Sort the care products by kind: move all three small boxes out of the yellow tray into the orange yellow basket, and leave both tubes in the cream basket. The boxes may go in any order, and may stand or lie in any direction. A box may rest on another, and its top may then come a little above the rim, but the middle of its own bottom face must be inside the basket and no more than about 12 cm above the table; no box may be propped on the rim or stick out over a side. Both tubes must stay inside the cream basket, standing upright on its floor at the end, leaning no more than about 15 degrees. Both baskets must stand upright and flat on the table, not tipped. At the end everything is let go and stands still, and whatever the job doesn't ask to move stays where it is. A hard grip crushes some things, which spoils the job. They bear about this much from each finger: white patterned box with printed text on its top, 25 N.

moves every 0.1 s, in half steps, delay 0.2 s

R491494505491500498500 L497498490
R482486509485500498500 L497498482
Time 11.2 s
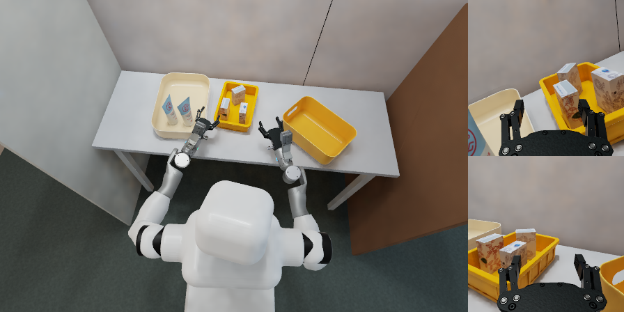C563 R542742421469487594595498531073e579761280 L478744434543490590587531461073e417756303

R472474512479498497500 L495500474
R466480513470498496500 L492500471
R466478513471500493494 L491498465
R466480513471500493494 L492498463
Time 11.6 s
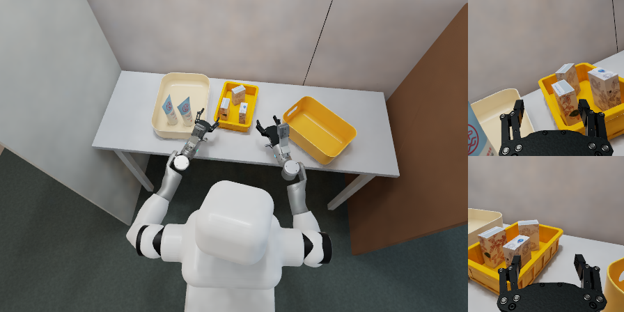C563 R538742423469503595595501531073e578761285 L478743430544490589587531461073e415756300

R468486513471498493488 L493498460
R469486515471498491491 L491500459
R471490514470500489494 L490500457
R469490515471500491500 L490498457
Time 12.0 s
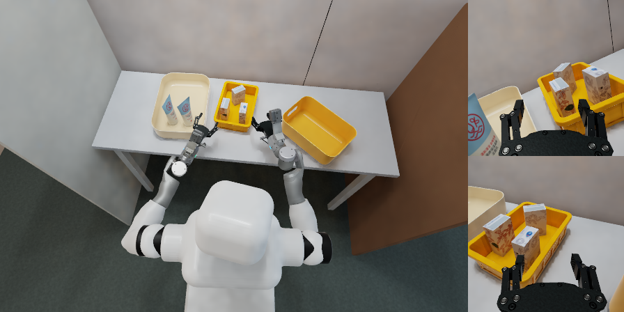C563 R532742425469528591595503531062e575760297 L476742423543490589587531461073e412756293

R469496517473504491500 L493498458
R469496517473510491500e515448587 L491498459
R465500516475516490500 L491500459
R478510516469522484500e521430592 L492500461
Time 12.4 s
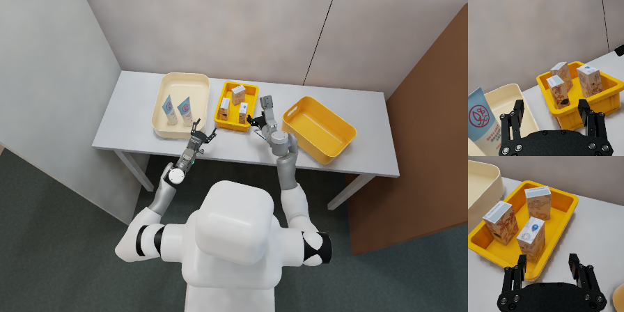C563 R528742428474548584596502529058e567756310 L475741415543490589587531461073e409755287

R469514517474528486500e471446578 L494498464
R470512519480530489500e445462558 L495498472
R464510514488524493500e446474539 L497500480
R470504510497514497500 L498500486
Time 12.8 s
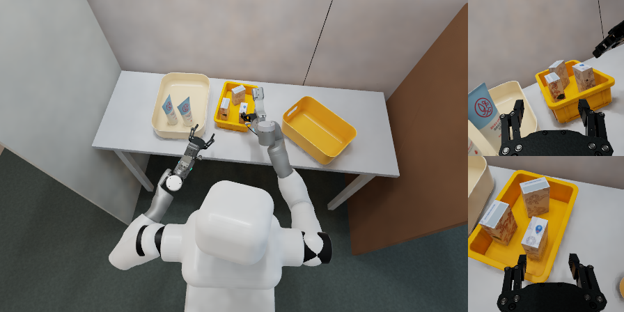C563 R522743431488561578599502514058e568748324 L473741407543490590587531461073e405752280

R482504509500510500500 L497498490
R483504507500508500500e502484516 L498498492
R487504506500508500500e512480520 L498500492
R492502508501508498500 L498500492
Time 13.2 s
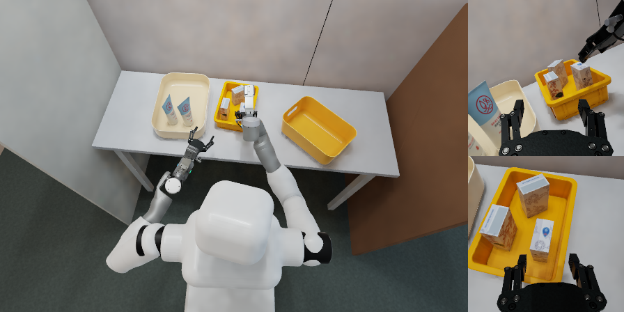C563 R517744433497564577600500503058e560745328 L473741405543490590587531461073e404751277

R489504507499506498500 L498498492
R487502506500506500500 L498498494
R492500502e508486512
R496500499e515488510
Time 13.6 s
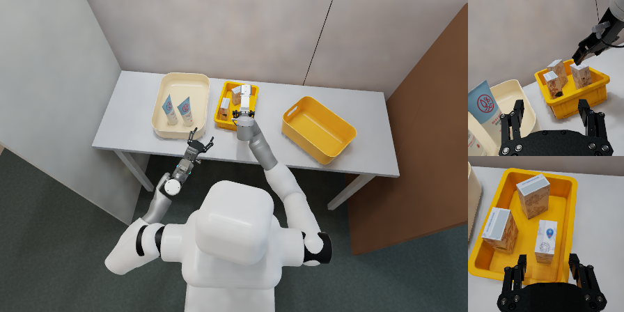C563 R515745434501564577600500498058e560742331 L472741403543490590587531461073e404751276

R505498503
hold
hold
hold
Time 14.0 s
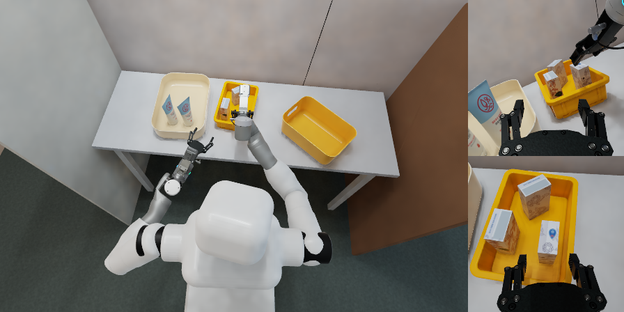C563 R514745434503564577600500496058e561740332 L472741403543490590587531461073e403751276

R505518519
R507534535500498500500
R511540534
R508524521
R504518515
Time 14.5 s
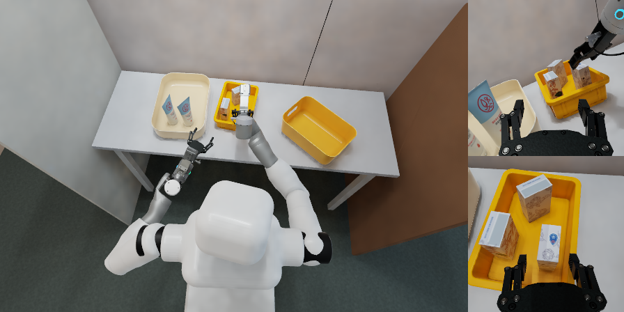C563 R514749438502564577600501497058e562739333 L472741403543490590587531461073e403751276

R501518518e509486510
R503518518e509484512
R504514514
R501512510
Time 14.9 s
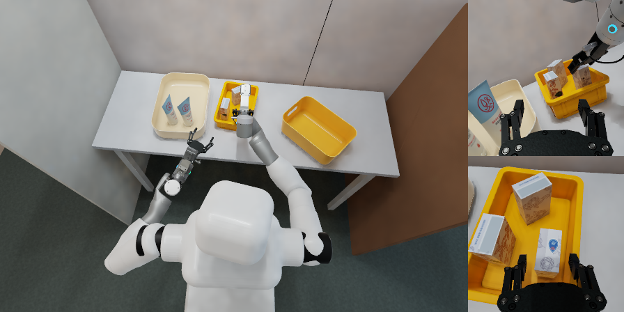C563 R515754442502564577600501497058e564737334 L472741403543490590587531461073e403751276

R502510508
R500508508499500498494
R501510510499500498494
R498508509500500500495
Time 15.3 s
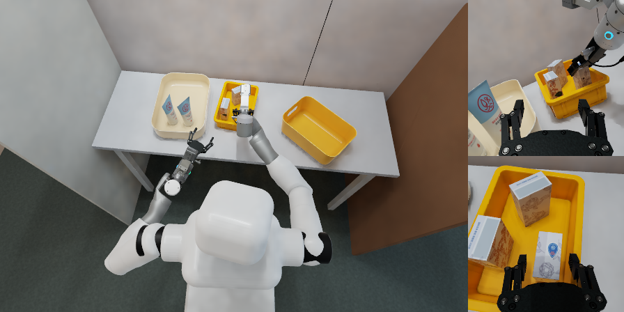C563 R515756444502564577600500497057e565736335 L472741403543490590587531461073e403751276

R497504505500500500488
R496502501500500500488
R494500500501500502488
R494500500501498502488e505494505
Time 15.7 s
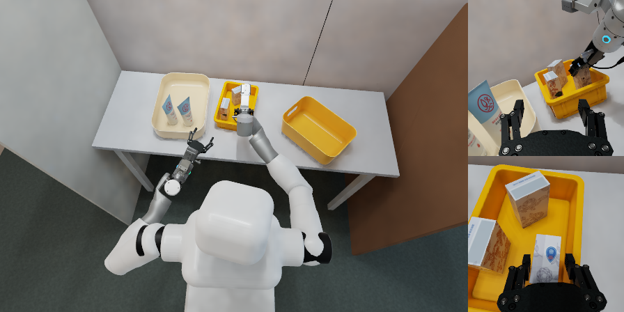C563 R516758446503564577600500497045e564736336 L472741403543490590587531461073e403751276

R496500499500498500488e505492505
R502498501499500498488
R500498500500500500488
R498498501501500502488
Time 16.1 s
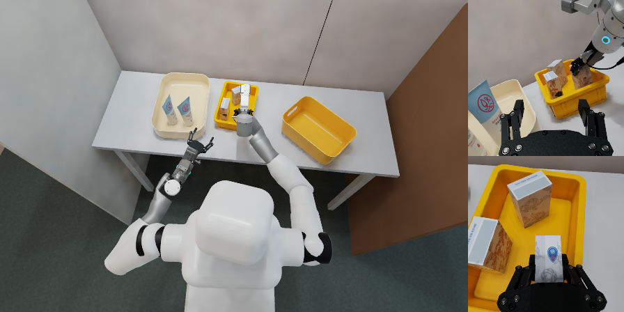C563 R515758446502564577600500497030e565735336 L472741403543490590587531461073e403751276

R498500499500500500488
R498500499500500500494
R500500500500500500494
R500498500500500500494
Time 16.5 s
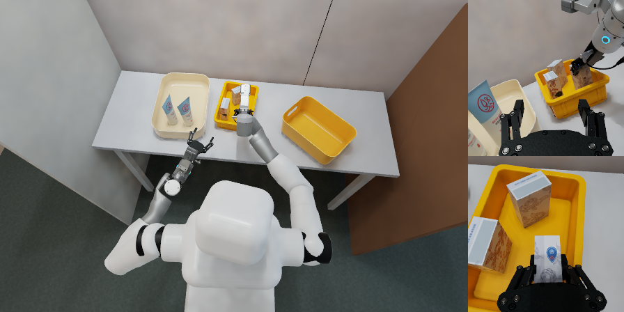C563 R515758446502564577600500497029e565735336 L472741403543490590587531461073e403751276

R500498500500500500504
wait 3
R502476499
R502452499
R507418502
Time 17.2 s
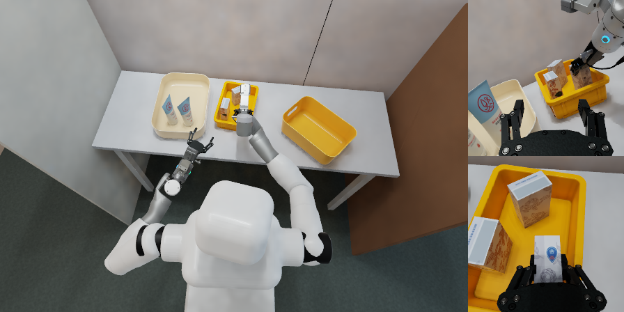C563 R515758446502564577600500497029e565735336 L472741403543490590587531461073e403751276

R508402498
R520396497
R527400493
R544408488501498502500e550452518
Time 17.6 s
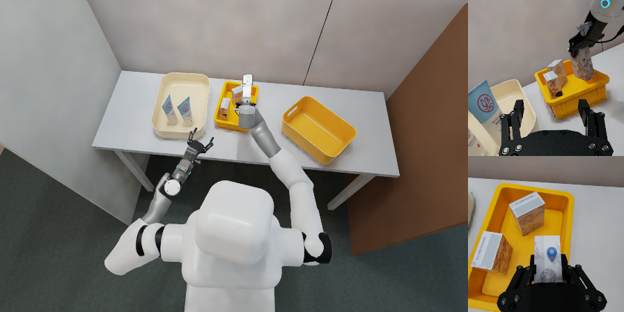C563 R518742445503565576600499497029e566730339 L472741403543490590587531461073e403751276

R557414487501496502500e622392521
R551444499505500495500e584422511
R522476504505502495500
R495504497
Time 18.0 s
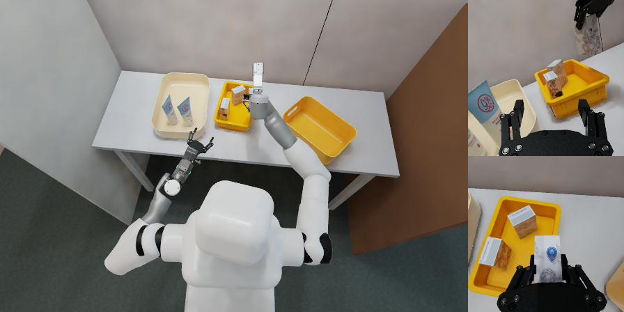C563 R524727442499566575600503499029e577719343 L472741403543490590587531461073e403751276

R496502499
R496502499
hold
hold
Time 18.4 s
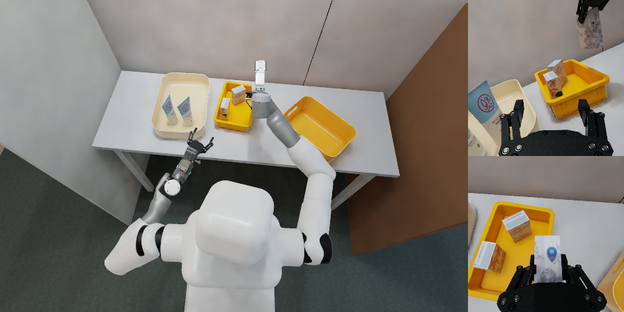C563 R527724442501565576600500498029e580715343 L472741403543490590587531461073e403751276

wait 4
R527494493500496500500
R554488485500494500500
R574486482499494498500
R571490479499492498500e584466467
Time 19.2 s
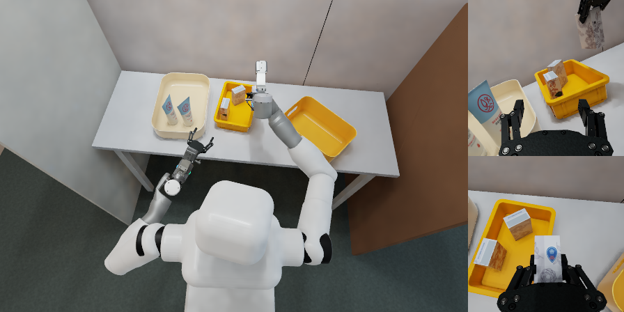C563 R530723441499565576600501501029e583715342 L472741403543490590587531461073e403751276

R573490480500492500500e589458461
R557488489
R548492487499492498500
R555498481498486499500e561472457
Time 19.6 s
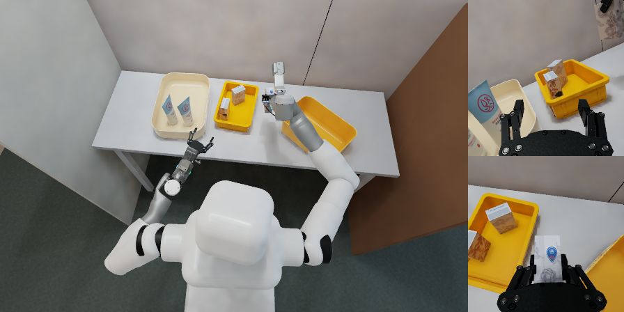C563 R542722438495566575600501506029e597711336 L472741403543490590587531461073e403751276

R580498481499490498500e568468446
R554496485501494498500
R550500485499494498500
R557504481498488499500
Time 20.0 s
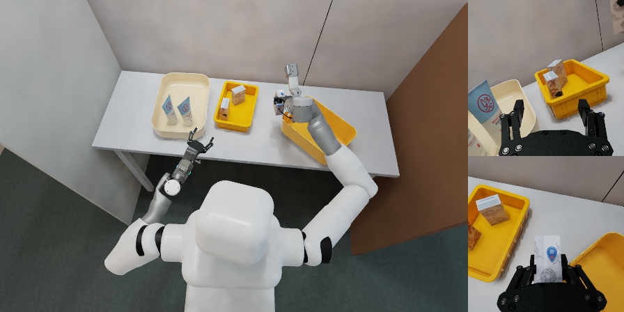C563 R555721434490566574599500513029e609706327 L472741403543490590587531461073e403751276

R580504481498490499500e547474444
R552504486498494501500e535470460
R557504487499494498500
R559508482499490498500
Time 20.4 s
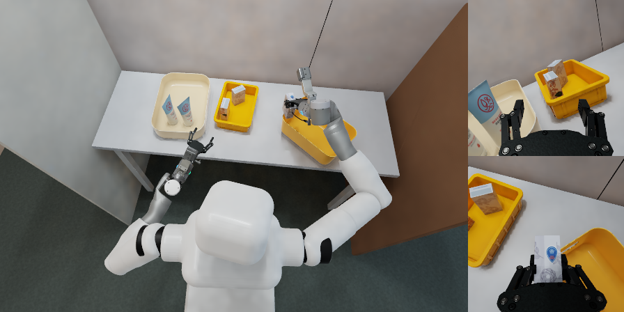C563 R564722431484567572598501521029e615704319 L472741403543490590587531461073e403751276

R579514479498492499500
R552512484496494499500
R552516484496494499500e518476466
R557518481498490501500e522474459
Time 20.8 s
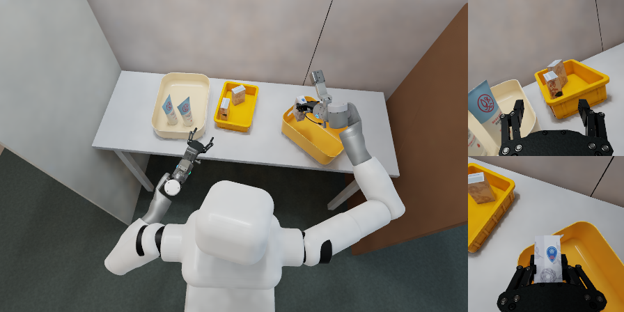C563 R577724427479568571596500528029e622700310 L472741403543490590587531461073e403751276

R582518480499494498500
R552512486
R548516487498496499500
R556522485500494500500
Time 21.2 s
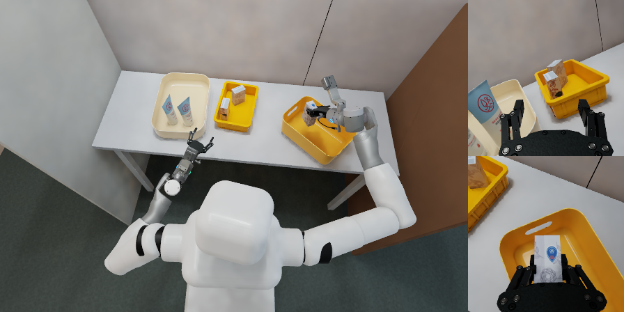C563 R588728424475569568594500534029e625697303 L472741403543490590587531461073e403751276

R573528480498496501500
R550522485
R544528488
R550536485
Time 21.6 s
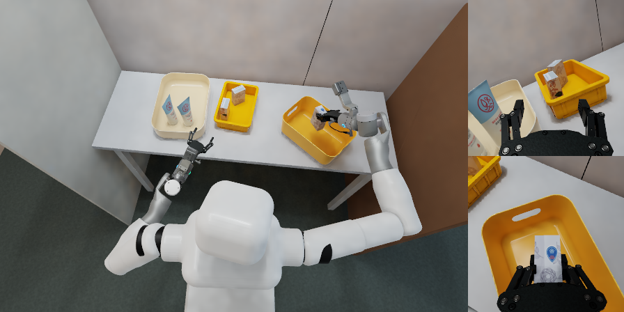C563 R598732421472569566592500538029e627696298 L472741403543490590587531461073e403751276

R565548480
R544532486
R538536486
R540546487
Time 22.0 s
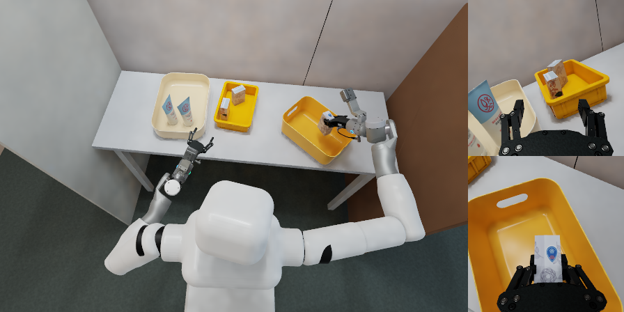C563 R607738418472569566592500538029e628696294 L472741403543490590587531461073e403751276

R547556483
R536542486
R526534489
R519532493
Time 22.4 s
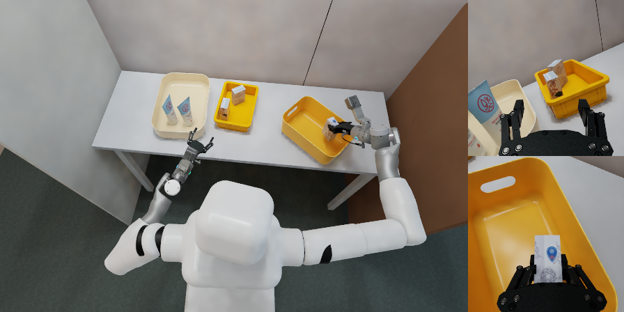C563 R614747416472569566592500539029e628697292 L472741403543490590587531461073e403751276

R517530493
R513524494
R509518495
R507516496
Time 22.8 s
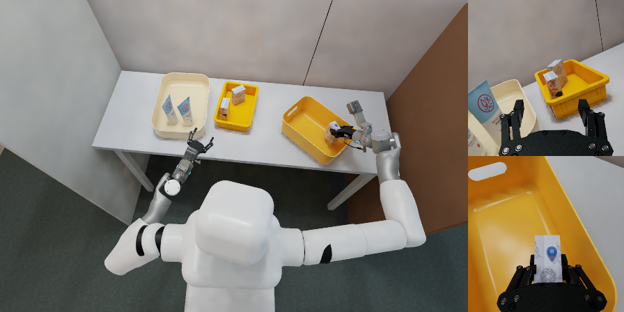C563 R618752415472569566592500538029e628697291 L472741403543490590587531461073e403751276

R505516497
R505516497
R505516497
R503510497500500500526
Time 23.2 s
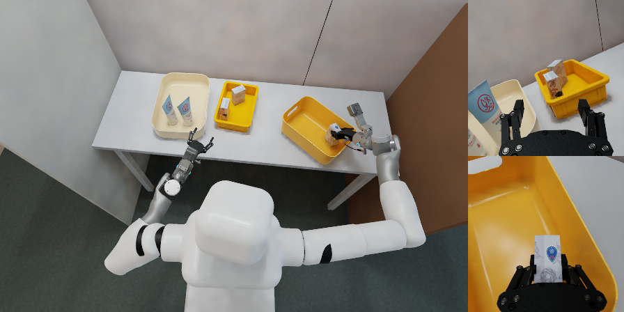C563 R619756415473570566592500538029e628698291 L472741403543490590587531461073e403751276

R499506498500500500526
R500502500500500500517
hold
hold
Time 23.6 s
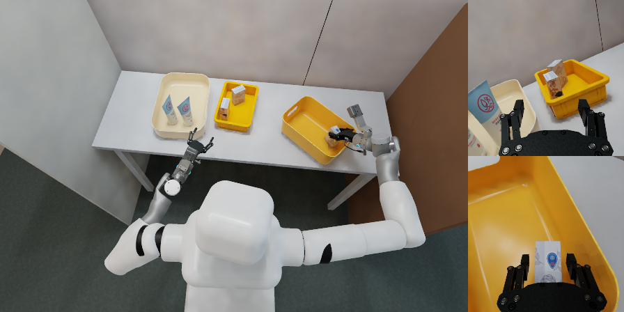C563 R620757415473569567593500538051e628698291 L472741403543490590587531461073e403751276

hold
R496476499
R492452500
R469420508502502499500
R450408514502504499500
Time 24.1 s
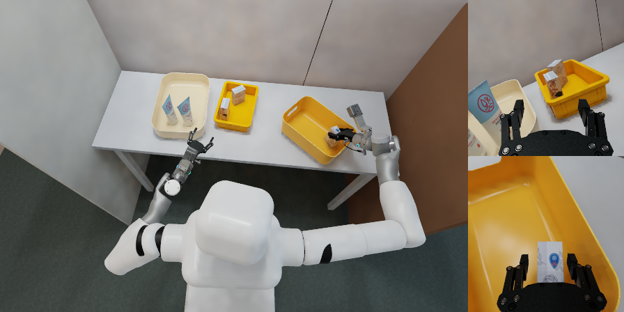C563 R619755414472570566592501538053e628698291 L472740403543490590587531461073e403751276

R434426516504504501508
R434452516504504501508
R429468513502502499500
R455478508
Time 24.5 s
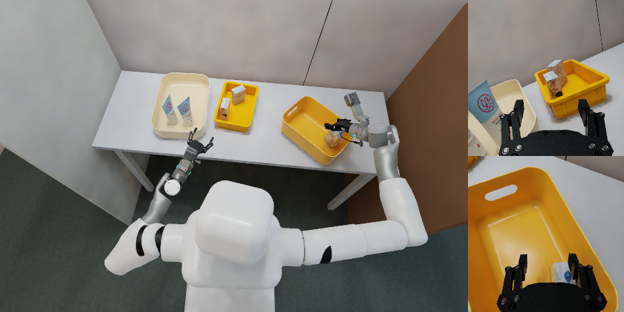C563 R611741416475569568594500535056e628696291 L472740403543490590587531461073e403751276

R455484508502502499500
R443488513502506499500
R423486515502502501500
R452494507
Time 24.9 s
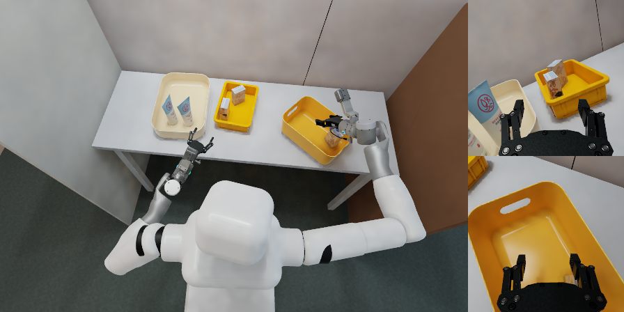C563 R599737419477568569595500531061e628696294 L472740403543490590587531461073e403751276

R454496506502502499500
R441498512502506499500
R420498511502504499500
R452500507
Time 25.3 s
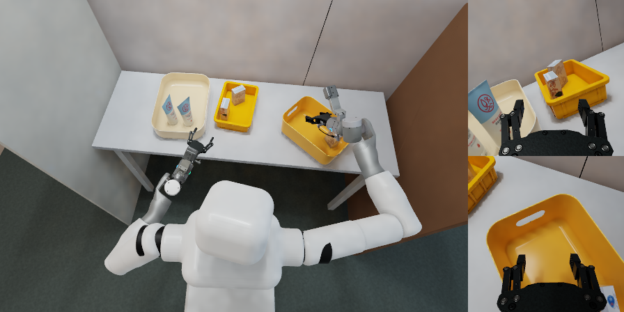C563 R588735422479567571596500528061e627698298 L472740403543490590587531461073e403751276

R452500507500502500500
R441502512500506500500
R421502513502504501500
R452502507
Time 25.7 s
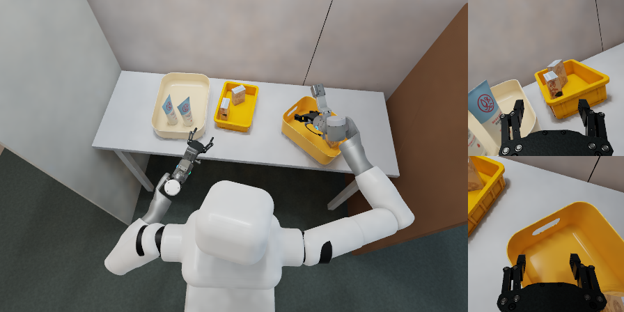C563 R577735424482567572597499524061e624700304 L472740403543490590587531461073e403751276

R452504507502502499500
R441504512502506499500
R420506511502504501500
R452506507e477524529
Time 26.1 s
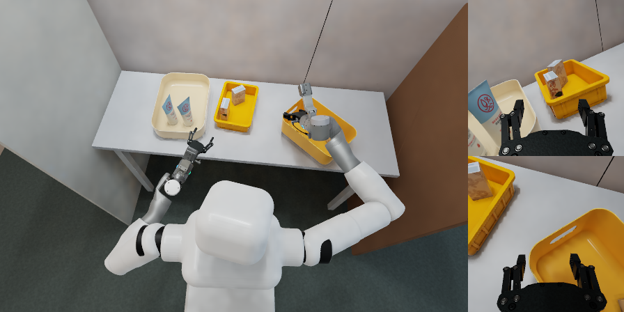C563 R566736426485566574598499520061e621703311 L472740403543490590587531461073e403751276

R452508507500502500500e473526530
R443508511500506500500
R425510512501506502500
R455506508
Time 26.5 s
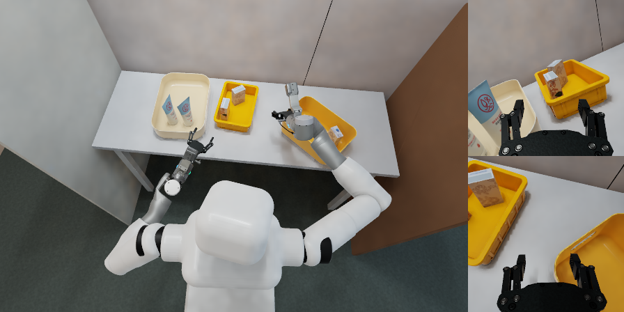C563 R554737428488565575599499517061e615707319 L472740403543490590587531461073e403751276

R455508508500504500500
R446510515502506499500
R425512512502504501500
R456506508
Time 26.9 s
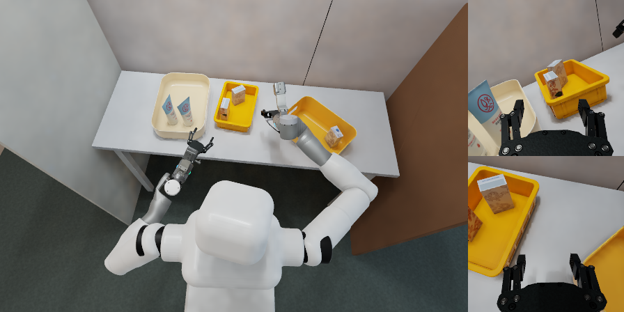C563 R543739431491564576599499513061e608711326 L472740403543490590587531461073e403751276

R455508508500504500500
R446510515502508499500
R425512514
R456506508500502500500
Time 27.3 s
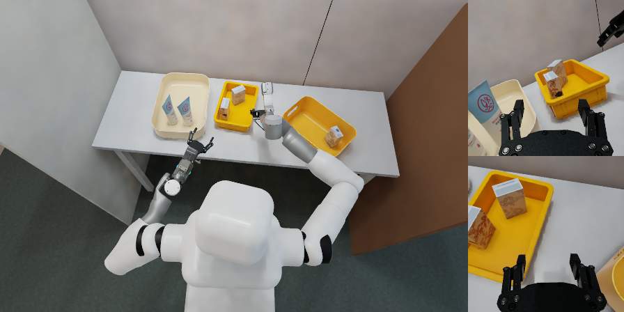C563 R534740433493563577600500509061e601713332 L472740403543490590587531461073e403751276

R459504509502504499500
R444506515502506499500
R427510513500504500500
R459504509
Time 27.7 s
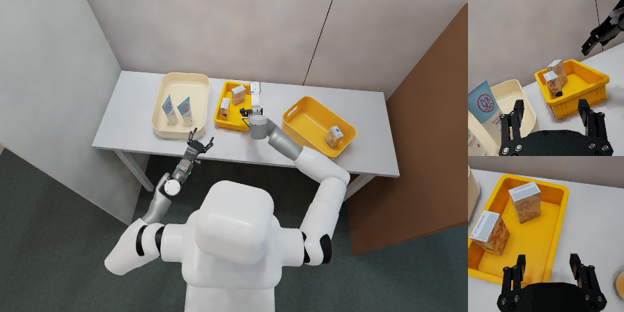C563 R521742435496563578600500506061e590715339 L472740403543490590587531461073e403751276

R459504509502504499500
R448506514502506499500
R435508511502502499500e444486521
R458504511e461482517
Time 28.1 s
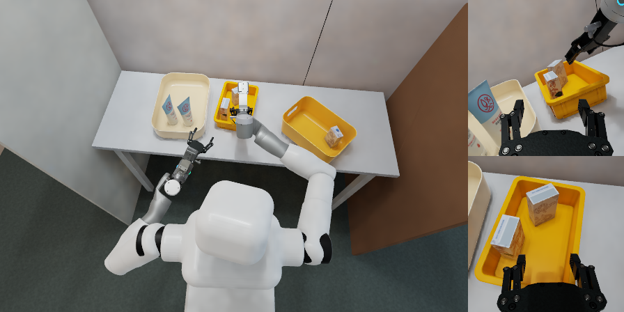C563 R510744437498562578600500503061e579716343 L472740403543490590587531461073e403751276

R468500511502502499500
R471500508
R472500505
R481500507
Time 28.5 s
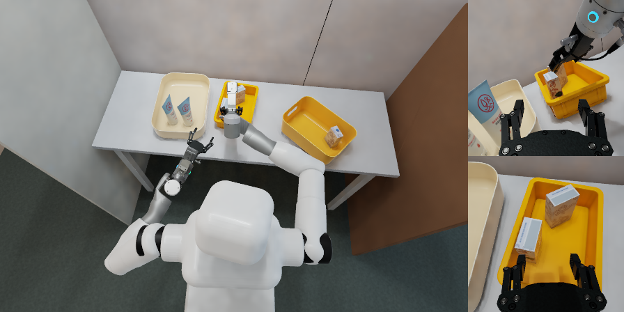C563 R500745439499561579600500501061e570714346 L472740403543490590587531461073e403751276

R485500506500502500500
R487498506e486478508
R486498504e488474509
R489494505
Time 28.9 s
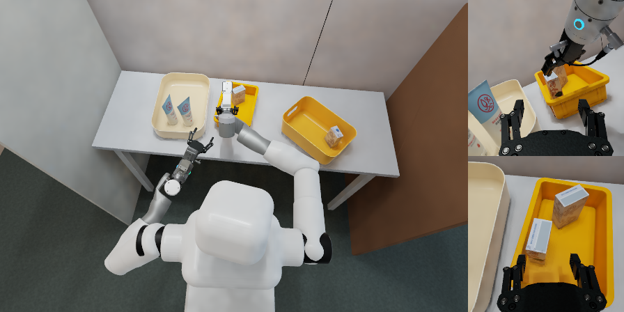C563 R496746440499562579600501501061e566713347 L472740403543490590587531461073e403751276

R486498504502502499500
R490498503
hold
Re501488504
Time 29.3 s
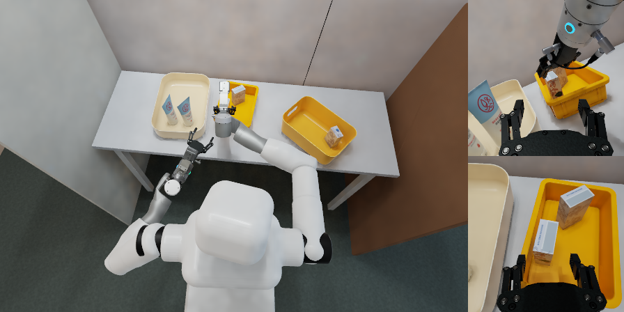C563 R493746440500561579600501500061e563711348 L472740403543490590587531461073e403751276

Re503488503
R503496503
R505500503
hold
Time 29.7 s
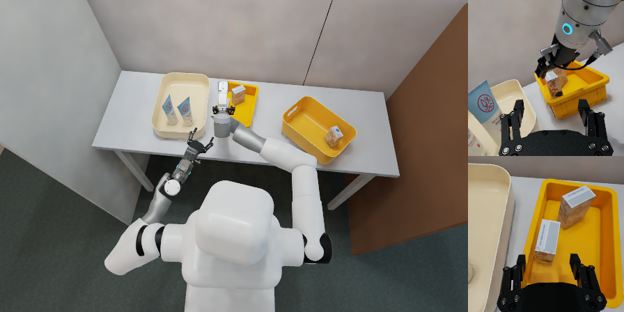C563 R493746440500561579600500500061e563710348 L472740403543490590587531461073e403751276

hold
hold
hold
hold
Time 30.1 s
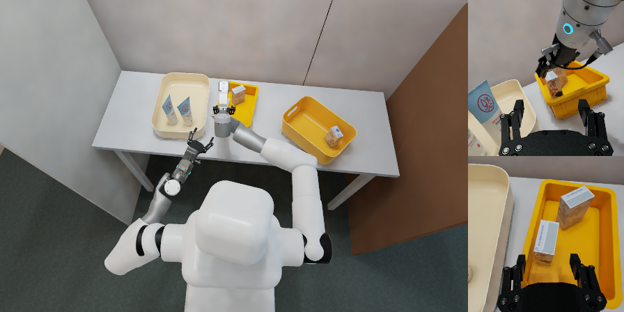C563 R493746440500561579600500500061e563709348 L472740403543490590587531461073e403751276

R499520521
R499536535
R501538533
R499526519
R500522515
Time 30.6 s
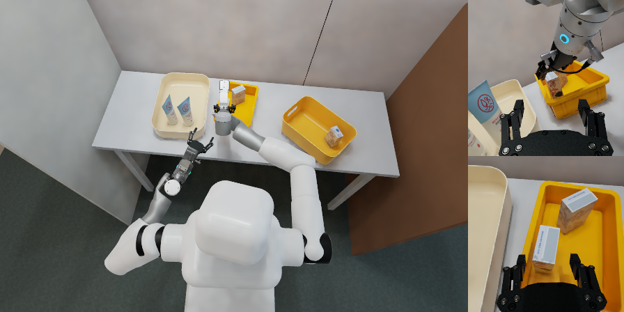C563 R493748445500561580600501500061e561710348 L472740403543490590587531461073e403751276

R496522516
R498522515
R497518511
R496516509
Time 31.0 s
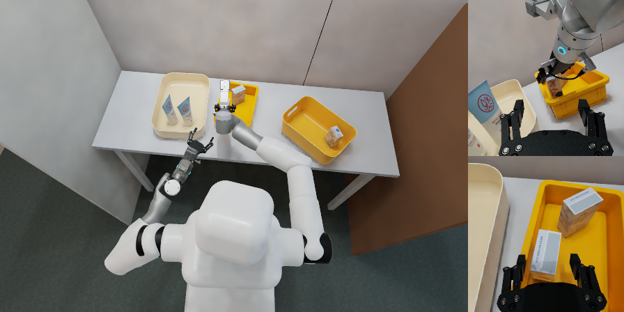C563 R494754450500561579600501499061e558710348 L472740403543490590587531461073e403751276

R495512505
R497512505499498498495e492492502
R496512507499498498495e490492503
R498506509
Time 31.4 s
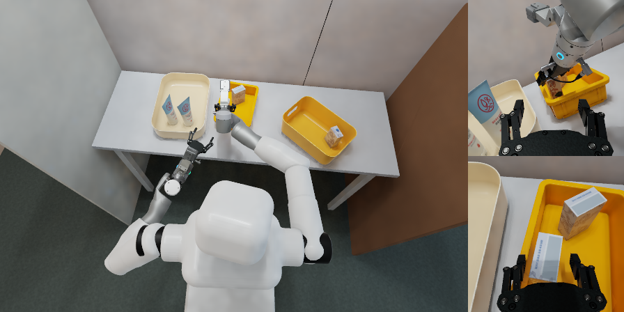C563 R494756452500561579600500499060e556710348 L472740403543490590587531461073e403751276

R495504503500500500488
R496502501500500500494
R494502500500500500488
R496502499500500500488
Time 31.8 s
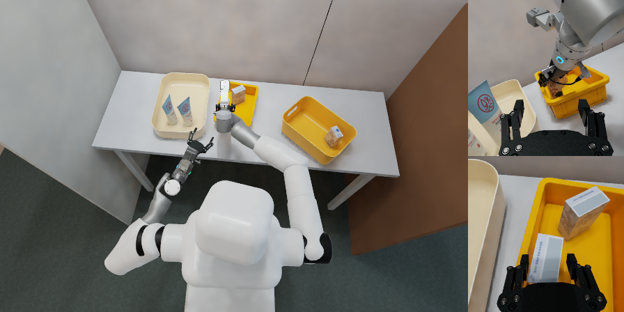C563 R494758453501561579600500499050e555710348 L472740403543490590587531461073e403751276

R495500497500500500488
R497500497500498500488
R495500497500498500488
R498502499500500500488
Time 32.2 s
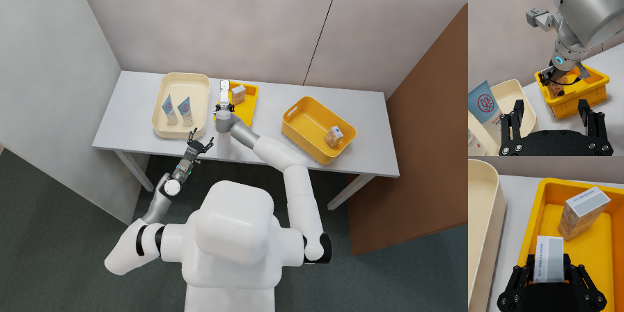C563 R494758453501561579600500499035e554710348 L472740403543490590587531461073e403751276

R500502500500500500488
R498500501500500500488
R498500501500500500494
R501482498500500500494
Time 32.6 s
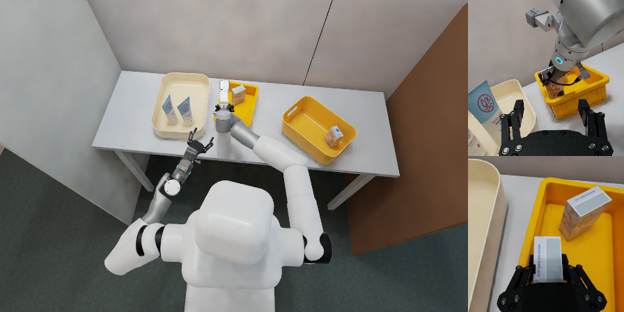C563 R493758453500561579600500500031e555710348 L472740403543490590587531461073e403751276

R503462497500500500494
R518438497502500501504
R529426494
R541428491
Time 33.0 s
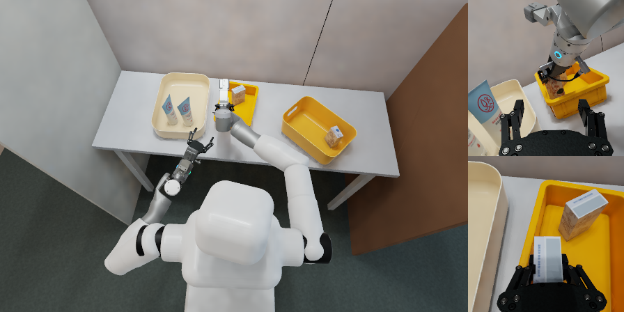C563 R494754452500561579600500500031e557708349 L472740403543490590587531461073e403751276

R542432487
R527458493
R508482500
R500496500
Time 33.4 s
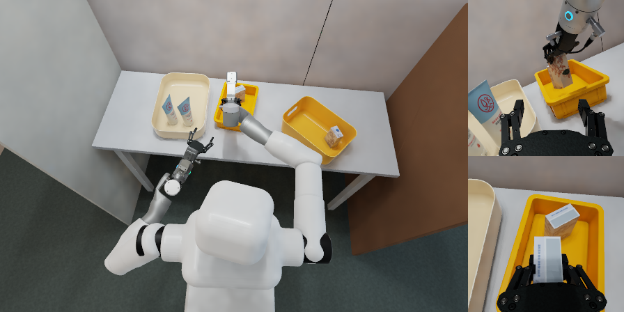C563 R502742450500561579600500499031e565704349 L472740403543490590587531461073e403751276

hold
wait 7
R525492491
R549486483
R567480478500504500500
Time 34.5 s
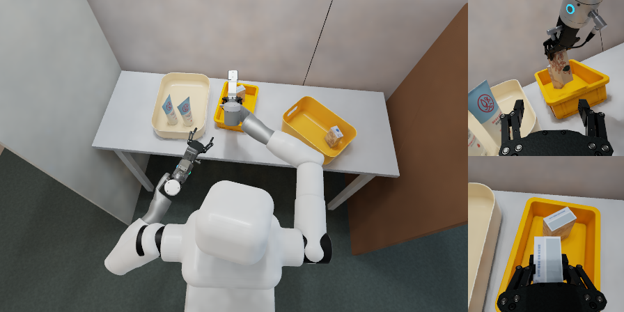C563 R503740449500561579600500500031e568703349 L472740403543490590587531461073e403751276

R564480475
R562478477500502500500
R538488486
R538486486
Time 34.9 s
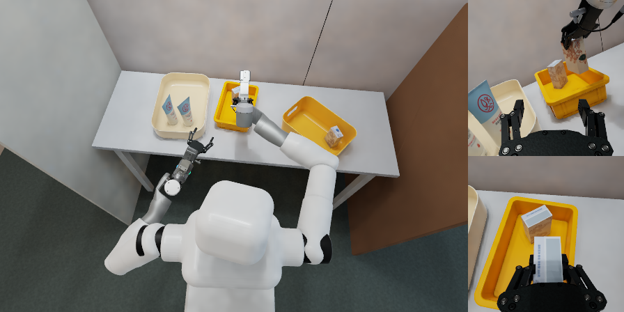C563 R515736445501561579600500498031e580703346 L472740403543490590587531461073e403751276

R550480478500502500500e547478483
R569476479e556474477
R540482487
R540486485499504498500
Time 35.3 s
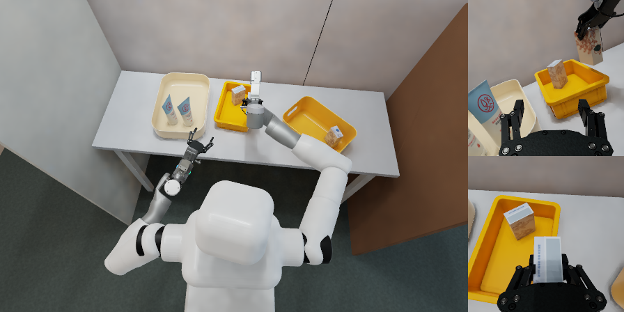C563 R524733442502562579600501497031e588701343 L472740403543490590587531461073e403751276

R553484480
R567476480502504499500
R540484487e532476479
R538488486500504500500e532472479
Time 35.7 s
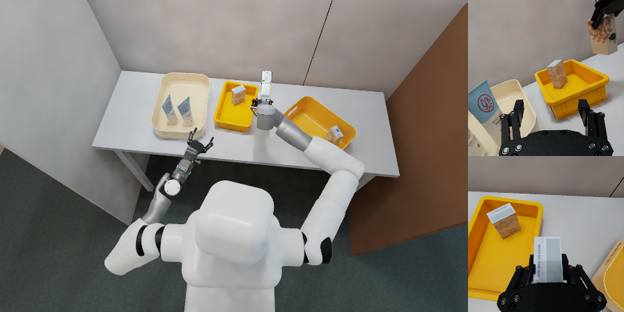C563 R536729438505561579600500495031e597698338 L472740403543490590587531461073e403751276

R555482481
R571480479500504500500
R541488485
R540490485502504499500
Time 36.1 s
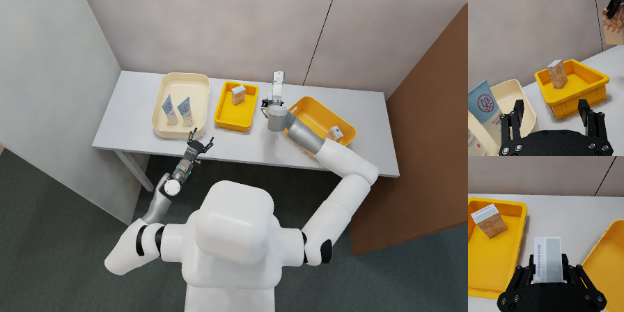C563 R546726434506561579600500492031e605694332 L472740403543490590587531461073e403751276

R553490480
R570486477500504500500e541480454
R541490485e525478470
R542494487
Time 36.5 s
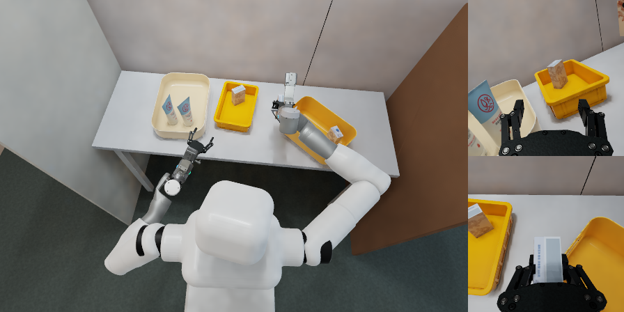C563 R557724430508561579600500490031e612693326 L472740403543490590587531461073e403751276

R554500479500502500500
R574498476500506500500
R541498485
R542504487
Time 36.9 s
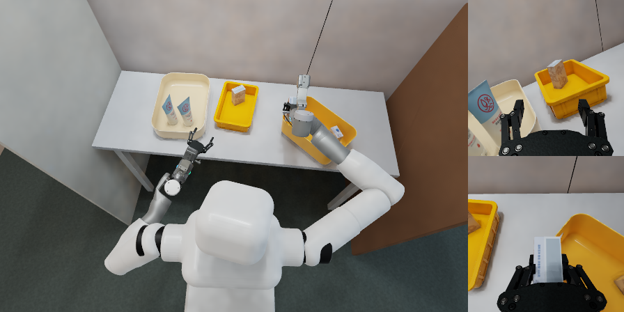C563 R567723426509561579599500489031e618691317 L472740403543490590587531461073e403751276

R553510480500502500500
R572516474
R540512485
R540522485
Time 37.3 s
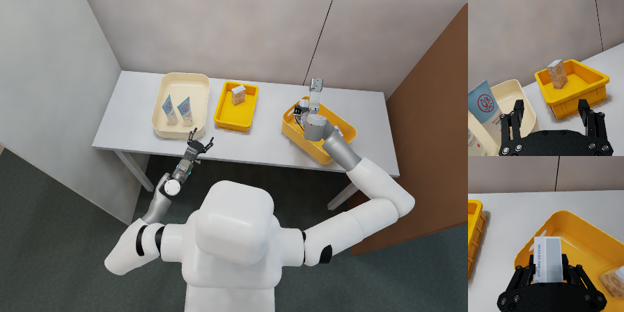C563 R578723422510561579599501487031e623691309 L472740403543490590587531461073e403751276

R549534481
R566544476
R538530486
R532536487
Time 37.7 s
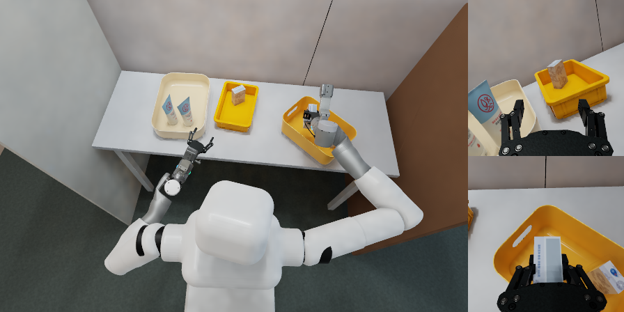C563 R588727419510560579599501487031e626692300 L472740403543490590587531461073e403751276

R536550486
R549566481
R527542486
R522546490
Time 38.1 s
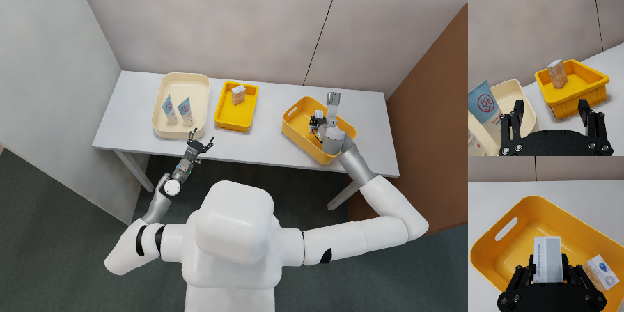C563 R595734417510560579599501487031e628693294 L472740403543490590587531461073e403751276

R523556492
R527568486
R522550490
R515540494
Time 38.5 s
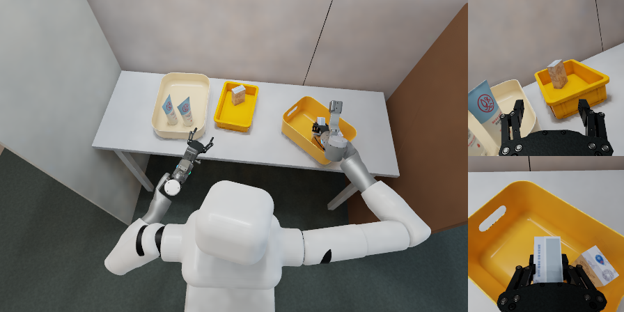C563 R600744415510561579599501487031e628694290 L472740403543490590587531461073e403751276

R512536497
R509534495
R507528496
R506522498
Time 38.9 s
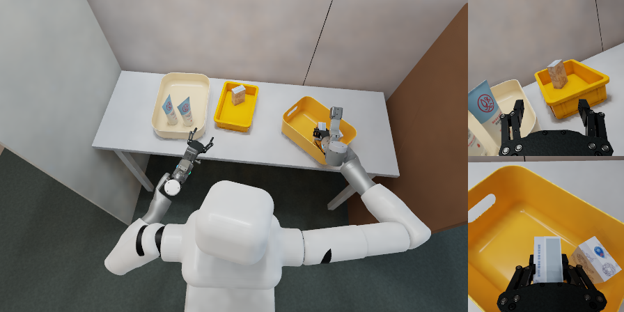C563 R602751414510561579599501487031e629695289 L472740403543490590587531461073e403751276

R506520498
R504518499
R503520497
R502518499
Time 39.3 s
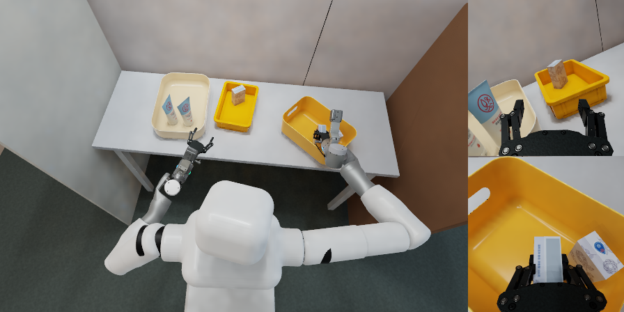C563 R604755413510561579599501486031e629695289 L472740403543490590587531461073e403751276

R502514499499502498526
R500508500500502500526
R498506499500500500517
R498508499
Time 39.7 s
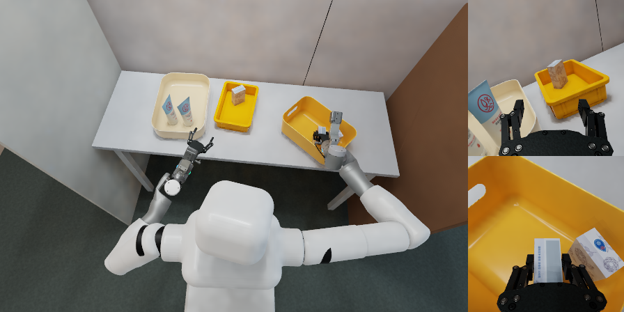C563 R604757413511561579599500486046e629695289 L472740403543490590587531461073e403751276

R498508499
R498506499
R498504499
hold
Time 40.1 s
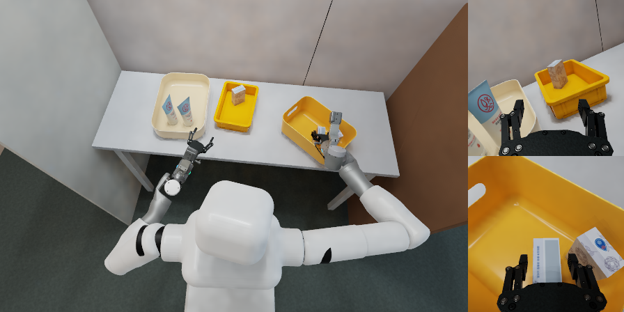C563 R604757413511561579599500486055e629695290 L472740403543490590587531461073e403751276

hold
hold
hold
R495476503
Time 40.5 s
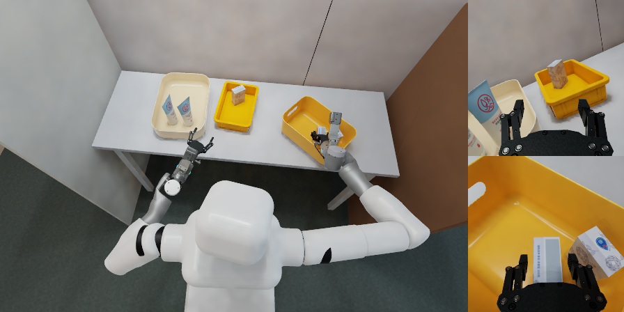C563 R604758413511561579599500486055e628695290 L472740403543490590587531461073e403751276

R489452507
R462428527502494501500
R436424540504488501500
R429440544504486501517
R438464539502488499517
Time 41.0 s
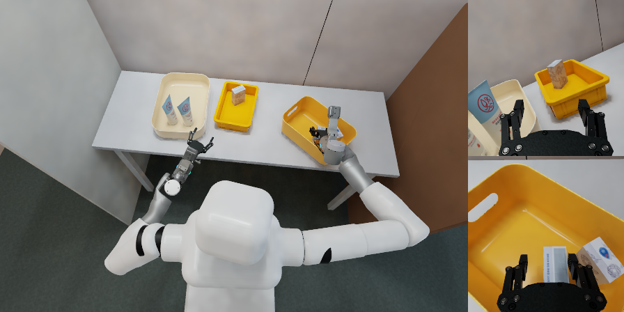C563 R601751414510562578599500487055e628695291 L472740403543490590587531461073e403751276

R441476536502490499510
R463482524502494501500
R463488524502492501500
R451490532502488499500
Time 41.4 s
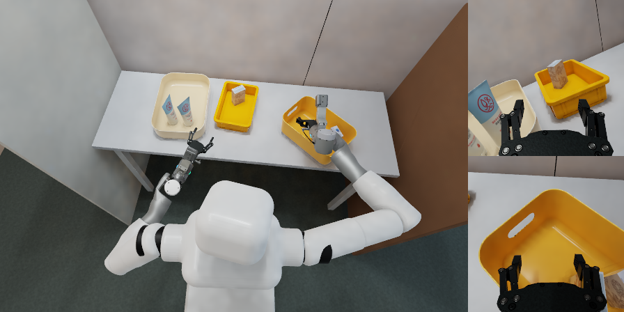C563 R586743423503560580600500496072e626695300 L472740403543490590587531461073e403751276

R437488536502486499500
R463490523502492501500e488512526
R463494524502492501500e488516524
R450502530500488500500
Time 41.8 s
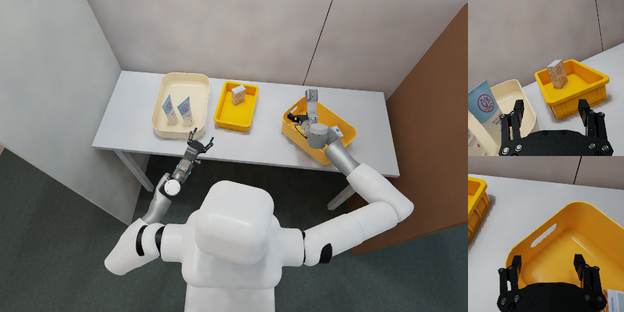C563 R575741429496559581600501505072e623696308 L472740403543490590587531461073e403751276

R435500536502484501500
R463498524502492501500
R465500522500492500500
R450502530502488499500
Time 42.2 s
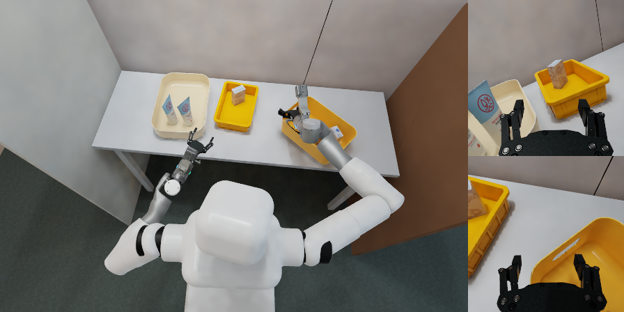C563 R565741434489558581599501513072e619698315 L472740403543490590587531461073e403751276

R438500538502484501500
R465500524502492499500
R467500523502492499500
R451504532502488499500
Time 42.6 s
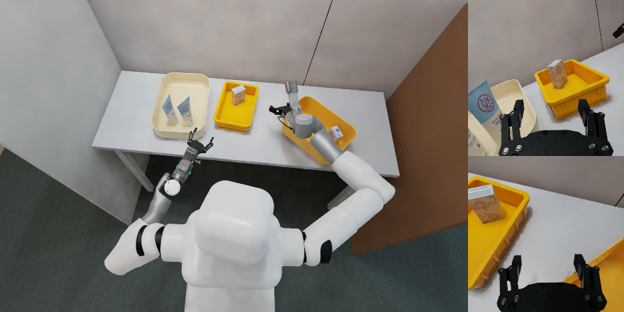C563 R555741440481557580598501522072e614699322 L472740403543490590587531461073e403751276

R440504537502486501500
R465502524501492502500
R467502523500494500500e475514523
R451504532502490499500e463516533
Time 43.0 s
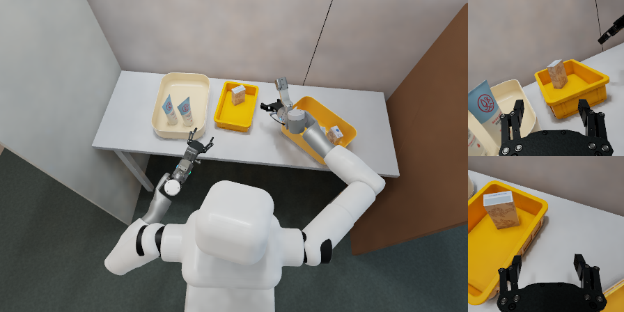C563 R545742445475556579595501530072e610700327 L472740403543490590587531461073e403751276

R435510534502486501500
R465508524500492500500
R467508523500494500500
R454506531502492499500
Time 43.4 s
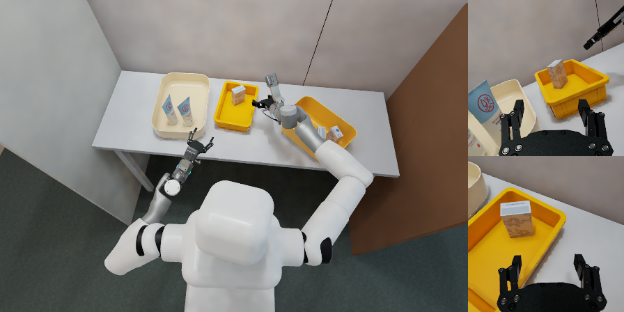C563 R534744451469555577593500537072e602702334 L472740403543490590587531461073e403751276

R448506531502492501500
R465504524501494502500
R474504519
R476502519502498499500
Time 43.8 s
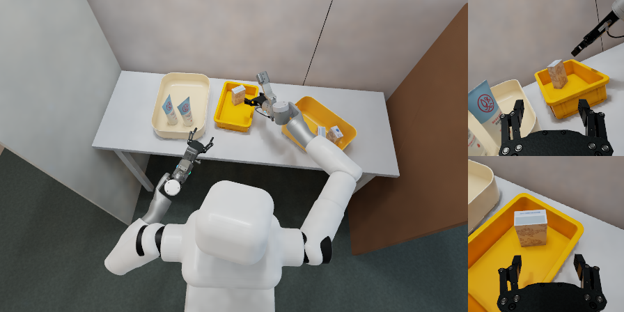C563 R525746456464554576590501543072e595703339 L472740403543490590587531461073e403751276

R478502516
R485502512500498500500
R488502509
R490500511
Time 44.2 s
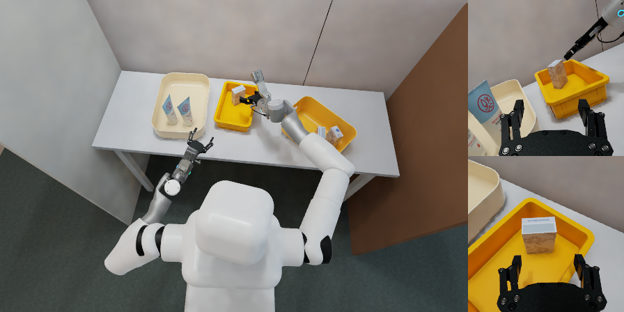C563 R520747459462554575590501544072e589703342 L472740403543490590587531461073e403751276

R490498509502498499500
R490498509
R490500511
R494498508
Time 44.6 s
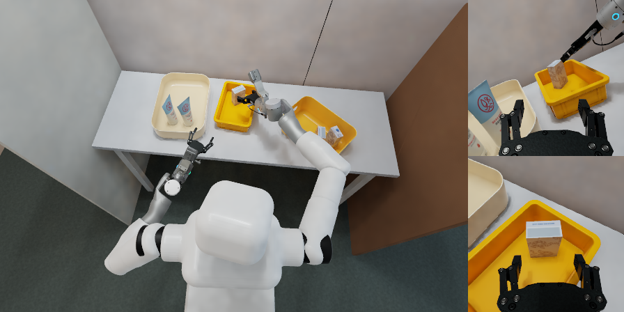C563 R517748461461554575589500546072e587703343 L472740403543490590587531461073e403751276

R499496502
R502496501
R502496501
R502496501
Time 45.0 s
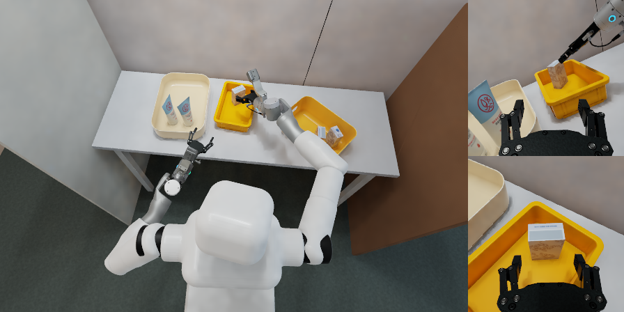C563 R516748462461554575589500546072e585703344 L472740403543490590587531461073e403751276

R502496501
R502496501
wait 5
R491518519
R482534534
R480540534
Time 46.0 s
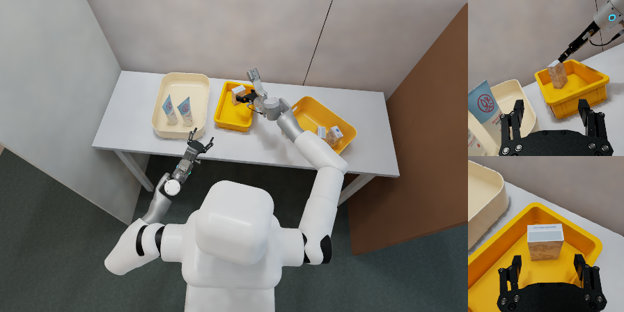C563 R516748463461553575589500546072e584703344 L472740403543490590587531461073e403751276

R491528519
R494522516
R490522517
R490522515
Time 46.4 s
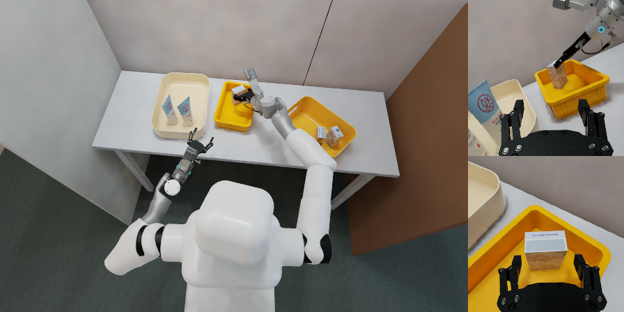C563 R513753468461553575589500546072e575705347 L472740403543490590587531461073e403751276

R493518512
R494516510
R494514508
R494514508
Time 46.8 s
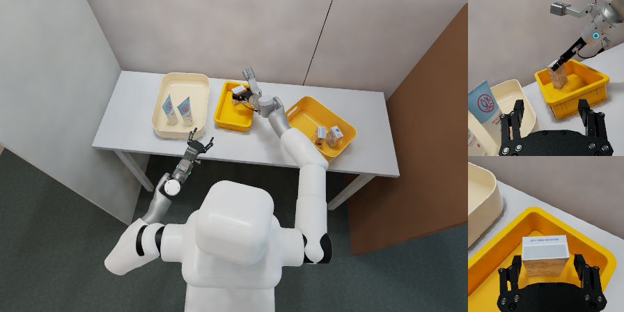C563 R512755471461553575589500546072e569706348 L472740403543490590587531461073e403751276

R494514508
R493514506
R495510503498500501494
R496508501498498501494
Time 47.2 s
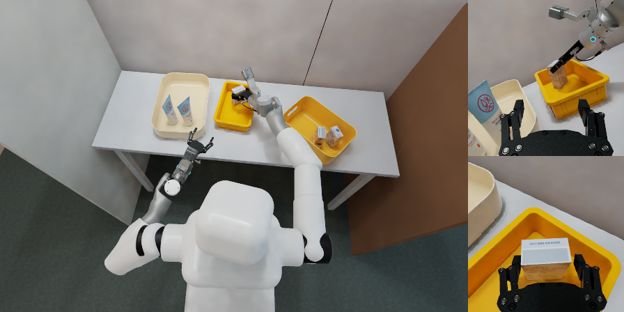C563 R511757473461553575589500546072e564706349 L472740403543490590587531461073e403751276

R498506501499500498488
R500504500499500498488
R498504499500500500488
R497504497500500500488
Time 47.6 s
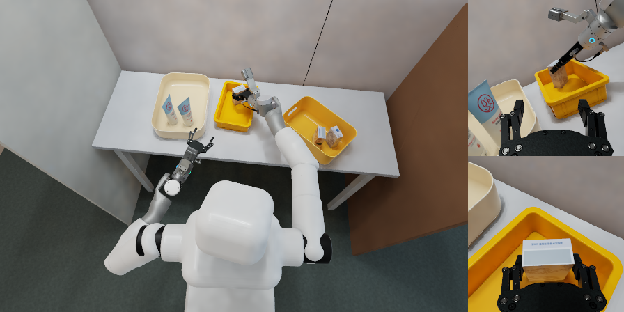C563 R511758474461554575589500546061e562707349 L472740403543490590587531461073e403751276

R497504497500500500488
R499504498500500500488
R500502500500500500494
R500502500500500500494
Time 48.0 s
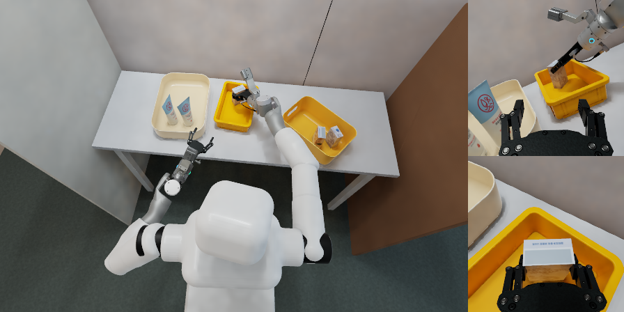C563 R510758474461554575589500546055e562707349 L472740403543490590587531461073e403751276

R502502499500500500494
R500502500500500500504
R502478499
R504454499
R512420497
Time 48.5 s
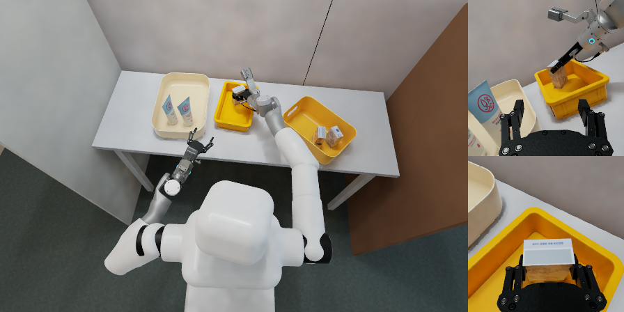C563 R510758474461553575589500546055e562707349 L472740403543490590587531461073e403751276

R518396497
R529392492
R536396488
R547404483
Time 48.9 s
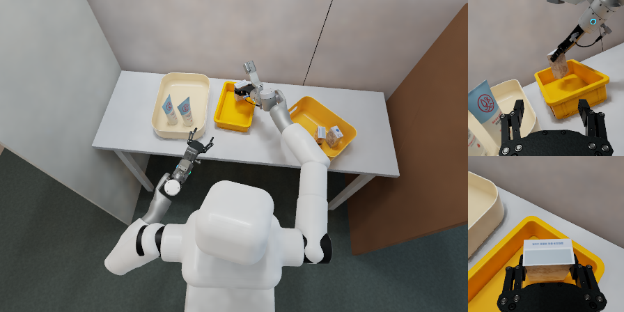C563 R514745472462555574589500546055e571701348 L472740403543490590587531461073e403751276

R553410480502502501500
R532442487
R506470498e509502495
R494488500e498508501
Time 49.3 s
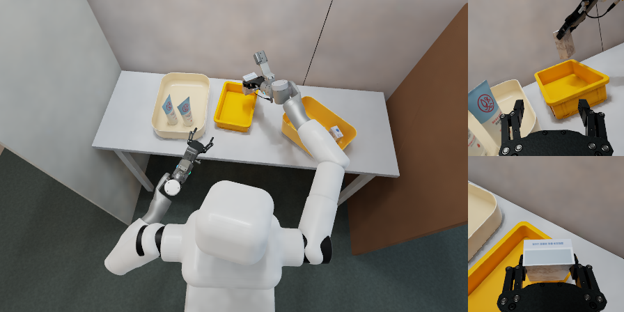C563 R523730468462555575589501545055e583694346 L472740403543490590587531461073e403751276

R494492502
R494492502
R496490501
R499490502
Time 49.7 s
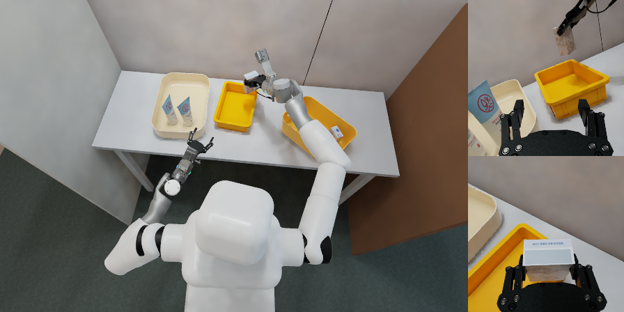C563 R524728468462555575589501545055e584695345 L472740403543490590587531461073e403751276

R499492502
R498496501
hold
hold
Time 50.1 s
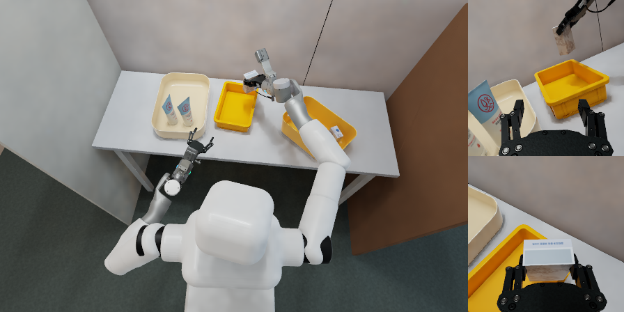C563 R523728468462554575589501545055e584695345 L472740403543490590587531461073e403751276

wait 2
R526494489
R552488478500504500500
R568482475500508500500
R563478471
R563476471500504500500
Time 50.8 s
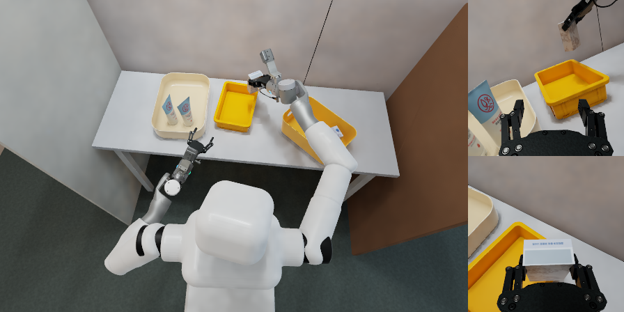C563 R530726465463554576590500543055e590694343 L472740403543490590587531461073e403751276

R541484483
R537484482500506500500
R551480474498508501500
R567474474500508500500
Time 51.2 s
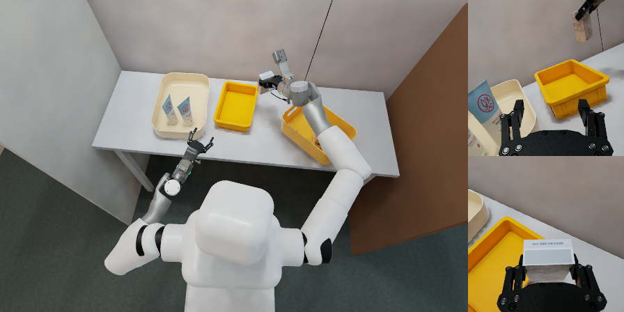C563 R540722461466554577592500540055e599694337 L472740403543490590587531461073e403751276

R541482483
R540486481500506500500e523510479
R553484473498508501500e530510471
R567484472498510501500
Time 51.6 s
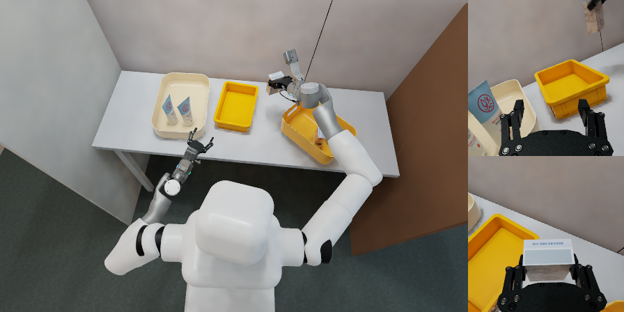C563 R550717456470554579593500536055e606693332 L472740403543490590587531461073e403751276

R541492483
R542496480500506500500
R557498472500506500500
R573500470500510500500
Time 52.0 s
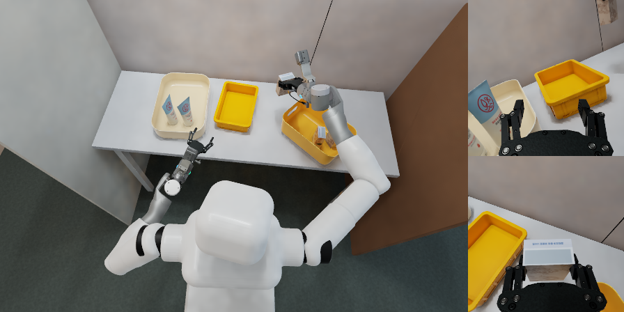C563 R560714452474554580595500531055e611694326 L472740403543490590587531461073e403751276

R542502480
R538514481498504501500
R551526476498506501500
R569532471498508499500
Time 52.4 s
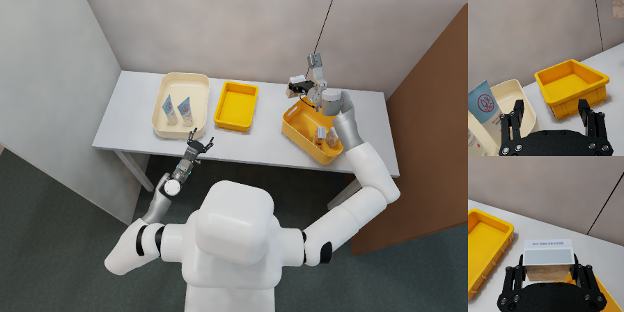C563 R571714447478553582597500526055e616694320 L472740403543490590587531461073e403751276

R538522481
R529534486500504500500
R533552483
R546570477498506499500
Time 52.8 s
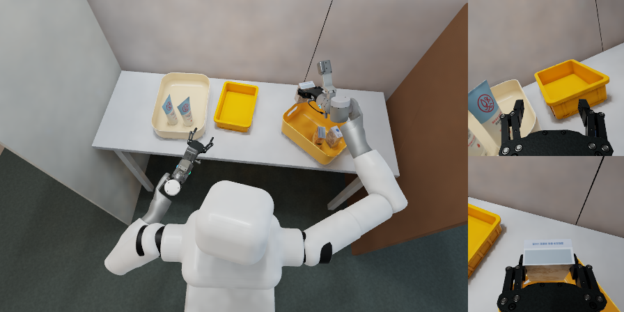C563 R581718443481553582597500522055e620695313 L472740403543490590587531461073e403751276

R529546484e507518481
R518548489e505520486
R516560491
R524578487
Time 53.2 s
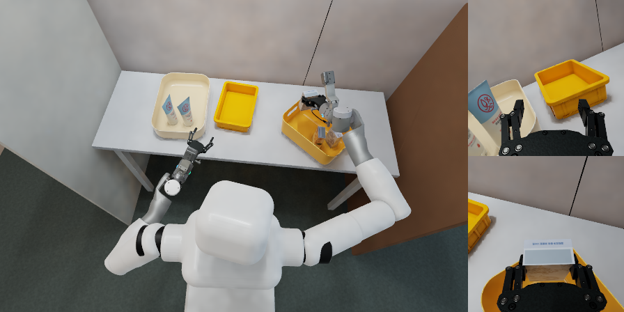C563 R587727440484553583598499520055e623698308 L472740403543490590587531461073e403751276

R516554490
R514556492
R511562495
R512574491
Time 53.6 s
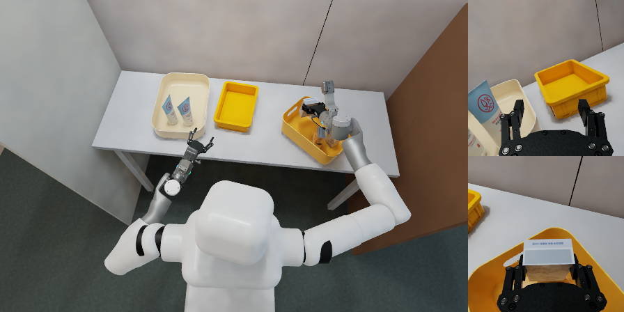C563 R590737439483554583598500520055e623701306 L472740403543490590587531461073e403751276

R511556493
R507546496
R503540497
R499536496
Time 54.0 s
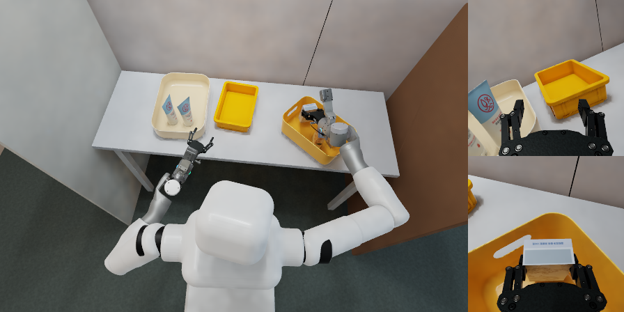C563 R591748438484553583598500520055e623703305 L472740403543490590587531461073e403751276

R501530498
R501526498
R501522498
R499520498
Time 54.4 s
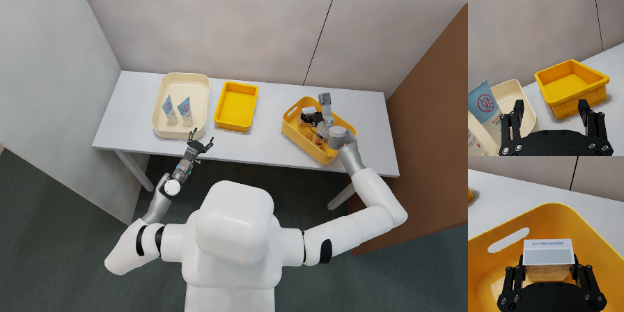C563 R592754438484553583598500520055e623704306 L472740403543490590587531461073e403751276

R499520498
R499522498
R499516498498500501518
R499510498498500501518
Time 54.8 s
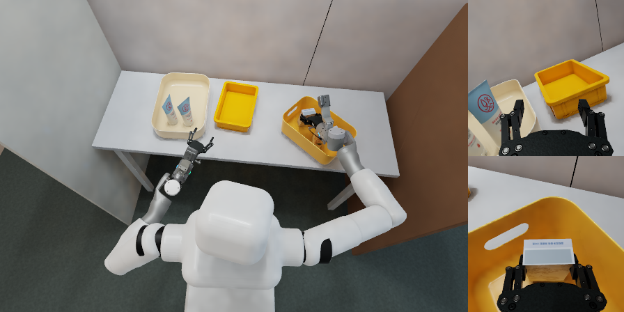C563 R592757438484553583598500520055e623705306 L472740403543490590587531461073e403751276

R499506498498500501512
R499506498
R499506498
R499506498
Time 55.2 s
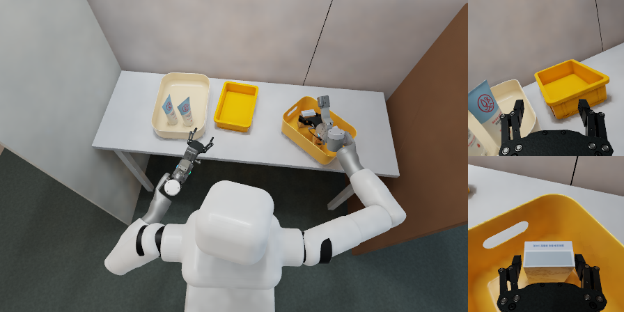C563 R592758438484553583598500519072e622706306 L472740403543490590587531461073e403751276

R499504498
R499504498
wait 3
R501480498
R501458496
R507424486
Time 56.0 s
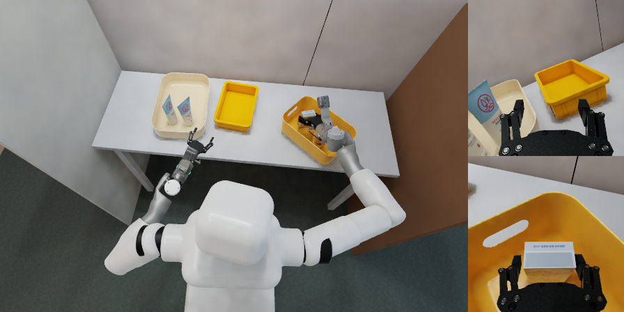C563 R592758438484554583598500519072e622706306 L472740403543490590587531461073e403751276

R510408475
R513404463
R511408456
R510424460
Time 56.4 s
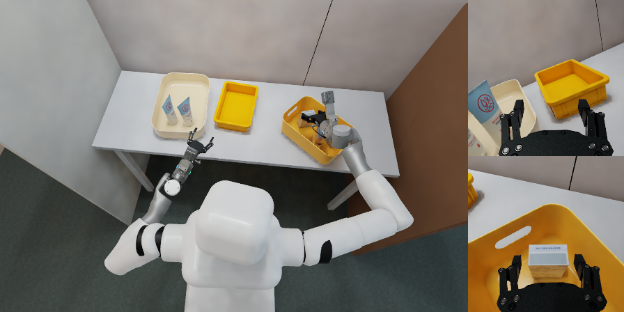C563 R592746433483555582598501520072e625701301 L472740403543490590587531461073e403751276

R508436469
R506462484
R503482497
R502494499
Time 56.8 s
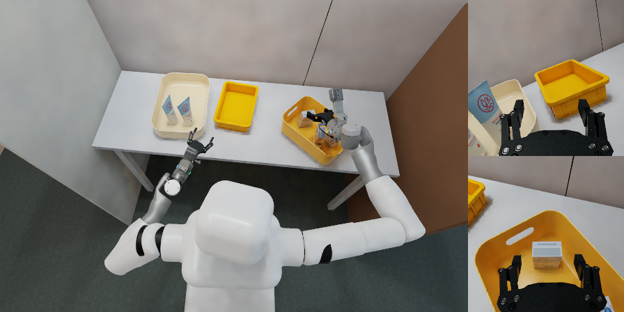C563 R594733426483555582598500520072e628697294 L472740403543490590587531461073e403751276

R502496499
R502496501
R502496501
R502496501
R502496499
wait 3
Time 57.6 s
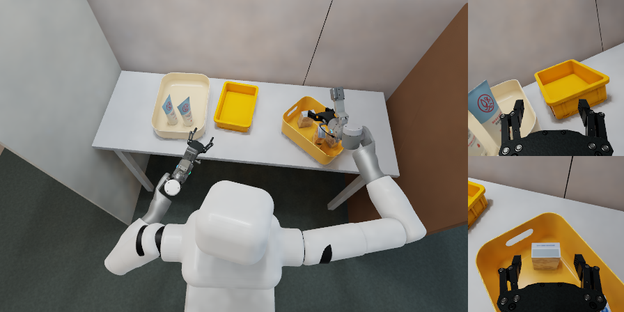C563 R594731425483554582598500520072e628696293 L472740403543490590587531461073e403751276

hold
hold
hold
hold
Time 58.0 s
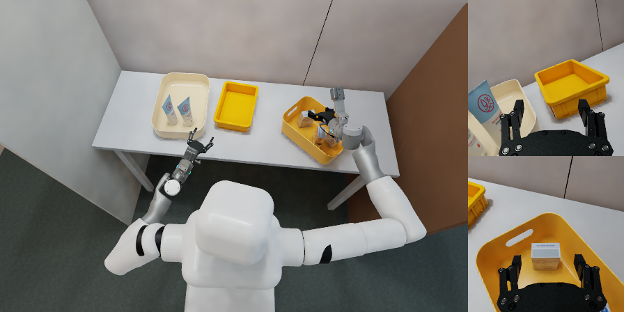C563 R594731425484554583598500520072e628696293 L472740403543490590587531461073e403751276

hold
hold
hold
hold
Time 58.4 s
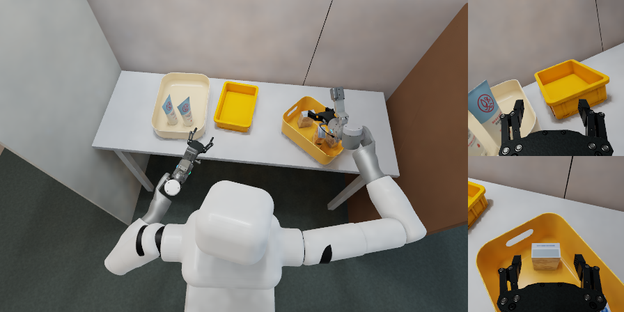C563 R594731425484554583598500520072e628696293 L472740403543490590587531461073e403751276

hold
hold
hold
hold
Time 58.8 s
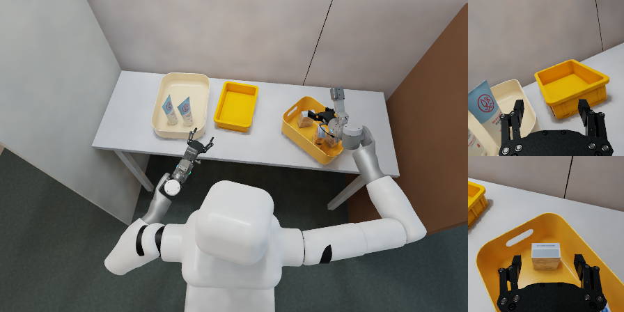C563 R594731425484554583598500520072e628696293 L472740403543490590587531461073e403751276

done
